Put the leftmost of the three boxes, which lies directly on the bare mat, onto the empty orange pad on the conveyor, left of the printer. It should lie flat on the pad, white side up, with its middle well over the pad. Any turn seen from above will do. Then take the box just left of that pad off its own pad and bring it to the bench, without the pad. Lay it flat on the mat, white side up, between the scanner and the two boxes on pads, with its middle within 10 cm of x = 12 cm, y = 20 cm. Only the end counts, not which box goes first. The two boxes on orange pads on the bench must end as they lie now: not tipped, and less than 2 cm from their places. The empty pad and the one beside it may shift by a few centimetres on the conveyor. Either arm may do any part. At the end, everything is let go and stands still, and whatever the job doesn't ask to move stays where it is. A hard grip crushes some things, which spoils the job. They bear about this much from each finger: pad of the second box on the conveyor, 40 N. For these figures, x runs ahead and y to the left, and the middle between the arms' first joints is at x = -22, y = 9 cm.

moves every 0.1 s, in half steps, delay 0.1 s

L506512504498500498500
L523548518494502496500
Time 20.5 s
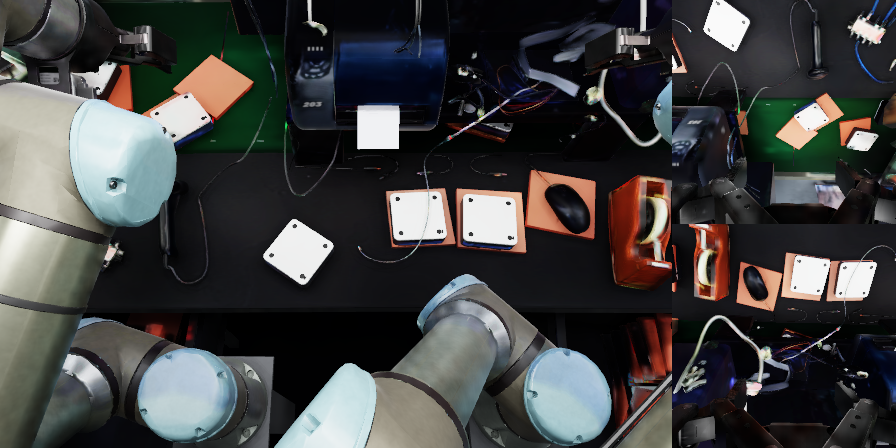C565 R588618357501588547400501499088 L435616359502587549400501502087

L546602533489506489500
L565656541485510485500
L576696533479512481500
L577722515478510476500
L575734487474510474500
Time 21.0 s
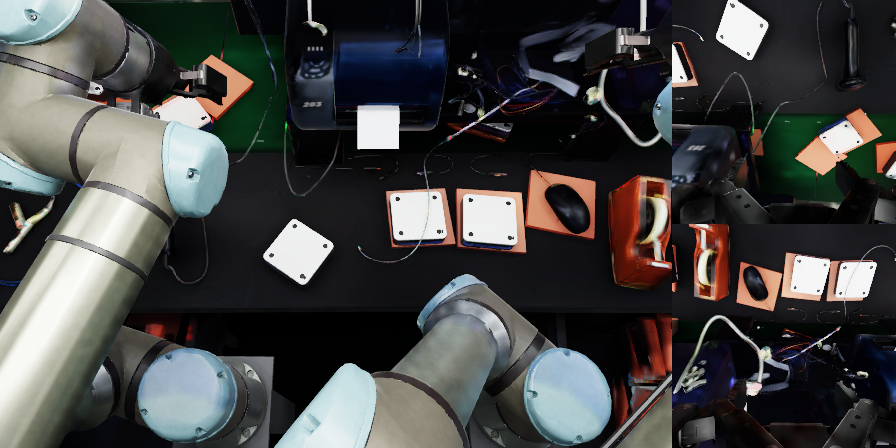C565 R588618357501588547400501499088 L445640365512590541401510506087

L567730457476510472500
L557710430476510474500
L544680413478508476500
L534642410479506481500
L523602421485504483500
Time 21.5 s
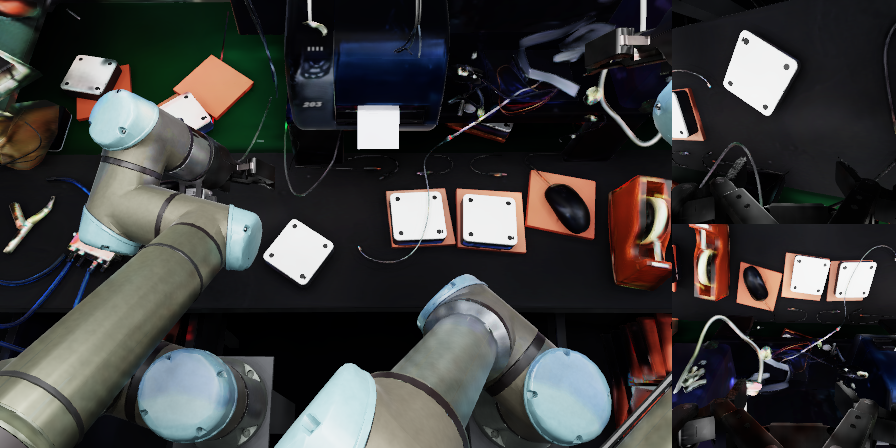C565 R588618357501588547400501499088 L460693353534592520406533510087

L514560447491502489500
L506524476496502496500
L500504494
L500500500
hold
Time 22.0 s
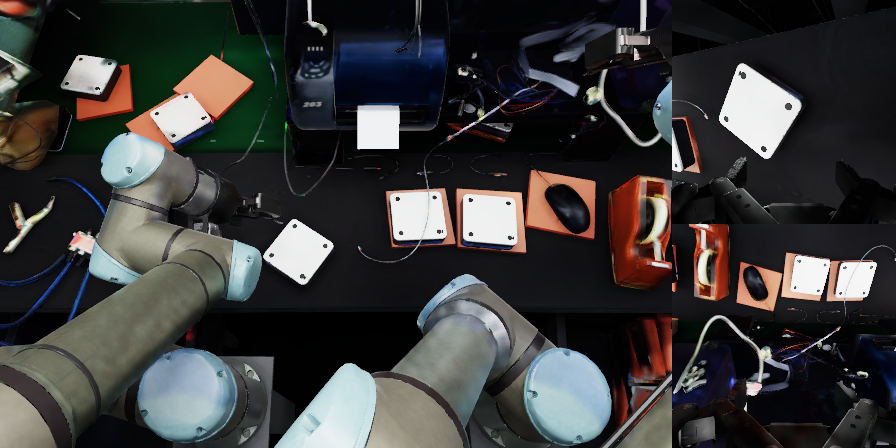C565 R588618357501588547400501499088 L462703344540590514408539509087

hold
R496506502
R485522509498498500500
R469544520496496500500
R448568528494494500500
R428588533492494497500
R410602532492494497500
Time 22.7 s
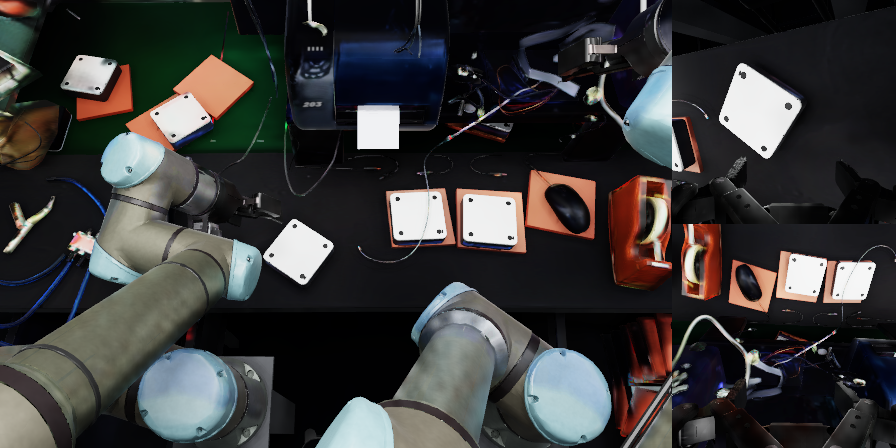C565 R582626361500589545400502497088 L462703344540590514409539509087

R392610527494494496500
R379614516496494496500
R370616501498492494500
R371610487500494496500
R378602474502494496500
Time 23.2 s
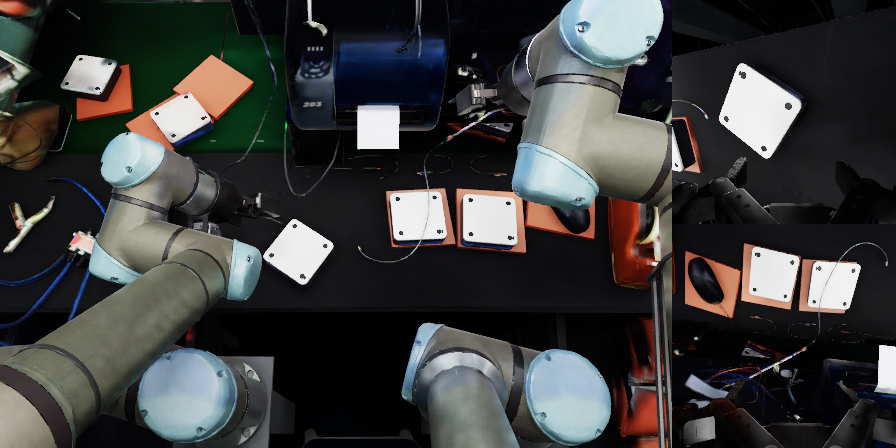C565 R557651365501591543401506491088 L462703344540590514408539509087

R390588466504494496500
R408574464504494496500
R430554467
R457534477502498500500
R481516489
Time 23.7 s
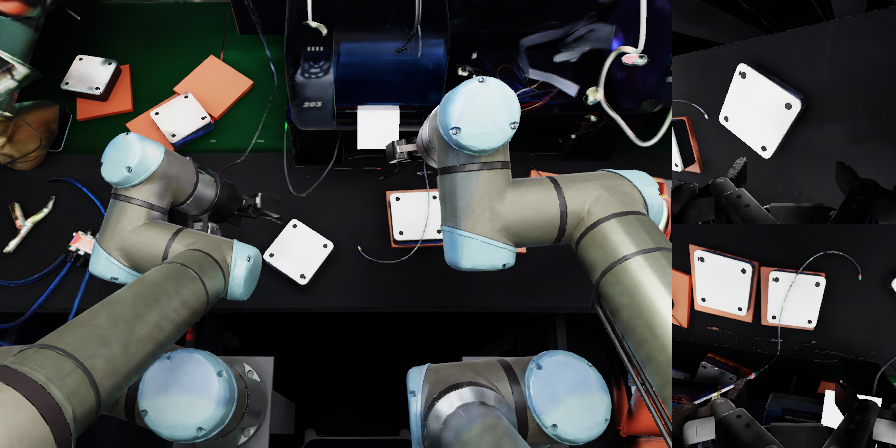C565 R535668358502589545401508488088 L462703344540590514408539509087

R496506498
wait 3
R496506500
R486518501502504498500
R468536502504506494500
R450554501507510490500
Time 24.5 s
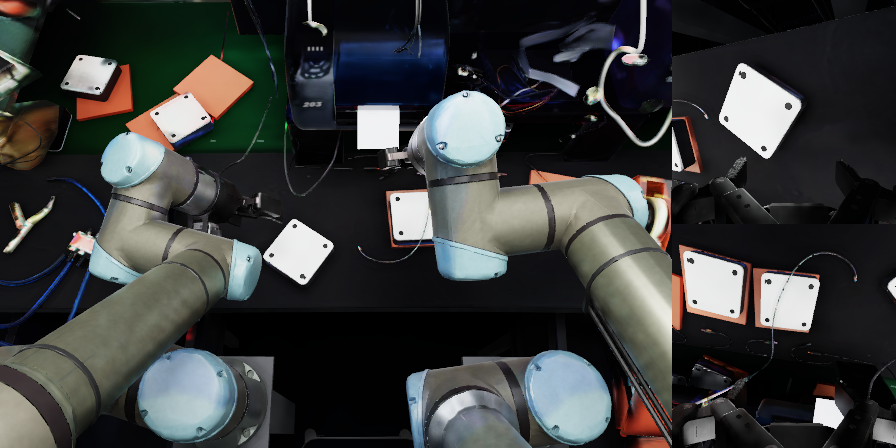C565 R532671358503589546401509489088 L462703344540590514408539509087

R432568495509510489500
R419578484515512489500
R410582470521512491500
R405580451526512494500
R404576435532510496500
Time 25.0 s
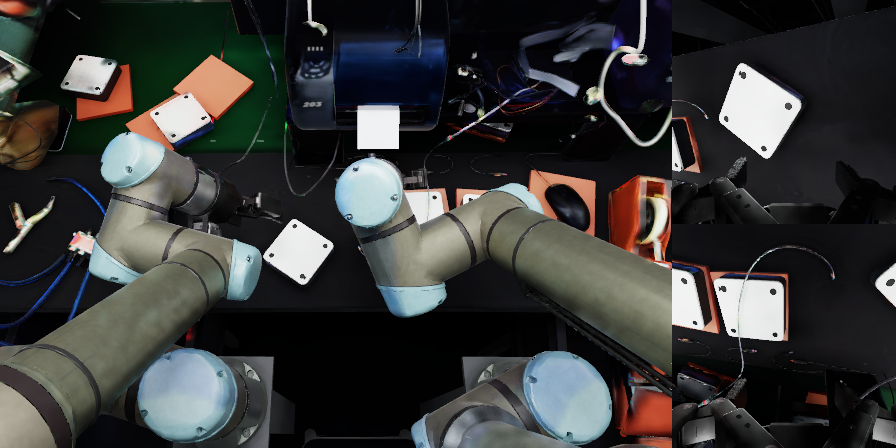C565 R516687355514582555401517499088 L462703344540590514408539509087

R411568420536508500500
R422558410538506507500
R436546405537504511500
R450534408535500512500
R467524420531498512500
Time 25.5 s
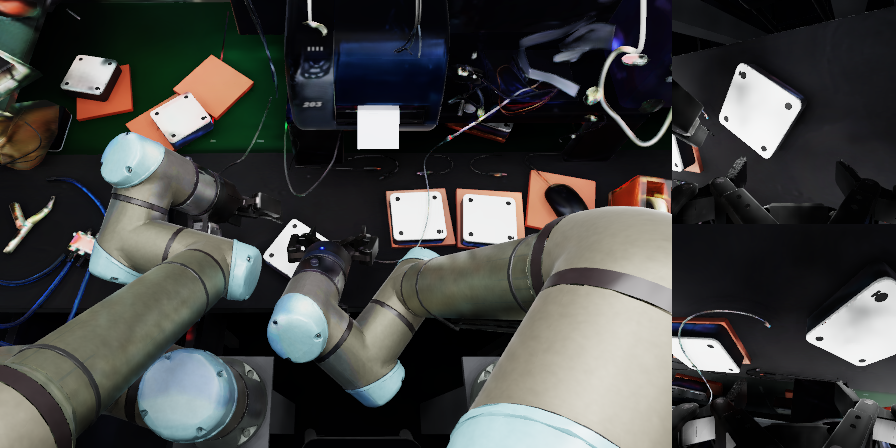C565 R498700336515564575401512509088 L462703344540590514408539509087

R480516436523498512500
R489510459515500509500
R495504482506500504500
R498500496
hold
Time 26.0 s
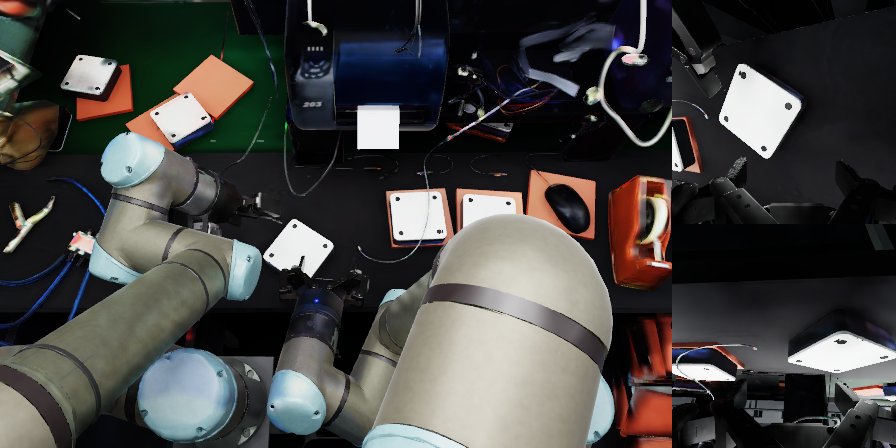C565 R494703325510554584401504509088 L462703344540590514408539509087

hold
hold
hold
R500506500500500500460 L500508500500500500460
R500514498500500500460 L502514500500500500460
R500522498500500500460 L502522500500500500460
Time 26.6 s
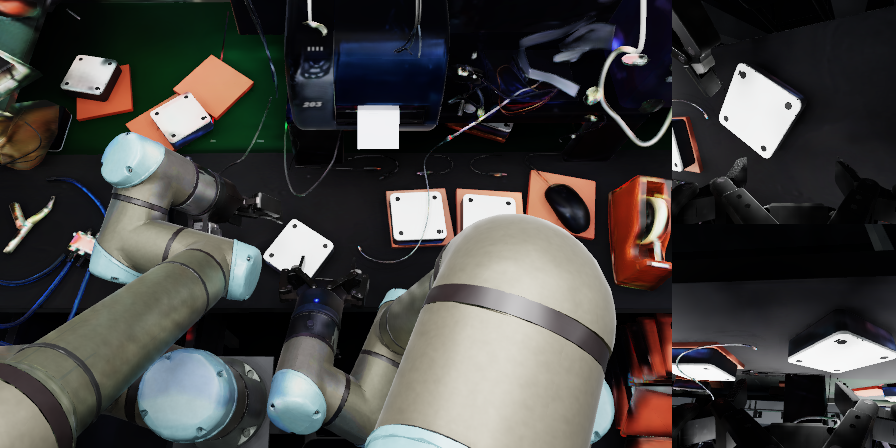C565 R494703325510554584401504509079 L463704345540590514408539509079

R500526496500500500460 L504524498500500500460
R500528494500500500460 L504528498500500500460
R500528494500500500460 L506528498500500500460
R502522496500500500465 L504524498498500500468
R502520498500500500480 L502520498498500500482
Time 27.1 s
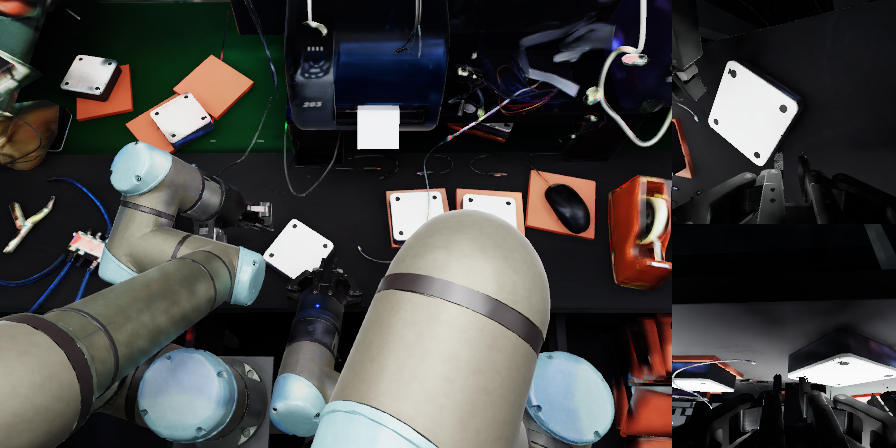C565 R494709325510554584401504509014 L463709345540590514408539509012

R500520498500500500493 L502520498500500500493
R500522498 L502520498
R498518498 L500520498
R500512500 L500512498
R498512500 L500512498
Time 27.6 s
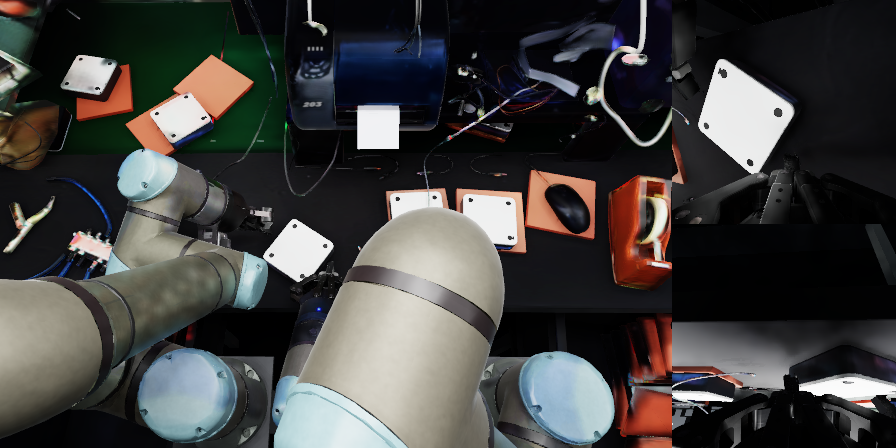C565 R494713324510554583401504509000 L464713345540590514408539509000

R500512500 L500512498
R500514500 L500514498
R500512500 L500512498
R498512500 L500510498
R498510500 L500510498
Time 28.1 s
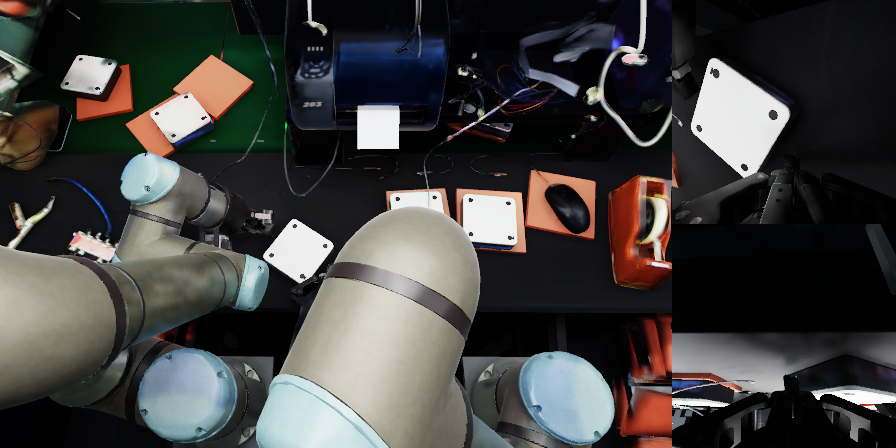C565 R494715324510554583401504509000 L463716345540590514408539509000

R498506502 L504508496
R496504502 L504506494
R494504504 L506504494
R494504504 L504502494
R496504504 L506502496
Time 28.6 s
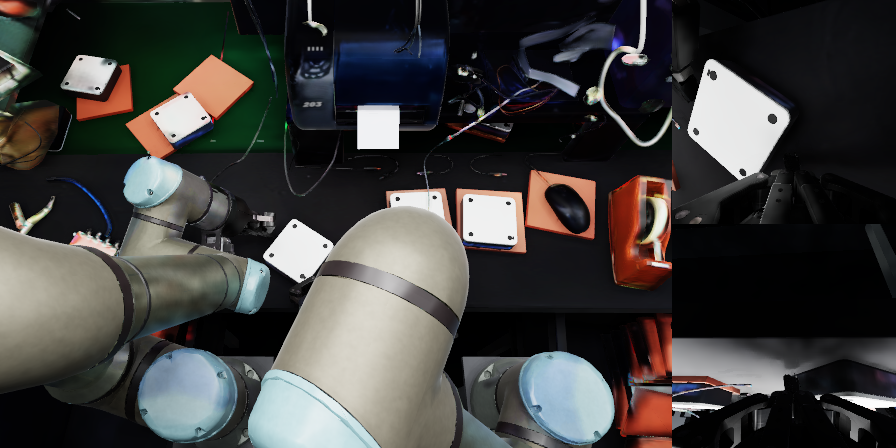C565 R494716325510554584401504509000 L464717344540590514408539509000

R496504504 L504502494
R496504504 L504502496
R496502502 L502502496
R496502502 L504502496
R496502502 L504502496
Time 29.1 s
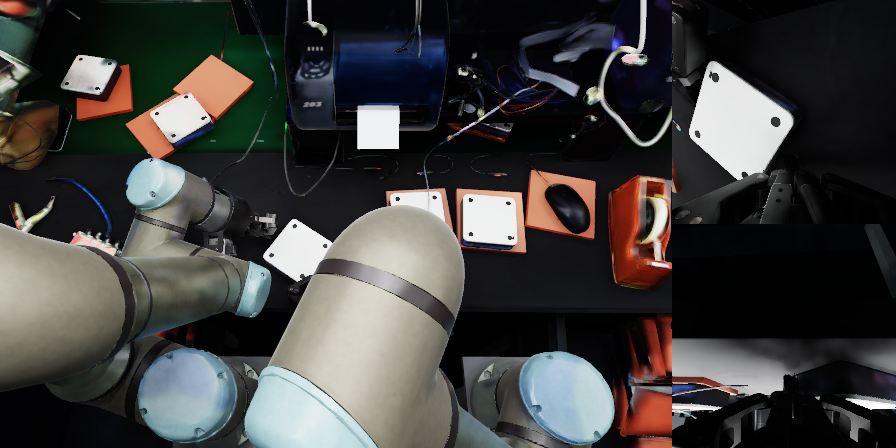C565 R493717326510554584401504509000 L465717344540590514408539509000

R496502504 L506502494
R496502504 L504500496
R496502504 L506500494
R494500502 L504500496
L504500496
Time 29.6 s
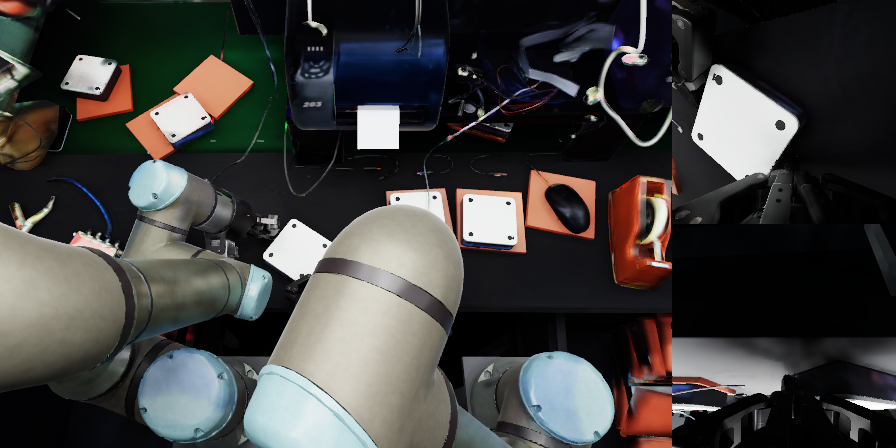C565 R492717326510554584401504509000 L466718343540590514408539509000

hold
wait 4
R498500502 L502500496
L502500496
L502500496
hold
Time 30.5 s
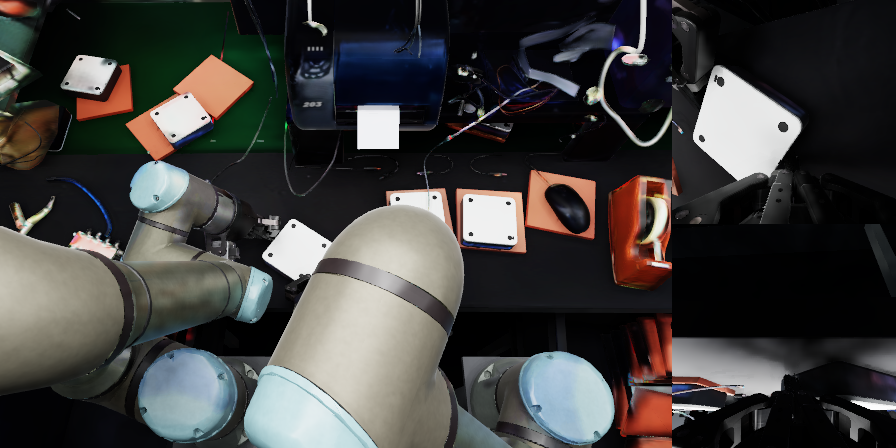C565 R492717326510554583401504509000 L466717343540591515408539509000

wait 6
R498490502 L502490498
R498480504 L502480498
R496466506 L502466502
R493458508 L502460504
R489448511 L495450510
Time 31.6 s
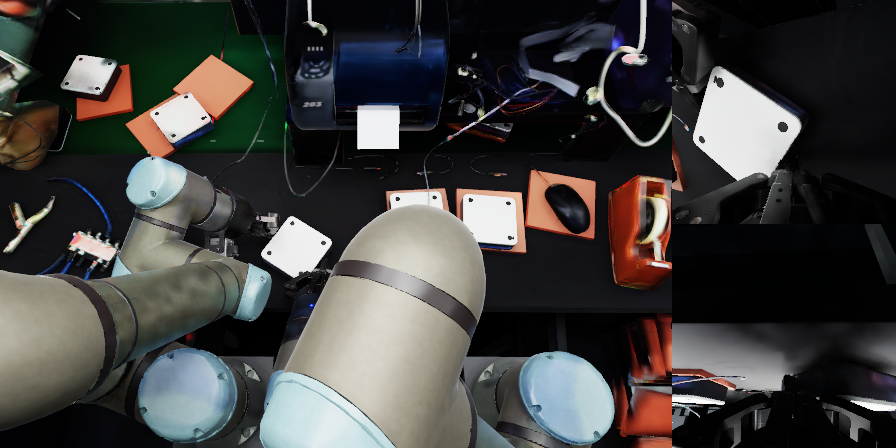C565 R491713327510554583401505509000 L466714343539591515408539509000

R487444517 L493444514
R483448521 L491446517
R485456521 L491456519
R487476513 L495474512
R493490508 L500488504
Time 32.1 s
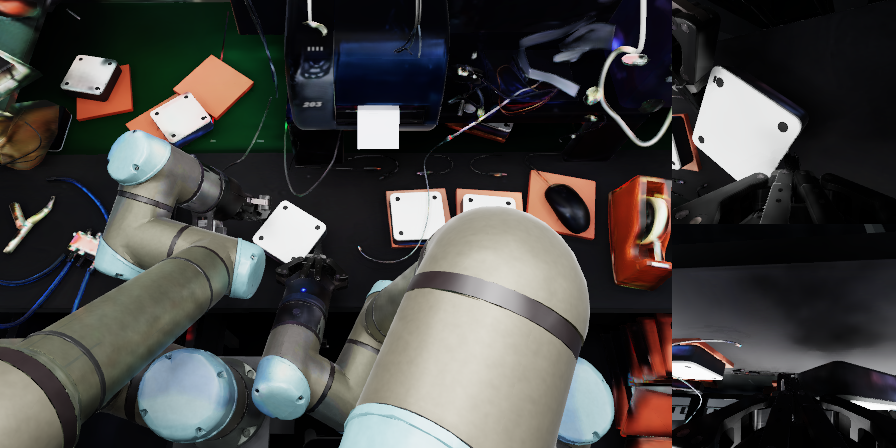C565 R489703330510554584401505509000 L463703346540591515408539509000

L504498498
L504500498
L504500498
L504500498
L504500498
L504500498
R491486511 L498486506
R485474519 L491472515
R476458532 L482458527
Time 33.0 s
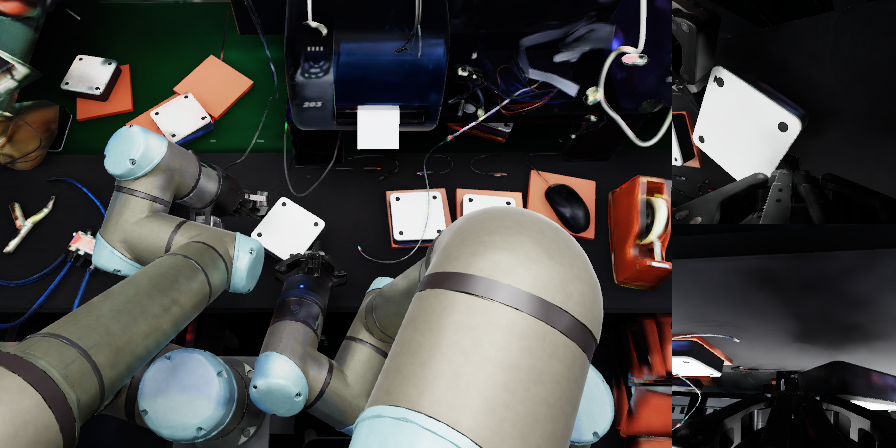C565 R488701331510554583401505509000 L463702348539591515408539509000

R471456536 L480456533
R465448546 L473448542
R460444551 L469444548
R454438561 L462440558
R451438565 L460440561
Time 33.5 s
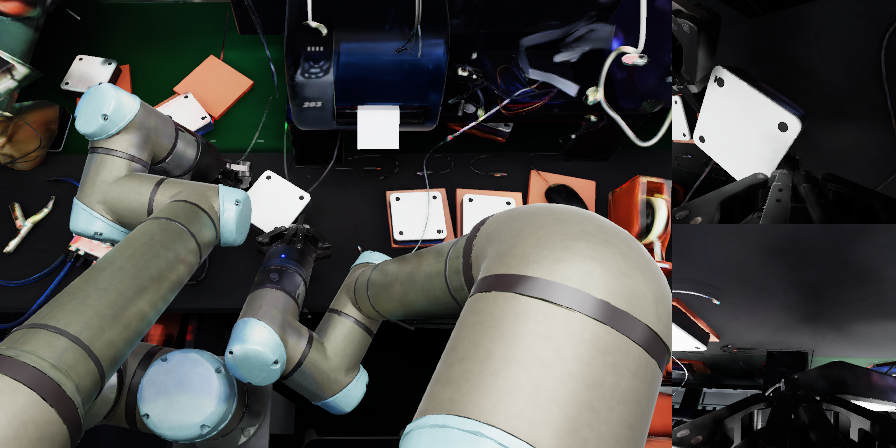C565 R481690341511554583401505510000 L456691357539591515408538509000

R449438569 L457440565
R449438569 L457440565
R447438571 L455440567
R447438571 L453438567
R451444567 L458444561
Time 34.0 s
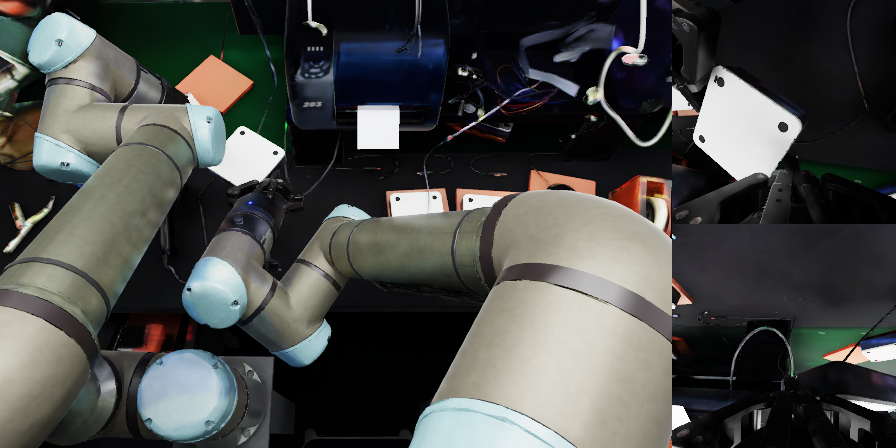C565 R471677356511554583401505510000 L445677372539591515408538509000

R456450561 L462452556
R462460552 L469460546
R465464546 L473464542
R471472538 L480470535
R474476532 L484474531
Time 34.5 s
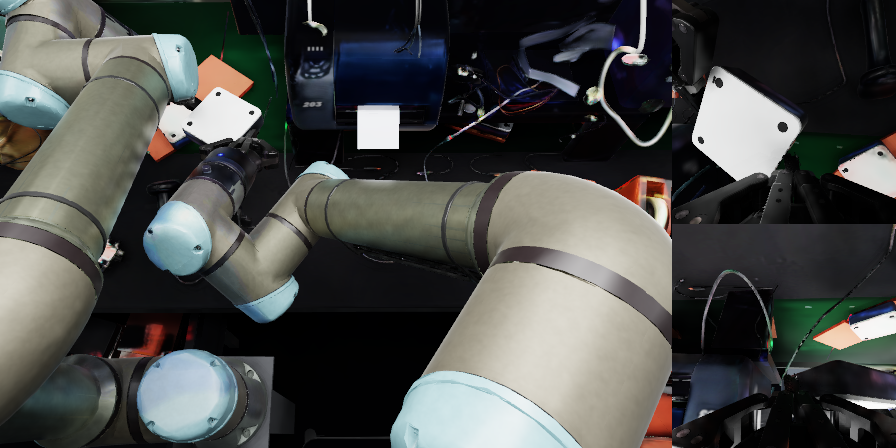C565 R462666368510554584401504510000 L436667384539591515408538509000

R485486519 L493486516
R491496507 L500494506
L504500496
R496502500 L504500496
R498502502 L504500496
L504500498
L504500498
L504500498
R493504512 L503502508
R491506521500502500500 L501506520498504498500
R488506523 L498506524
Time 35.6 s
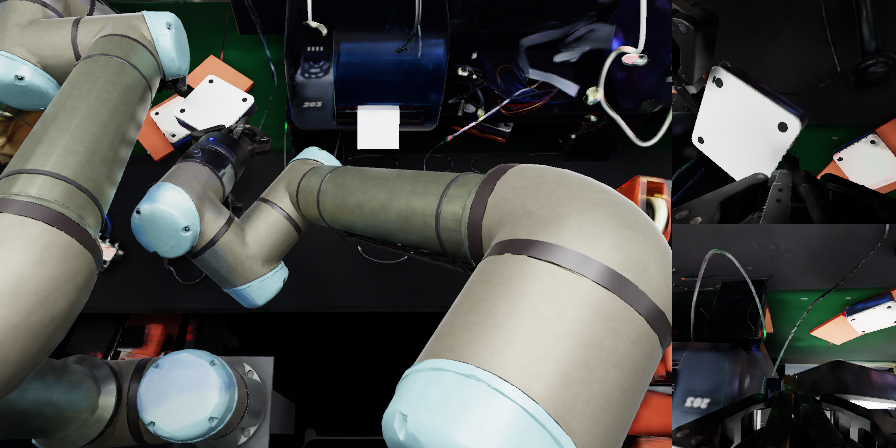C565 R459664372511554584401504510000 L434664388540591515408539509000

R488508523500504500500 L498506524498506498500
R488510523500506500500 L498508524
R488512529500508500500 L498510530500506498500
R488512527500506502500 L498510528500506498500
R488512527500506502500 L500510530500508498500
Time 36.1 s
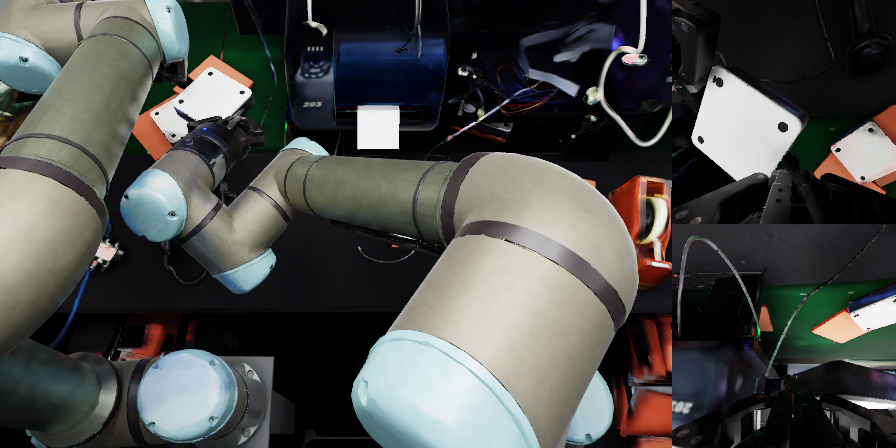C565 R457665377514554583401505514000 L432666394540591513409539512000

R486512527500506502500 L500510528498506498500
R486512527500506500500 L498512530498506498500
R488512527500506500500 L498512528498506498500
R488514527500506500500 L498512528498508498500
R491510519 L501508518
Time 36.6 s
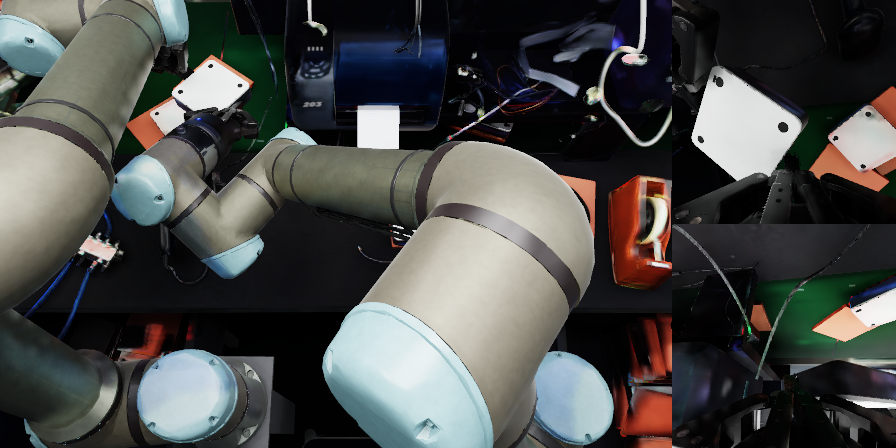C565 R455668383518554582402505519000 L431669401541591511409539517000

R491512521500504500500 L501508518
R491512521498506500500 L501510520500504498500
R488516527500508502500 L498514528500506498500
R488514527500506502500 L500514528500508498500
R488514527500506500500 L500514528498506500500
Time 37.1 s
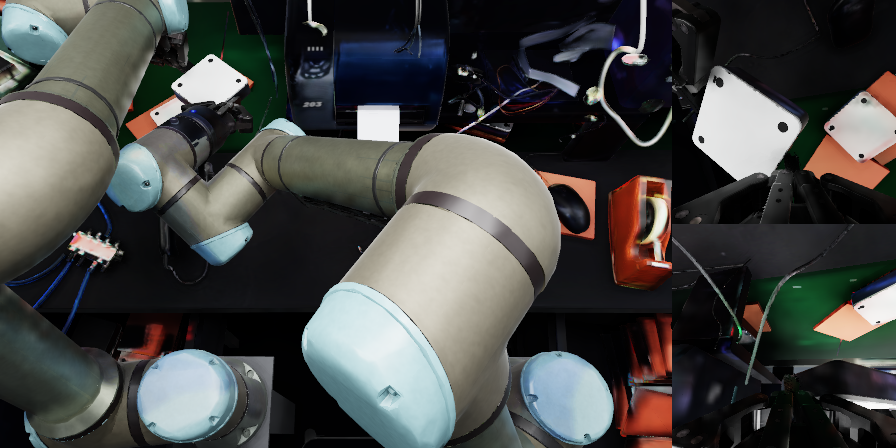C565 R453670388522554581403505523000 L430671407542590510410539520000

R488512525 L500512526498506500500
R488514525500506500500 L498514524498506500500
R490516525500506502500 L500516524498506498500
R488516527500508502500 L498516526498506498500
R488516527500506502500 L498518524498506498500
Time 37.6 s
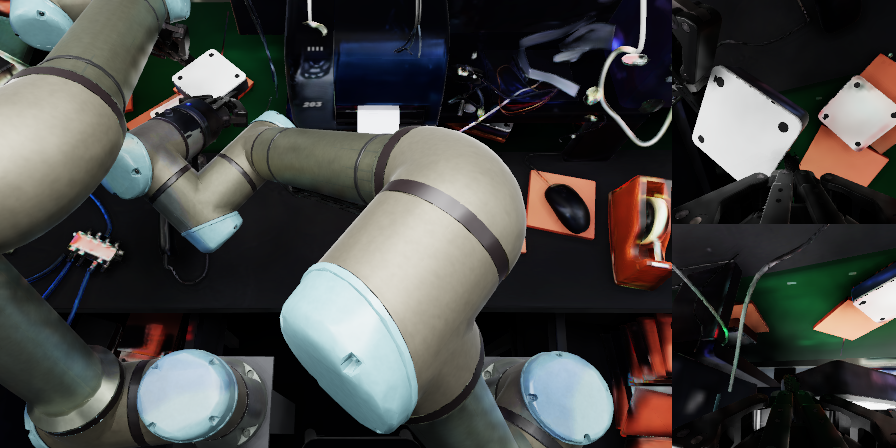C565 R451673393526554580404505528000 L429674413541591508411539524000

R488516527500506500500 L498516526498506498500
R490516527 L500516524498506498500
R490516527500506500500 L500516524498506498500
R490516525 L498516524
R488518527500506502500 L498518524498504498500
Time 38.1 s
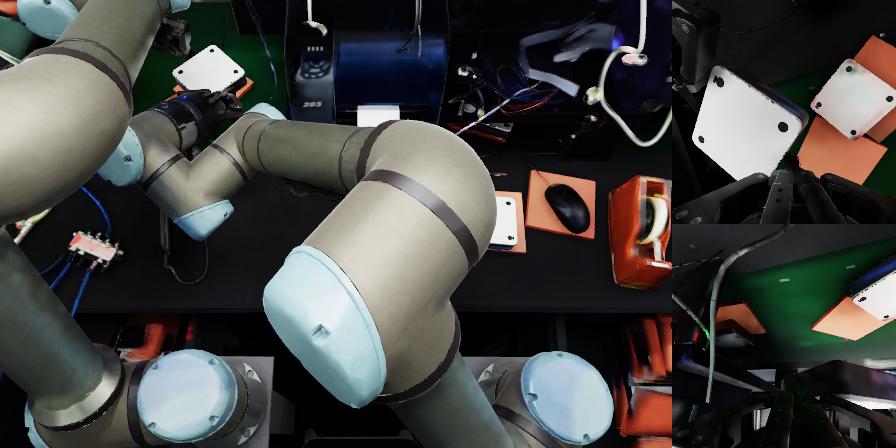C565 R449676398529554579405505532000 L427677420542591506412539528000

R490518527500506500500 L498518524498506498500
R488518527500508500500 L498518526498506500500
R492516524 L501516520
R490516525500504502500 L501518520498504500500
R492518526500504502500 L500518522
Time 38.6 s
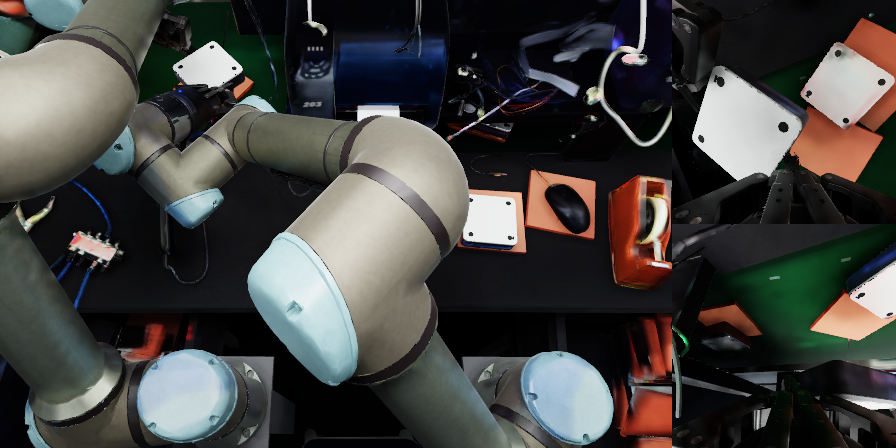C565 R447680404533554578407505536000 L426680426542591505413539531000

R490520527 L498520526498506498500
R490520527500504500500 L498522524
R490520527500506500500 L498522524498506498500
R490518525 L499518520
R492518524 L499518518
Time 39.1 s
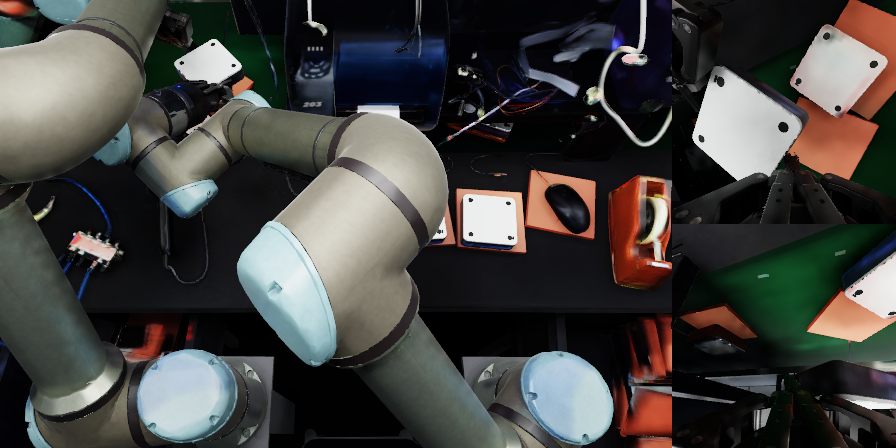C565 R444684409535554577408505539000 L425684432542591503414539534000

R492520524500502500500 L499520518498502500500
R492522528 L498524522
R490522527500504500500 L498524522498504498500
R492522528 L498524522
R490520525500504502500 L499522520498504498500
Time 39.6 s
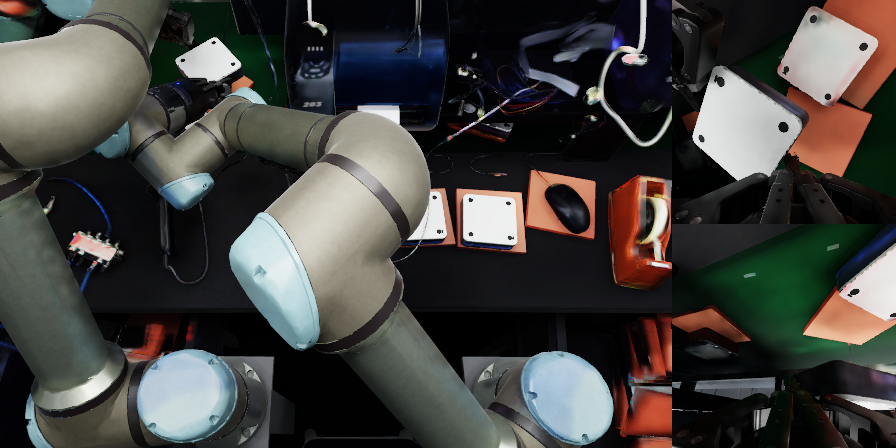C565 R443688414537554576409505541000 L423688437542591503415539536000

R492522526 L499524520
R492522526 L499524518
R492524526 L499528518
R492524526500502500500 L497526518
R492524526 L497528520498502500500
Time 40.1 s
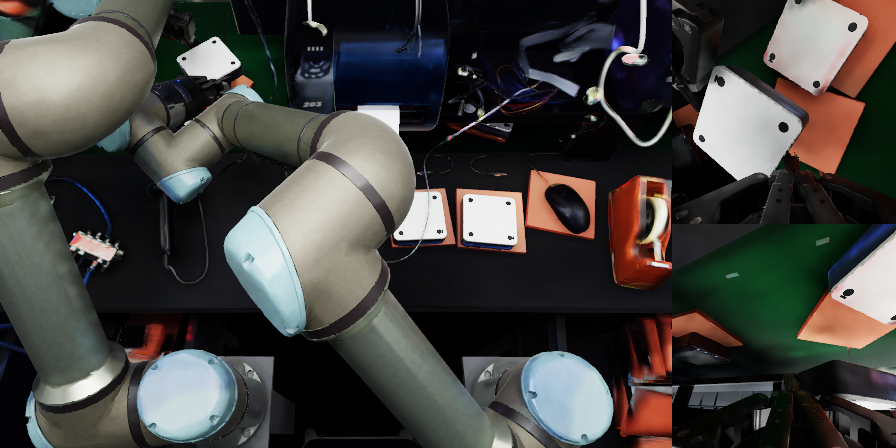C565 R441693419538554575409505542000 L422693443542591502415539537000

R494520522 L499522514
R495522520 L501524514
R495524520 L501526514
R494528524 L501530516
R492528524 L499530516
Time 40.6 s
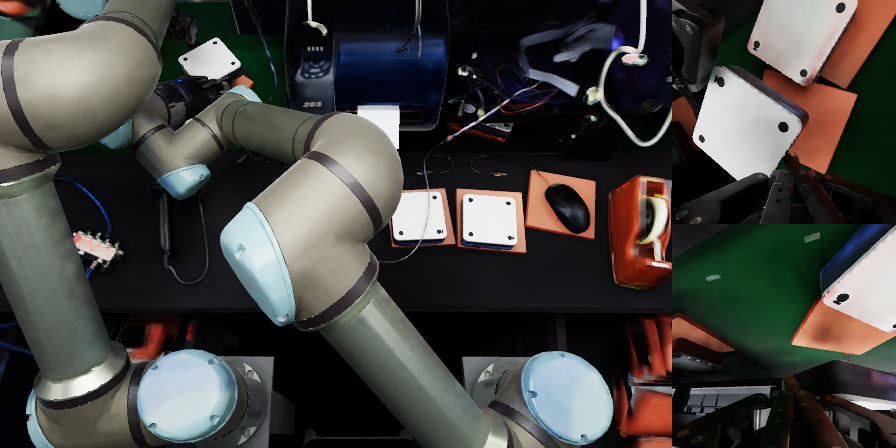C565 R440698423539554575410505543000 L421698447542591502415538537000

R492528524 L499530516
R495526520 L499528512
R495524516 L501528510
R495524514 L502528506
R495524514 L502528506
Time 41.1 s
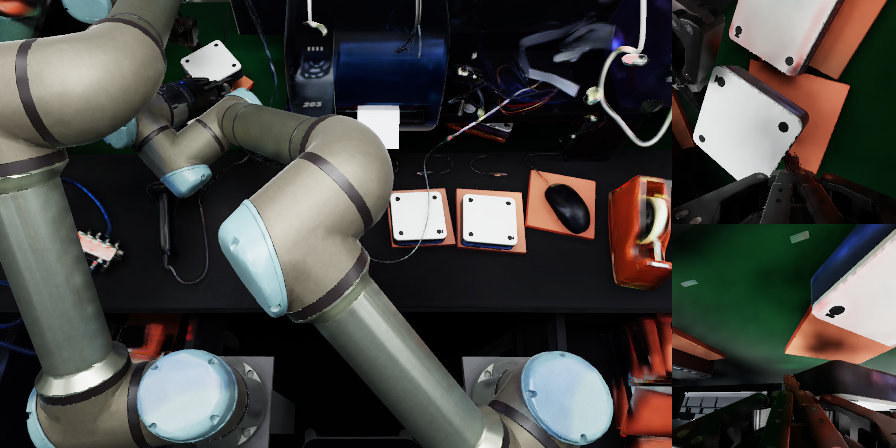C565 R439703427539554575410505543000 L419703451542591502415538537000

R497522514 L502526506
R497520512 L502524504
R497518512 L502522504
R497514510 L502518502
R499514508 L504518500
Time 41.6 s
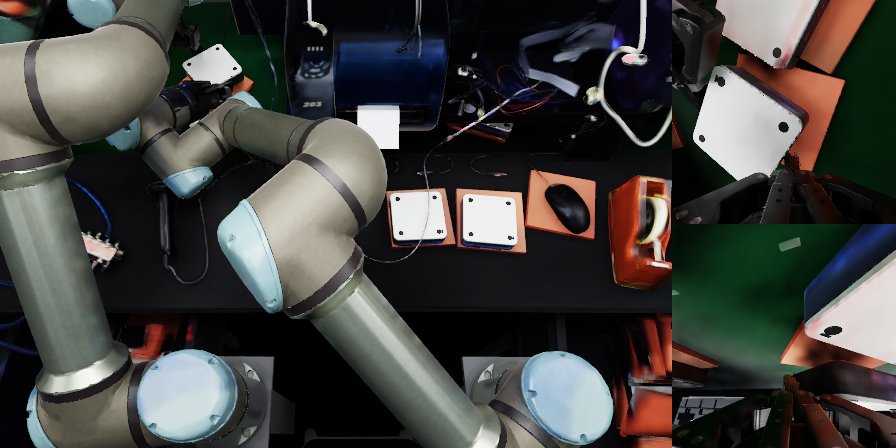C565 R438707429539554575410505543000 L419708453542591502415538537000

R500512506 L504516498
R500514506 L504516498
R500512506 L504516498
R500512506 L504516498
R500510506 L504514498
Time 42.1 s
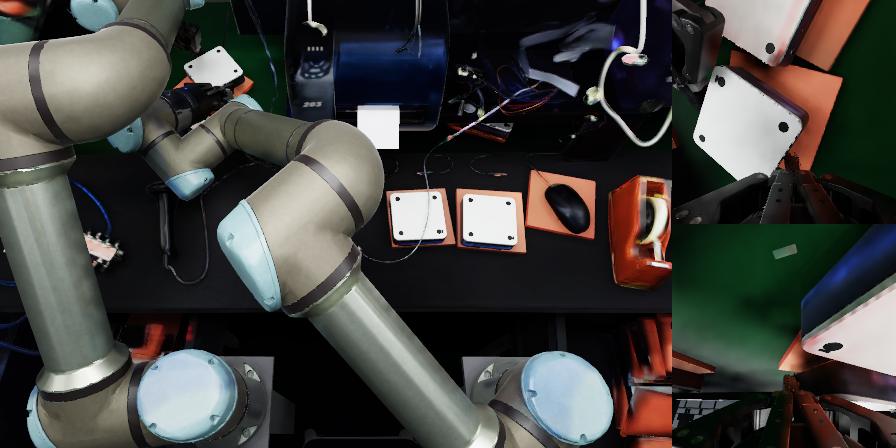C565 R438710430539554575410505543000 L419710453542591502415538537000

R500508506 L504514498
R500508504 L504512498
R500506504 L504512498
R500506504 L504510498
R500504504 L504508498
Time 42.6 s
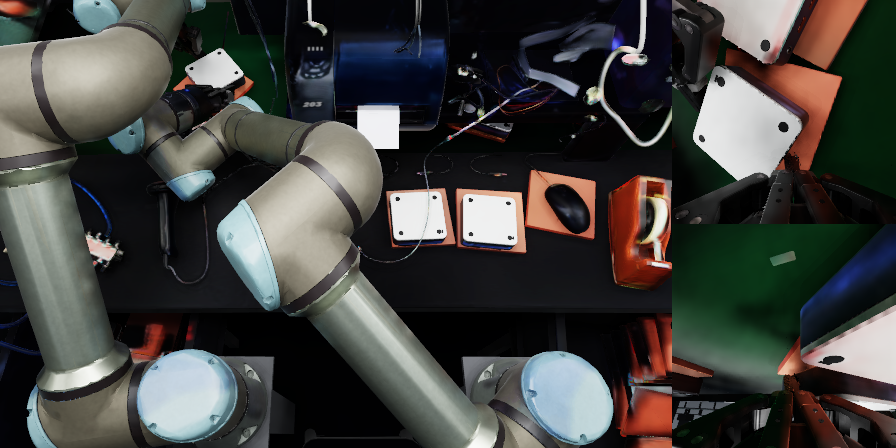C565 R438712430539554575410505543000 L418712454542591502415539537000

R500506504 L504508498
R500506504 L504508498
R500508504 L504510498
R500506504 L504510496
R500508502 L504510496
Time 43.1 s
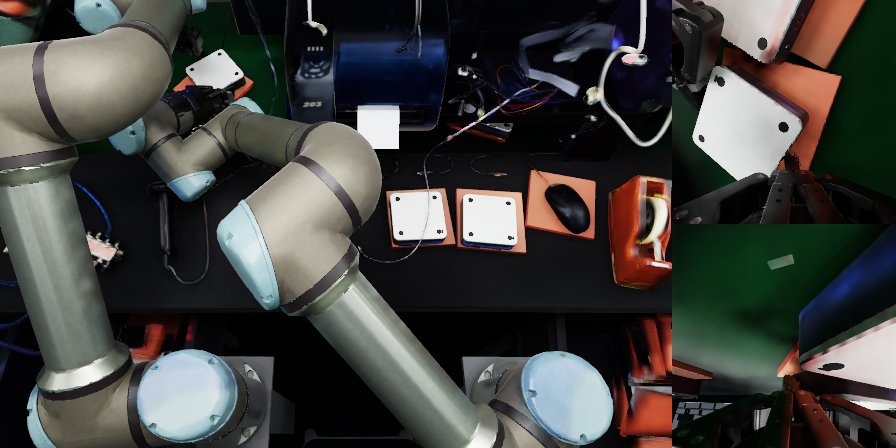C565 R438713430539554575410505543000 L418713454542591502415539537000

R500508502 L504510496
R500508502 L504510496
R500508502 L504512496
R500506502 L504510496
R500504502 L504508496
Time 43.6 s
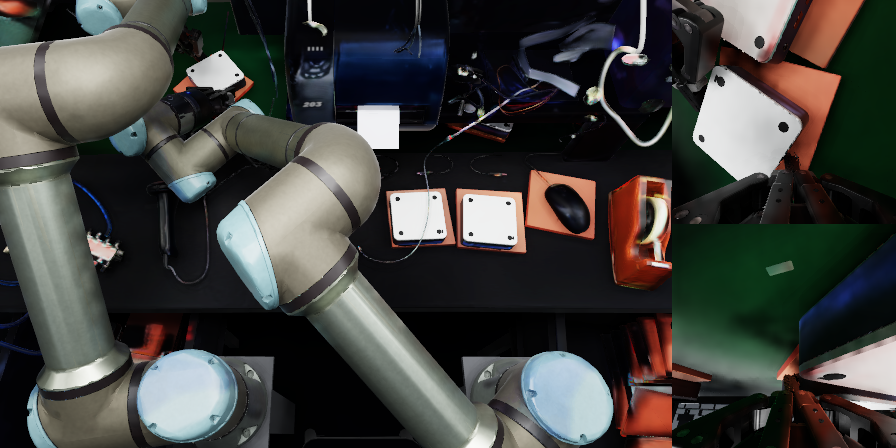C565 R438714430539554575410505543000 L418714454542591502415539537000

R500502502 L504506496
L504506496
L504506496
L504506496
L504506496
L504506496
L504506496
R502500496 L498502502
R507496488 L491498507
R504482478 L481482509
R498466474 L471468508
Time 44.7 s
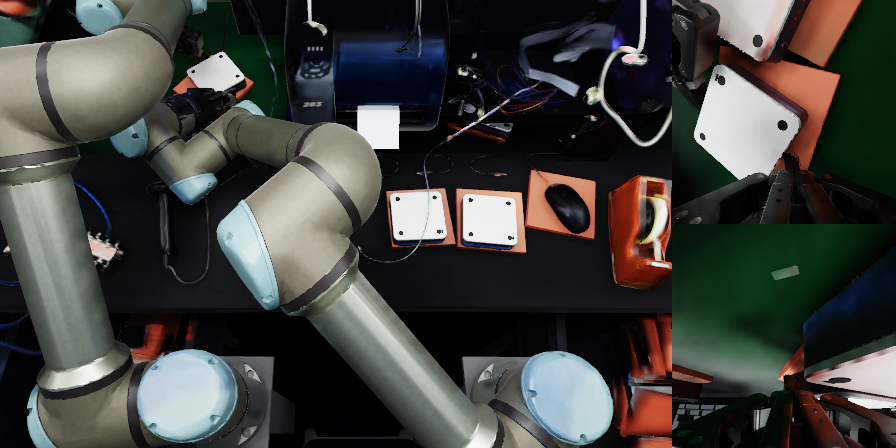C565 R438714429538554575410505543000 L418714455542591501416539537000

R488454467494500504500 L466456498498504502500
R487450463487500507500 L462448493496506506500
R477450450475498514500 L462444473493510512500
R474452442469496518500 L465446457491510515500
R466454434464496522500 L466448440489512517500
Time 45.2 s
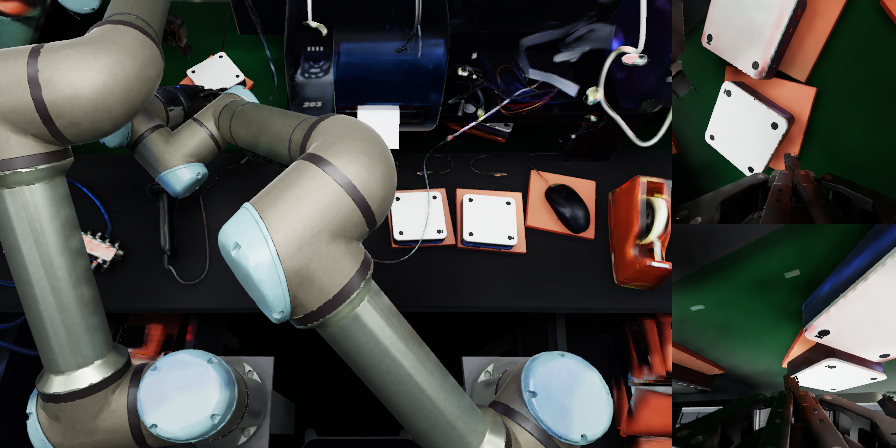C565 R435704421535563569409504542000 L411705452539592496416537539000

R465452431467496520500 L468450434489512517500
R464454435471498516500 L472452434491512515500
R466454442477498512500 L476454438493510514500
R471462454485498509500 L479462450495506508500
R477468460489498507500 L483466459496504506500
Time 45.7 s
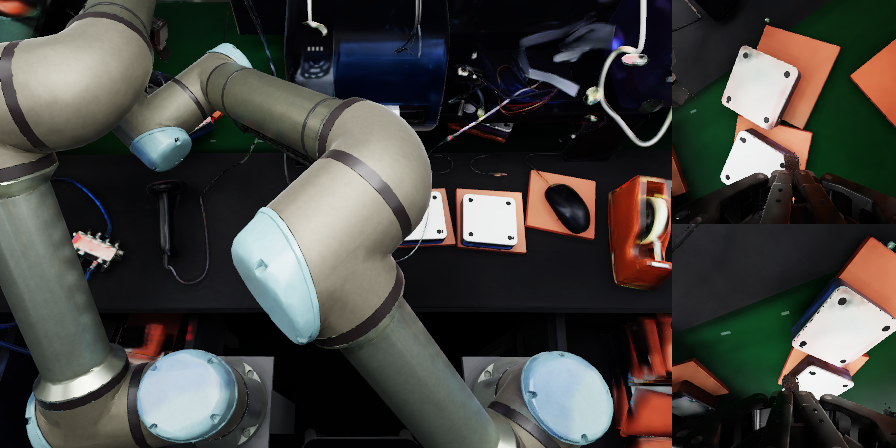C565 R428694407524581553408501539000 L404694438527595486415530544000

R487482479494500504500 L490480477
R495490490 L495490488
hold
hold
hold
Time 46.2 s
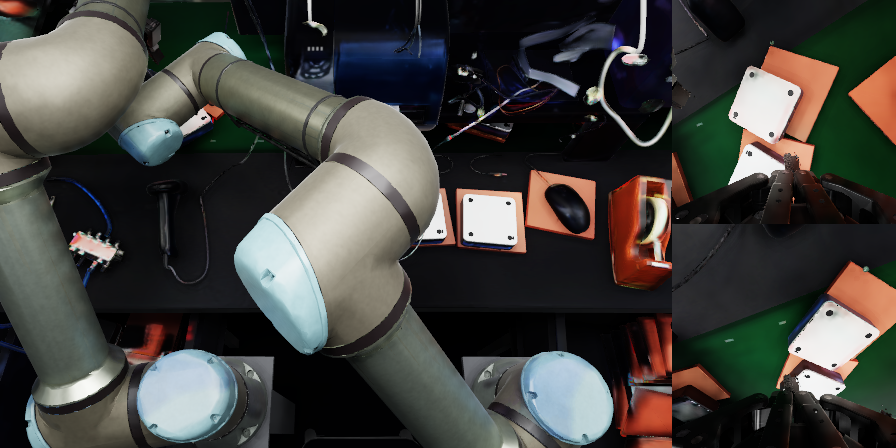C565 R425691403522584550408500539000 L403691434525596484415529544000

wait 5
R500514500 L498512498
R498524498 L498524496
R498526498 L498524496
R496528494 L496526494
R497530492 L495528490
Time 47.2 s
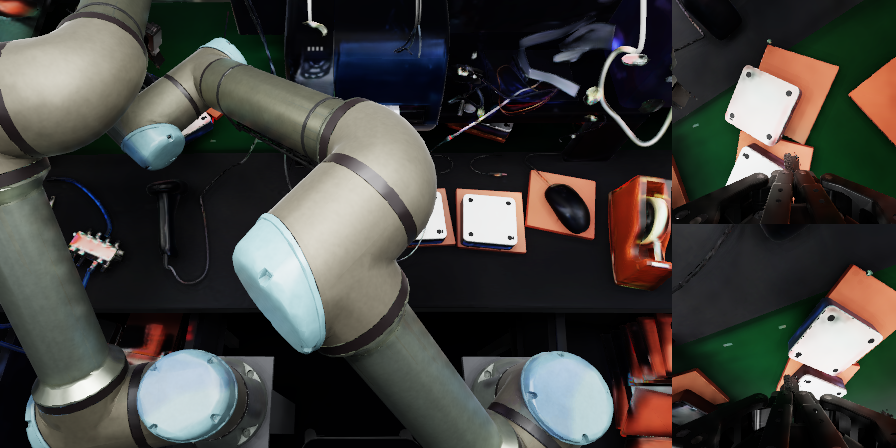C565 R425693403522584550408500539000 L402694433525596485415529544000

R495534492 L495534488
R495532492 L495532486
R495532492 L495530486
R495534488 L493532483
R495534490 L493528485
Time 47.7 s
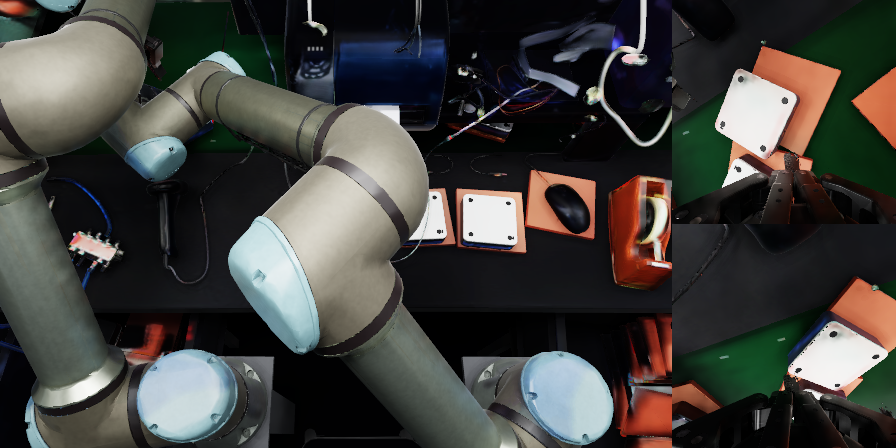C565 R424700401522584550408500539000 L401701430525596484415529544000

R495524492 L495520490
R496526494 L497520492
R496528494 L498522494
R498534494 L497528492
R498530496 L497528492
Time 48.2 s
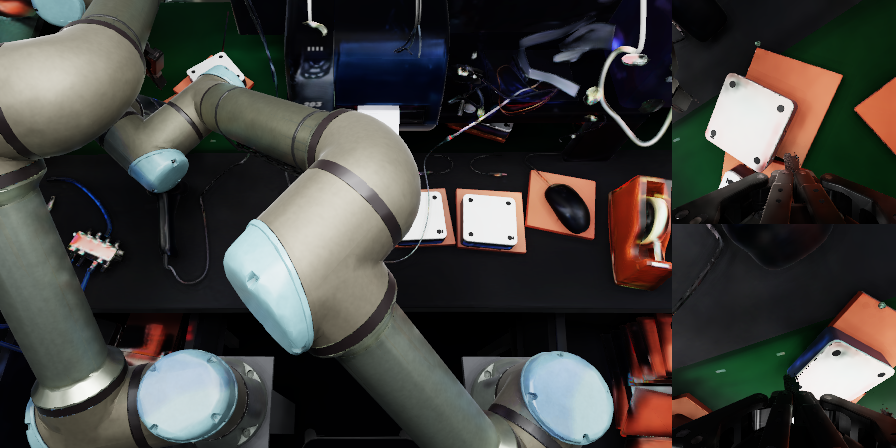C565 R423705399522584550408500539000 L400705428525596485415529544000

R498526496 L497528492
R498524498 L498526496
R500522500 L500524498
R500522500 L500522498
R500520500 L500520498
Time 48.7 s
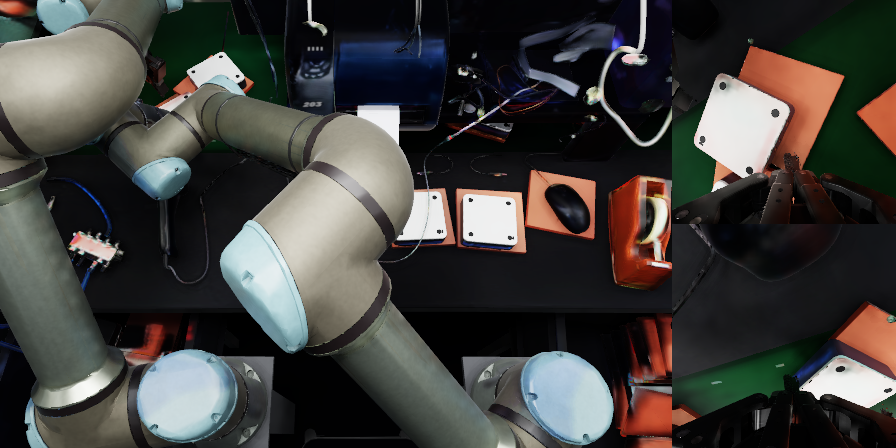C565 R422710398522584550408500539000 L400710427525596485415529544000

R500520500 L500520498
R500518500 L500518500
R500518500 L500518498
R500514502 L502514498
R498512504 L504512494
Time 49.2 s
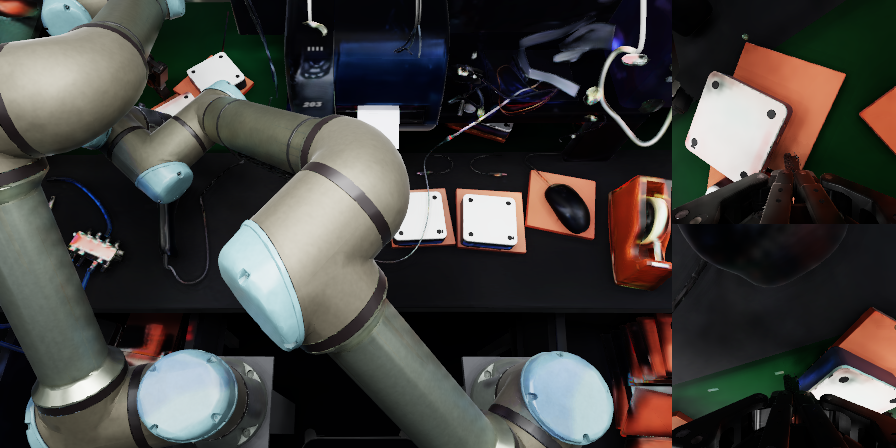C565 R422713398522584550408500539000 L400713427525596485415529544000

R498510506 L504510494
R495508508 L504510494
R498508506 L506504496
R498506506 L506504496
R500506506 L506502498
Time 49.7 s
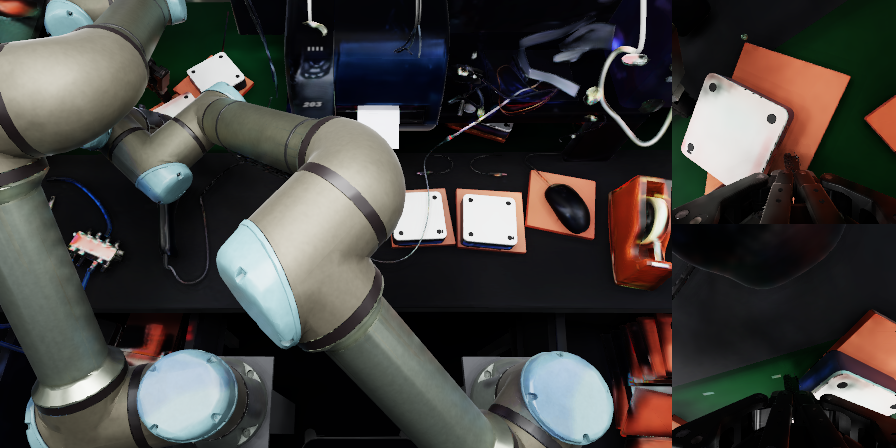C565 R422714399522584550408500539000 L400715426525596484415529544000

R497506508 L504504498
R500506506 L504504498
R500504506 L504502498
R500502506 L506500498
R497502508 L506500496
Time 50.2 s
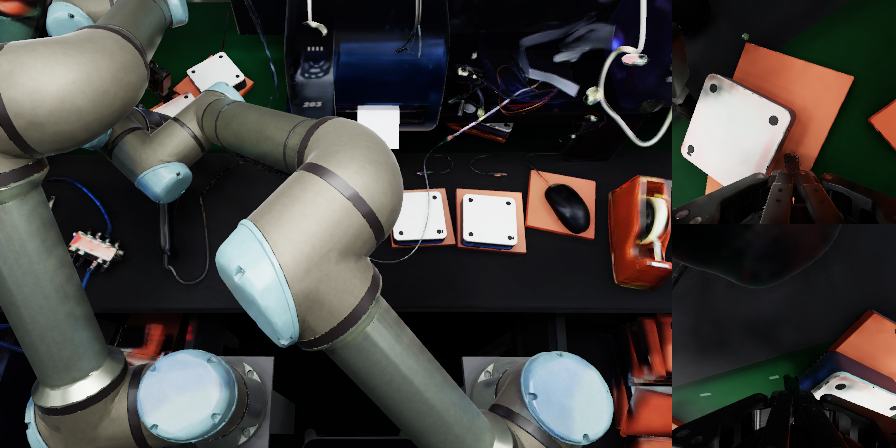C565 R421715400522584550408500539000 L401716425525596484415529544000

R497502508 L506500496
R497504508 L506500496
R497504508 L506500496
R497504508 L506500496
R500502506 L506500496
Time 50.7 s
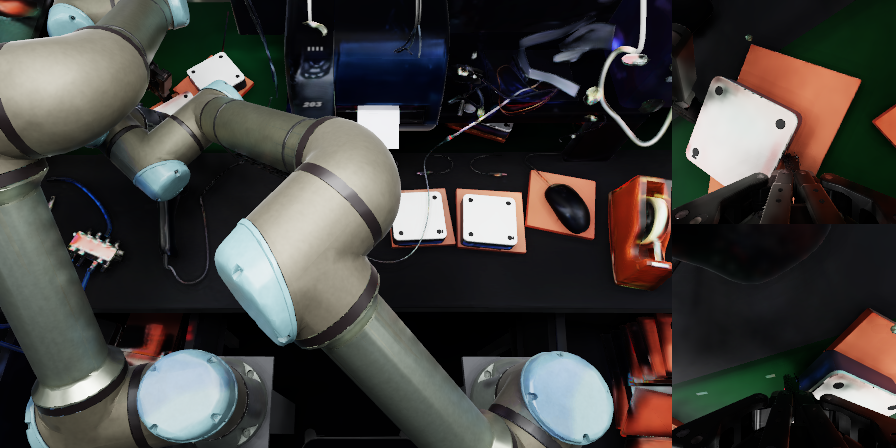C565 R420715400522584550408501539000 L401716425524596485415529544000

R500502504 L506500496
R500502504 L506502496
R500502504 L506502496
R500502504 L506502496
R500502504 L506502496
R500502504 L506502496
R500502504 L506502496
R500502504 L506502496
R502494502 L509494493
R504486498 L511486489
R509474489 L516474477
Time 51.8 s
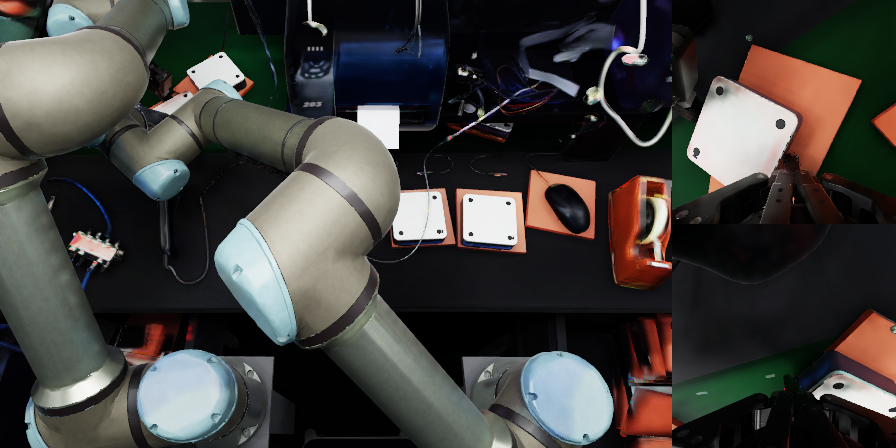C565 R420715400522584550408501539000 L401715424524596485415528544000

R511464481 L520472469
R516456467 L527464458
R521452459 L531462452
R523450455 L534460446
R523450457 L532460448
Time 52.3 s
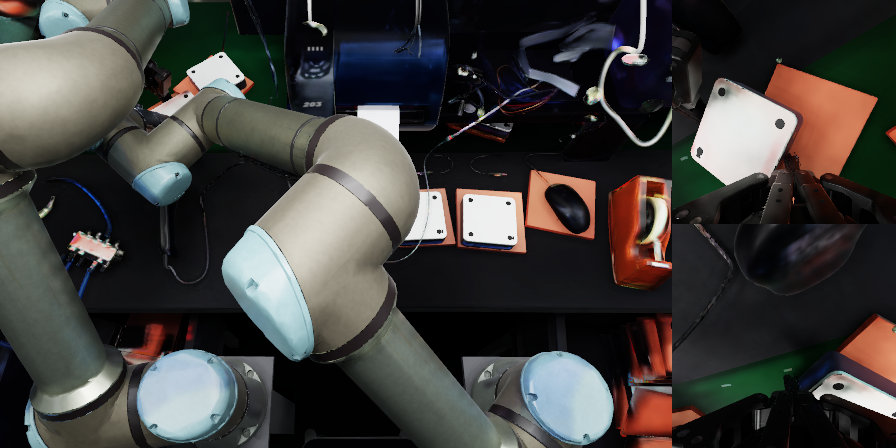C565 R424708393522584549408501539000 L405707417524596485415528544000

R521458463 L529466454
R518462469 L527472460
R509476485 L518486475
R502486496 L511496487
R498494504 L506504494
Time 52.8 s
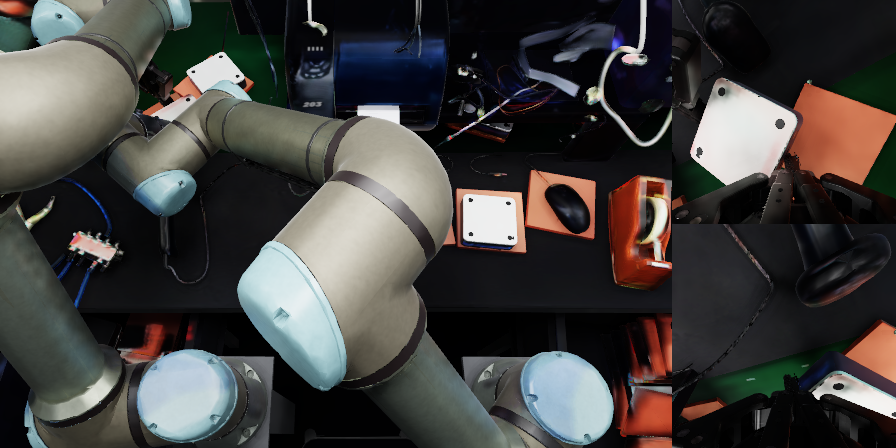C565 R428701385522584549408501539000 L409700410524596485415528544000

R498494504 L506504494
R498494504 L506504494
R498494504 L506502494
R498494504 L506502494
R498494506 L506502496
R505484492 L513492483
R511472479 L520482467
R521460461 L529468452
R523454457 L534464446
R530446448 L538456436
R532442440 L541452431
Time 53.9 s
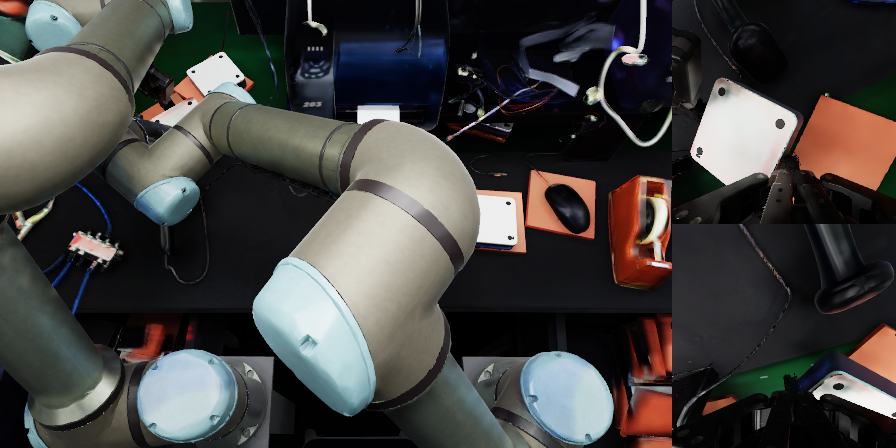C565 R432695378522584549408501539000 L413694402524596485415528544000

R537436432 L546446421
R537436428 L548444419
R537434430 L548444419
R537436432 L546446421
R532444444 L539454433
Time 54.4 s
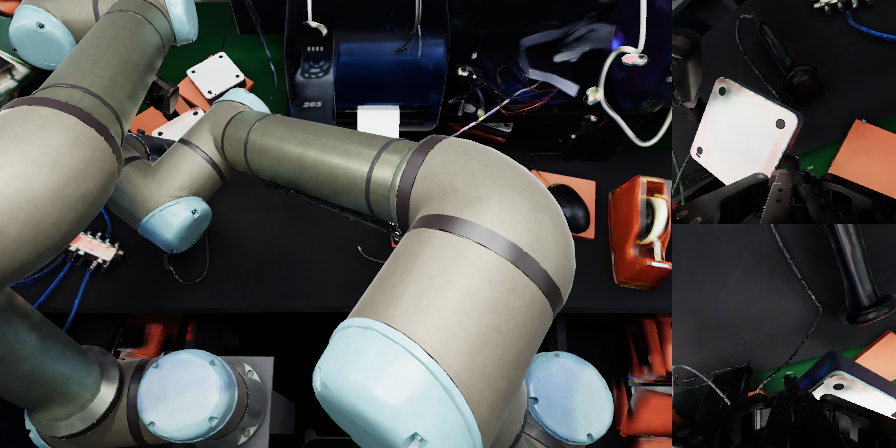C565 R441682362522584549408501539000 L422681386524596485415528545000

R527452452 L534460440
R520462465 L527470454
R516468469 L525476460
R509480485 L518488475
R502488496 L511496487
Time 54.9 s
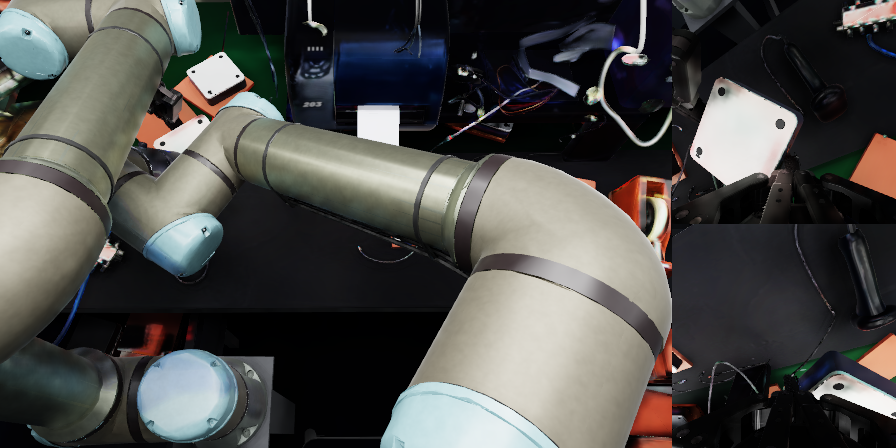C565 R447674351522584549408501539000 L427673375524596485415528545000

R498494506 L506502494
R498496506 L504502494
R498496506 L504502494
R498496506 L504502494
R498496506 L506502494
R498496506 L506502494
R508498501 L515506489
R518502495 L525510484
R521502493 L529510482
R520504495 L527512484
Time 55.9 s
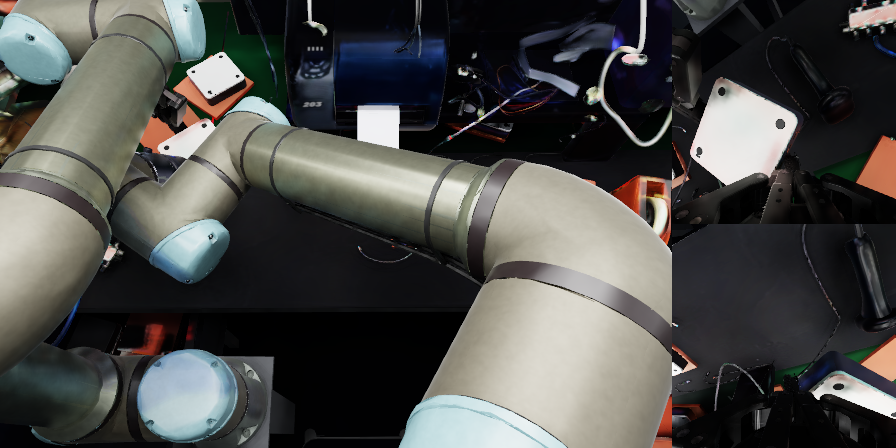C565 R448674349522584549408502539000 L429673374524596485415528544000

R520508495 L527514484
R524510494502498502500 L531518482
R522510494 L529518484
R522512494 L529520484498498498500
R520514495 L527520484
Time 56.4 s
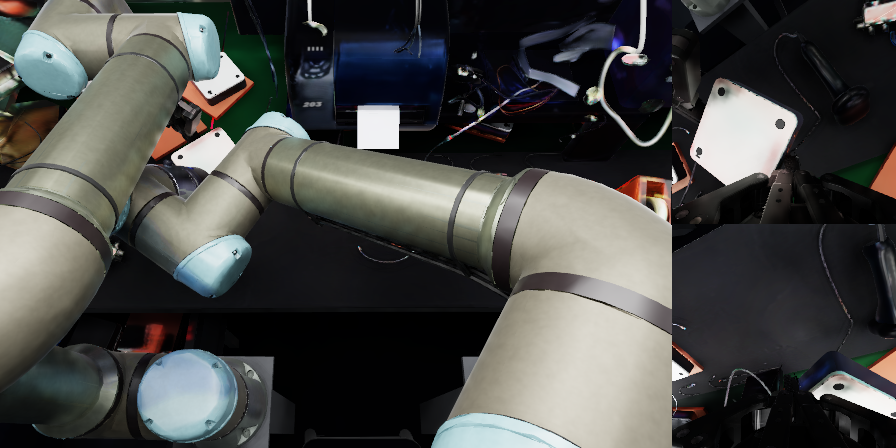C565 R454677346522584550408501538000 L435677370524596485415528544000

R522516496 L527520484
R522514496 L527520484
R522514494 L529522484
R514508497 L521516487
R512510497502498502500 L521516487
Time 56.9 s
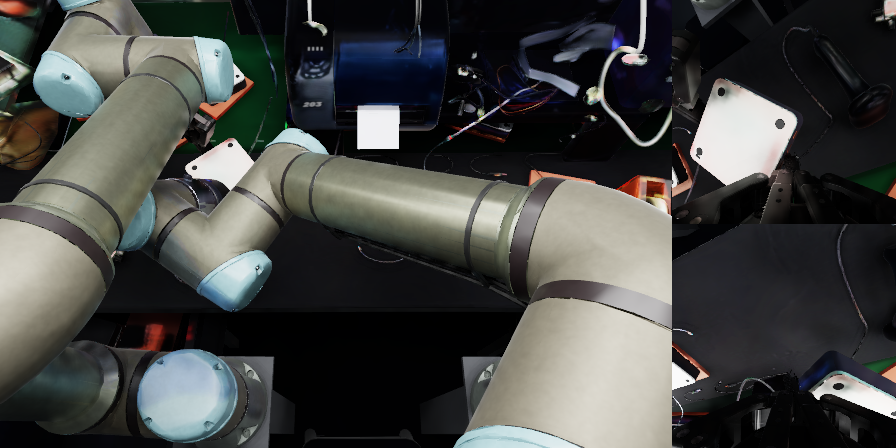C565 R460682344522584550408501538000 L440681368525596485415529544000

R514512497 L521518487498498500500
R521518493 L527524484
R520518495 L527524484
R520518495 L525524484
R518516495 L525522486
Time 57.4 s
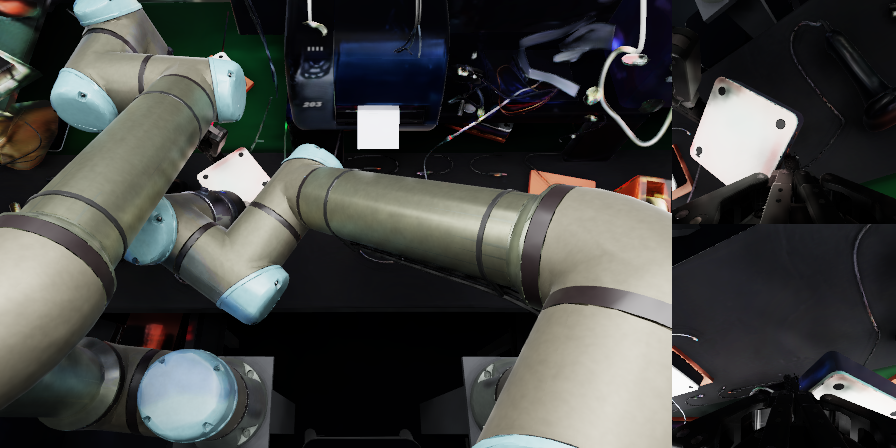C565 R464686342521584550407501537000 L444685365524596486414528543000

R518516495 L525522486
R518516495502498502500 L525524486500498498500
R520518495 L525524484
R518518495 L525524484
R518518495 L525524486
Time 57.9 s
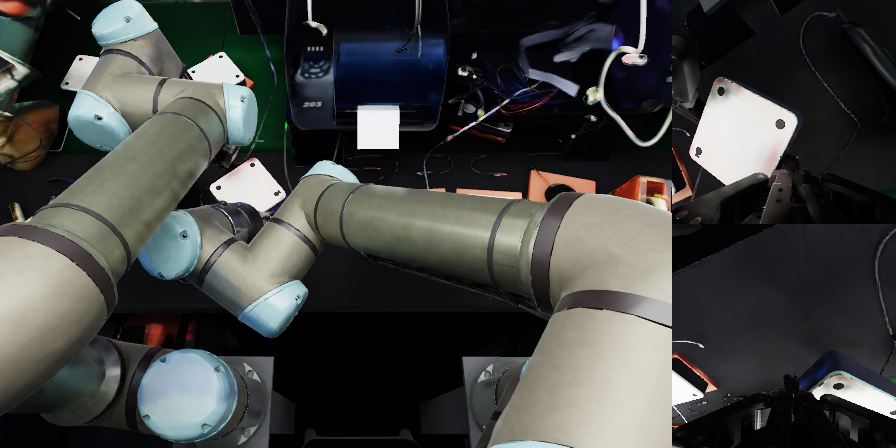C565 R469691339520584550407501536000 L449690363525596487414528542000

R514514497 L523522486
R516514497 L523522486
R516516495 L523524486
R518520495 L525526486
R516520495502498500500 L525526486496498500500
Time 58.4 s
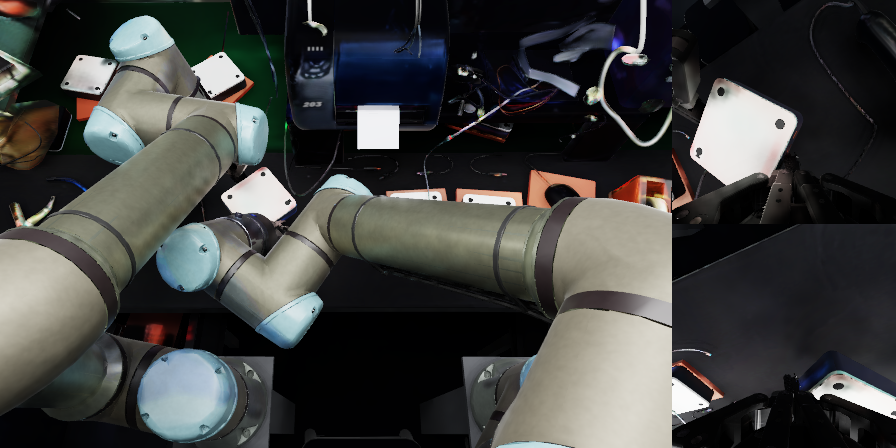C565 R473695337520584550407501536000 L453695361525596487414528542000

R516520495 L523526486
R516518495 L523524486
R516520495 L523526486
R516520497 L523526486
R516522495 L523528484
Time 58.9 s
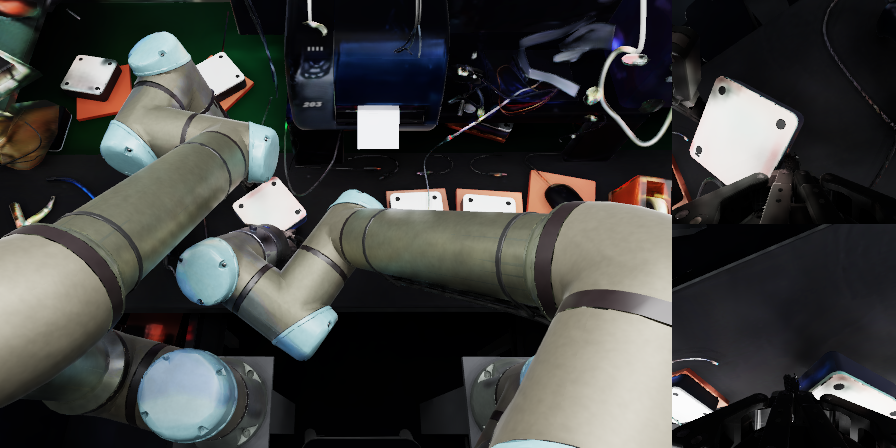C565 R477700335520584551406501535000 L457699359525596486413528541000

R518522495 L523528484
R518522495 L523528484
R514518499 L519524487
R512518497 L519522487
R512518497 L519522487
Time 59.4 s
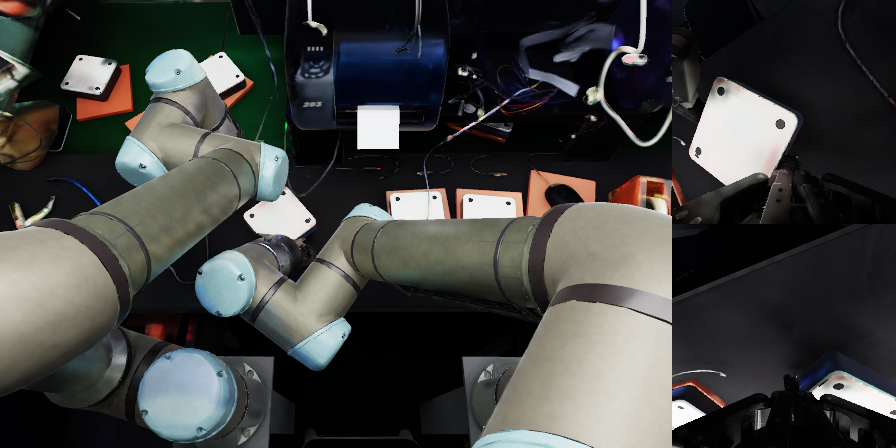C565 R481705333520584551406501535000 L461705356525596486413528541000

R512520497 L521524487
R510518499 L519522489
R510516499 L517520489
R508512499 L515518489
R506510500 L513514489
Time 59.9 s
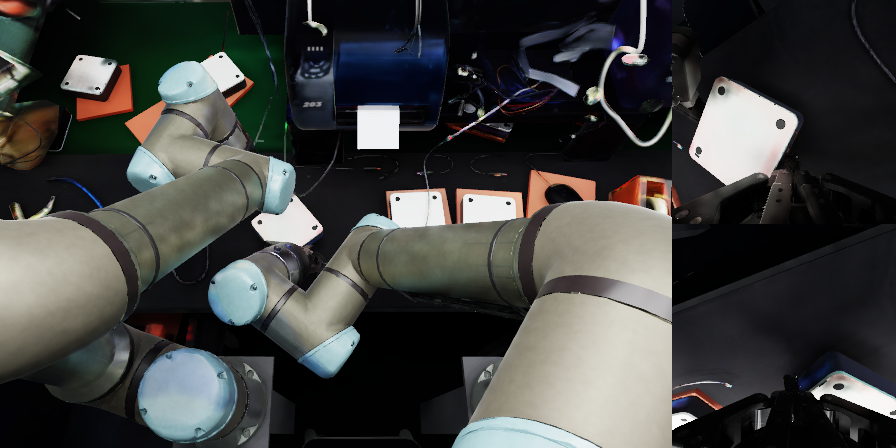C565 R484710331520584551406501535000 L464709355525596486413528541000

R504510500 L511514491
R504510502 L511514491
R504508502 L511514493
R504508502 L511512493
R504506502 L509512493
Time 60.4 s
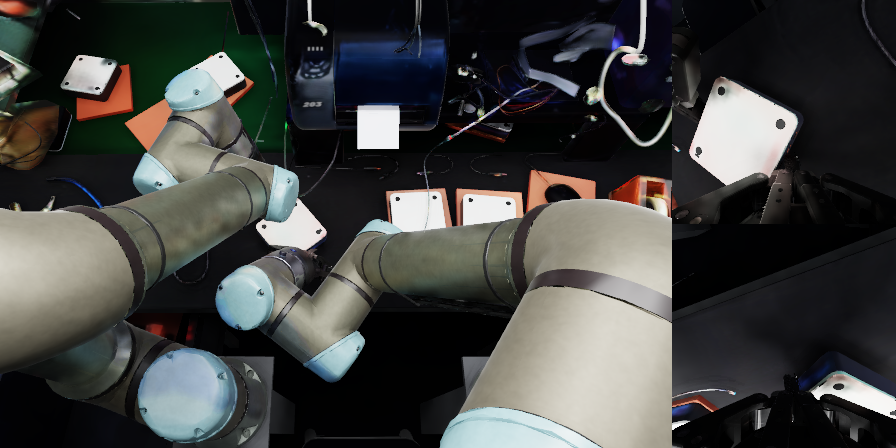C565 R486712330520584551406501535000 L466712354525596486413528541000

R504506502 L509512493
R502506502 L509510493
R502506502 L509508493
R502504502 L507508492
R502502502 L507508492
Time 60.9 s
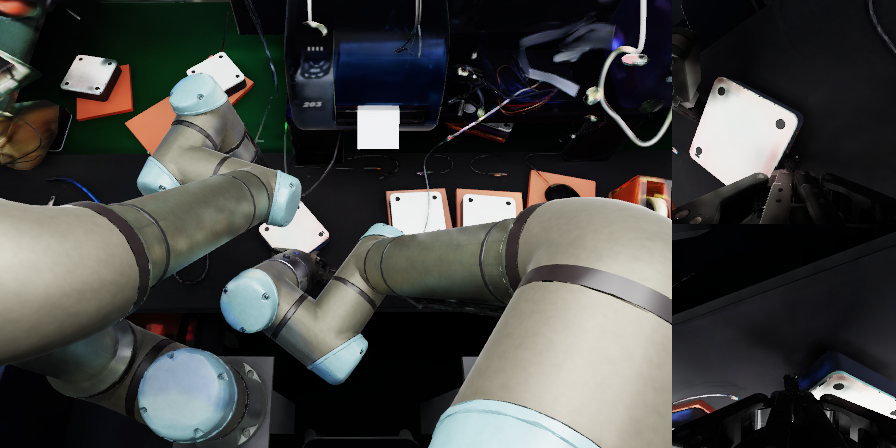C565 R487714330520584551406501535000 L467714353525596486413528541000

L506506494
R500502502 L506506494
R498504504 L504506496
R500504504 L504508494
R500504504 L504508494
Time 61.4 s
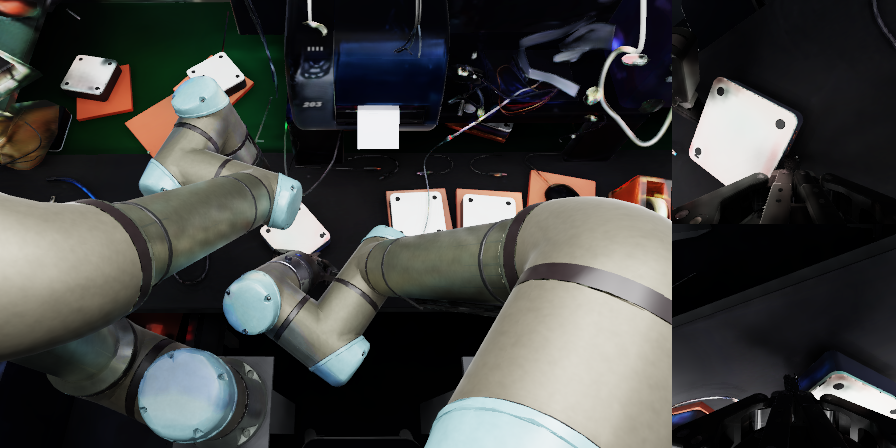C565 R488715330520584551406501535000 L467715353525596486413528541000

R500504502 L506508494
R500504502 L506508496
R500504502 L506508494
R500504502 L504508494
R500504502 L504506494
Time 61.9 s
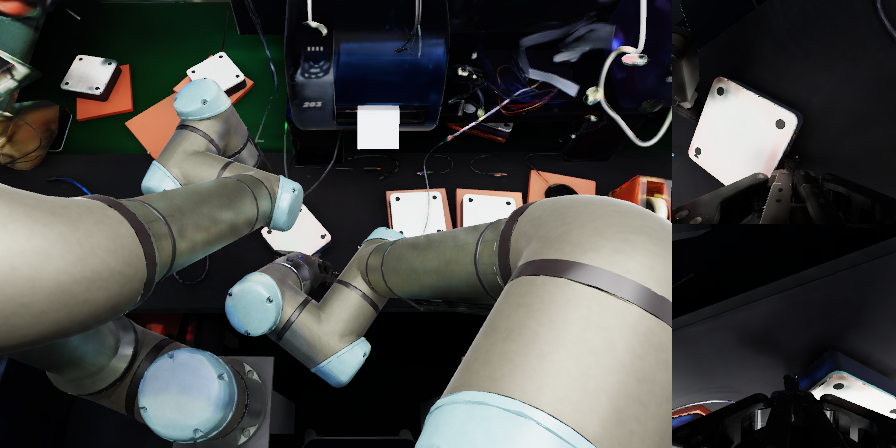C565 R488716329520584551406501535000 L468716353525596486413529541000

R498502504 L504506496
L504504496
R498500504 L504504496
L504502496
L504502496
L504502496
L504502496
L504502496
L504502496
R502496496 L498498502
R507492488 L493494508
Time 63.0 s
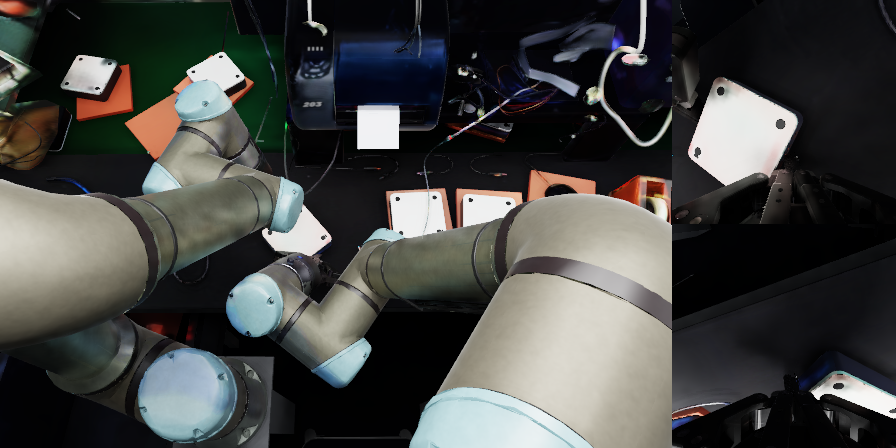C565 R488717329520584551406501535000 L468717353525596486413529541000

R505474480 L493476508
R500460478 L495462508
R496442476 L496444504500500500514
R496436478 L492438503
R497428484500500502540 L488430503500500500540
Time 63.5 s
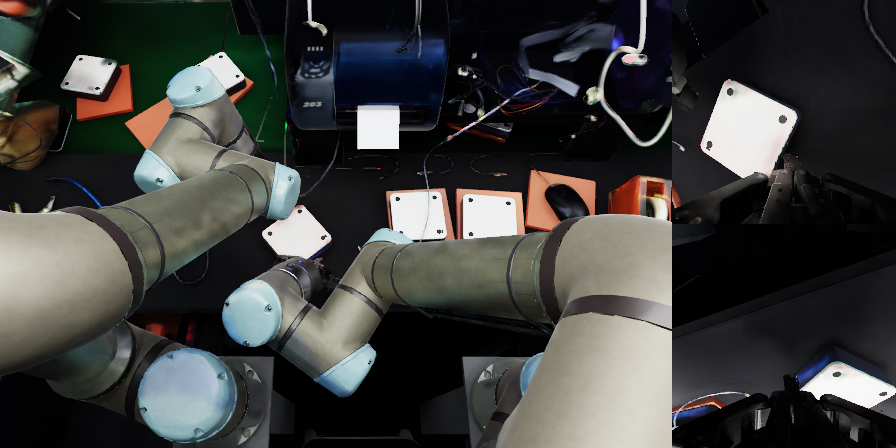C565 R489709325520584551406501535000 L466709354525596485413529541006

R498426494500500502540 L484428503500500500540
R498434498500500500540 L485434507500500500540
R500444500500500500540 L487444509500500500540
R500468502500500500540 L493470510500500500540
R500484502502500502540 L496488506500500500537
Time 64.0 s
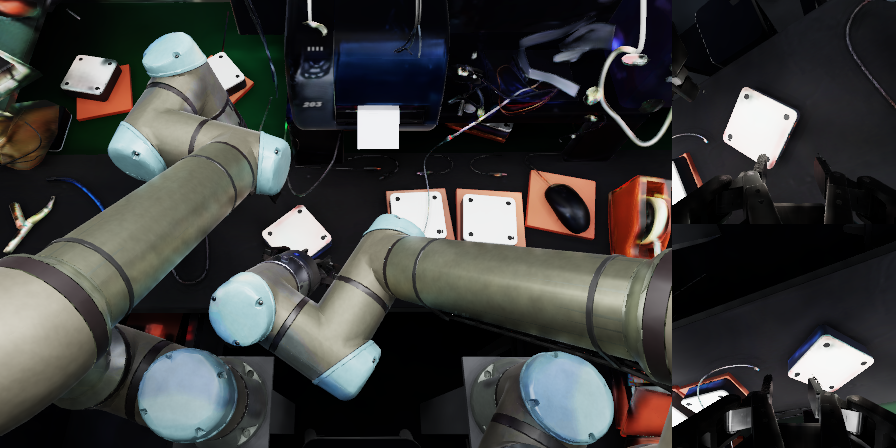C565 R489695323519584551406500535045 L464695355525596485413529541057

R500500502500500500536 L500500502500500500525
R500500502500500500524 L500500502500500500513
R500500502500500500511
hold
hold
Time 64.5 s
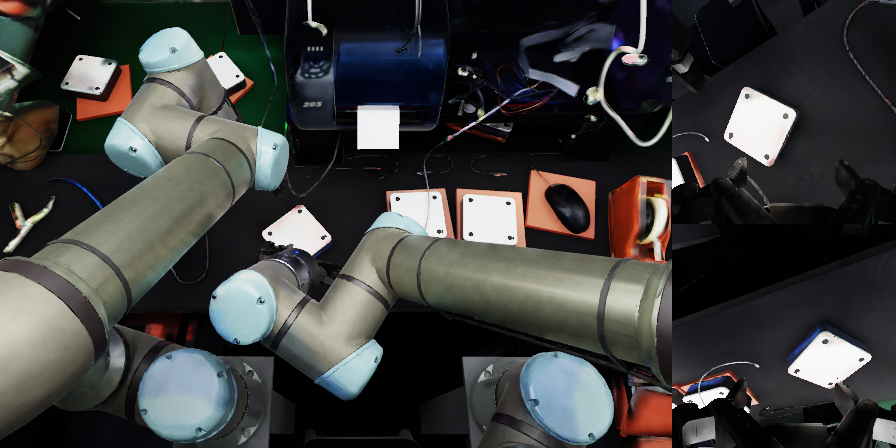C565 R489694323519584551406500535088 L463695355525596485413529541087

hold
hold
hold
hold
hold
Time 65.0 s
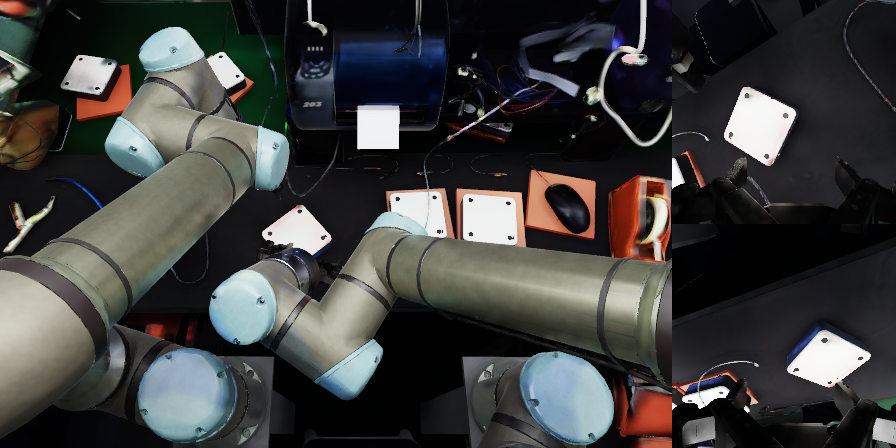C565 R489694323519584551406500535088 L463694355525596485413529541087

hold
hold
hold
hold
hold
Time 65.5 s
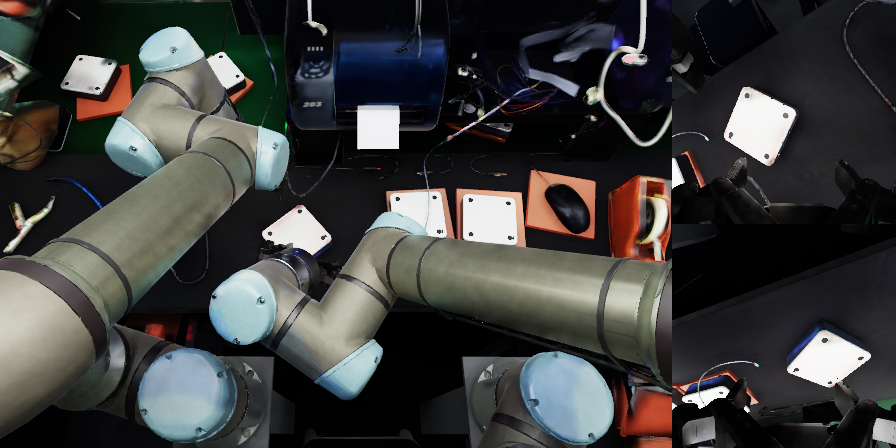C565 R489694323519584551406500535088 L463694355525596485413529541087

hold
hold
hold
hold
hold
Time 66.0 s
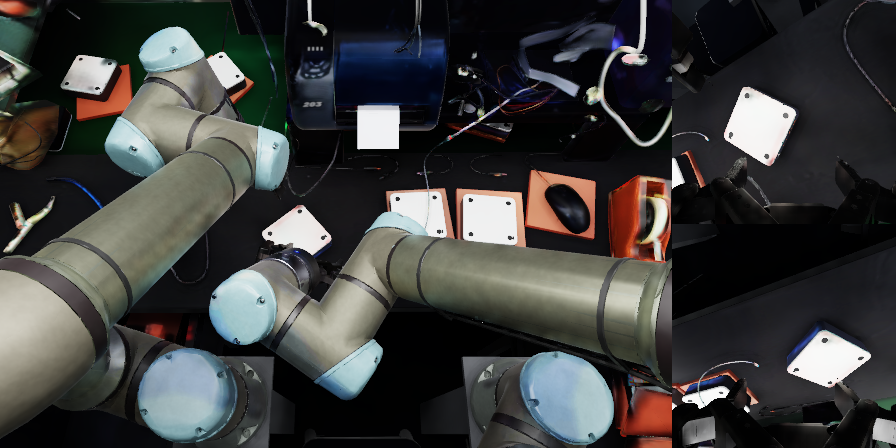C565 R489694323519584551406500535088 L463694355525596485413529541087

done
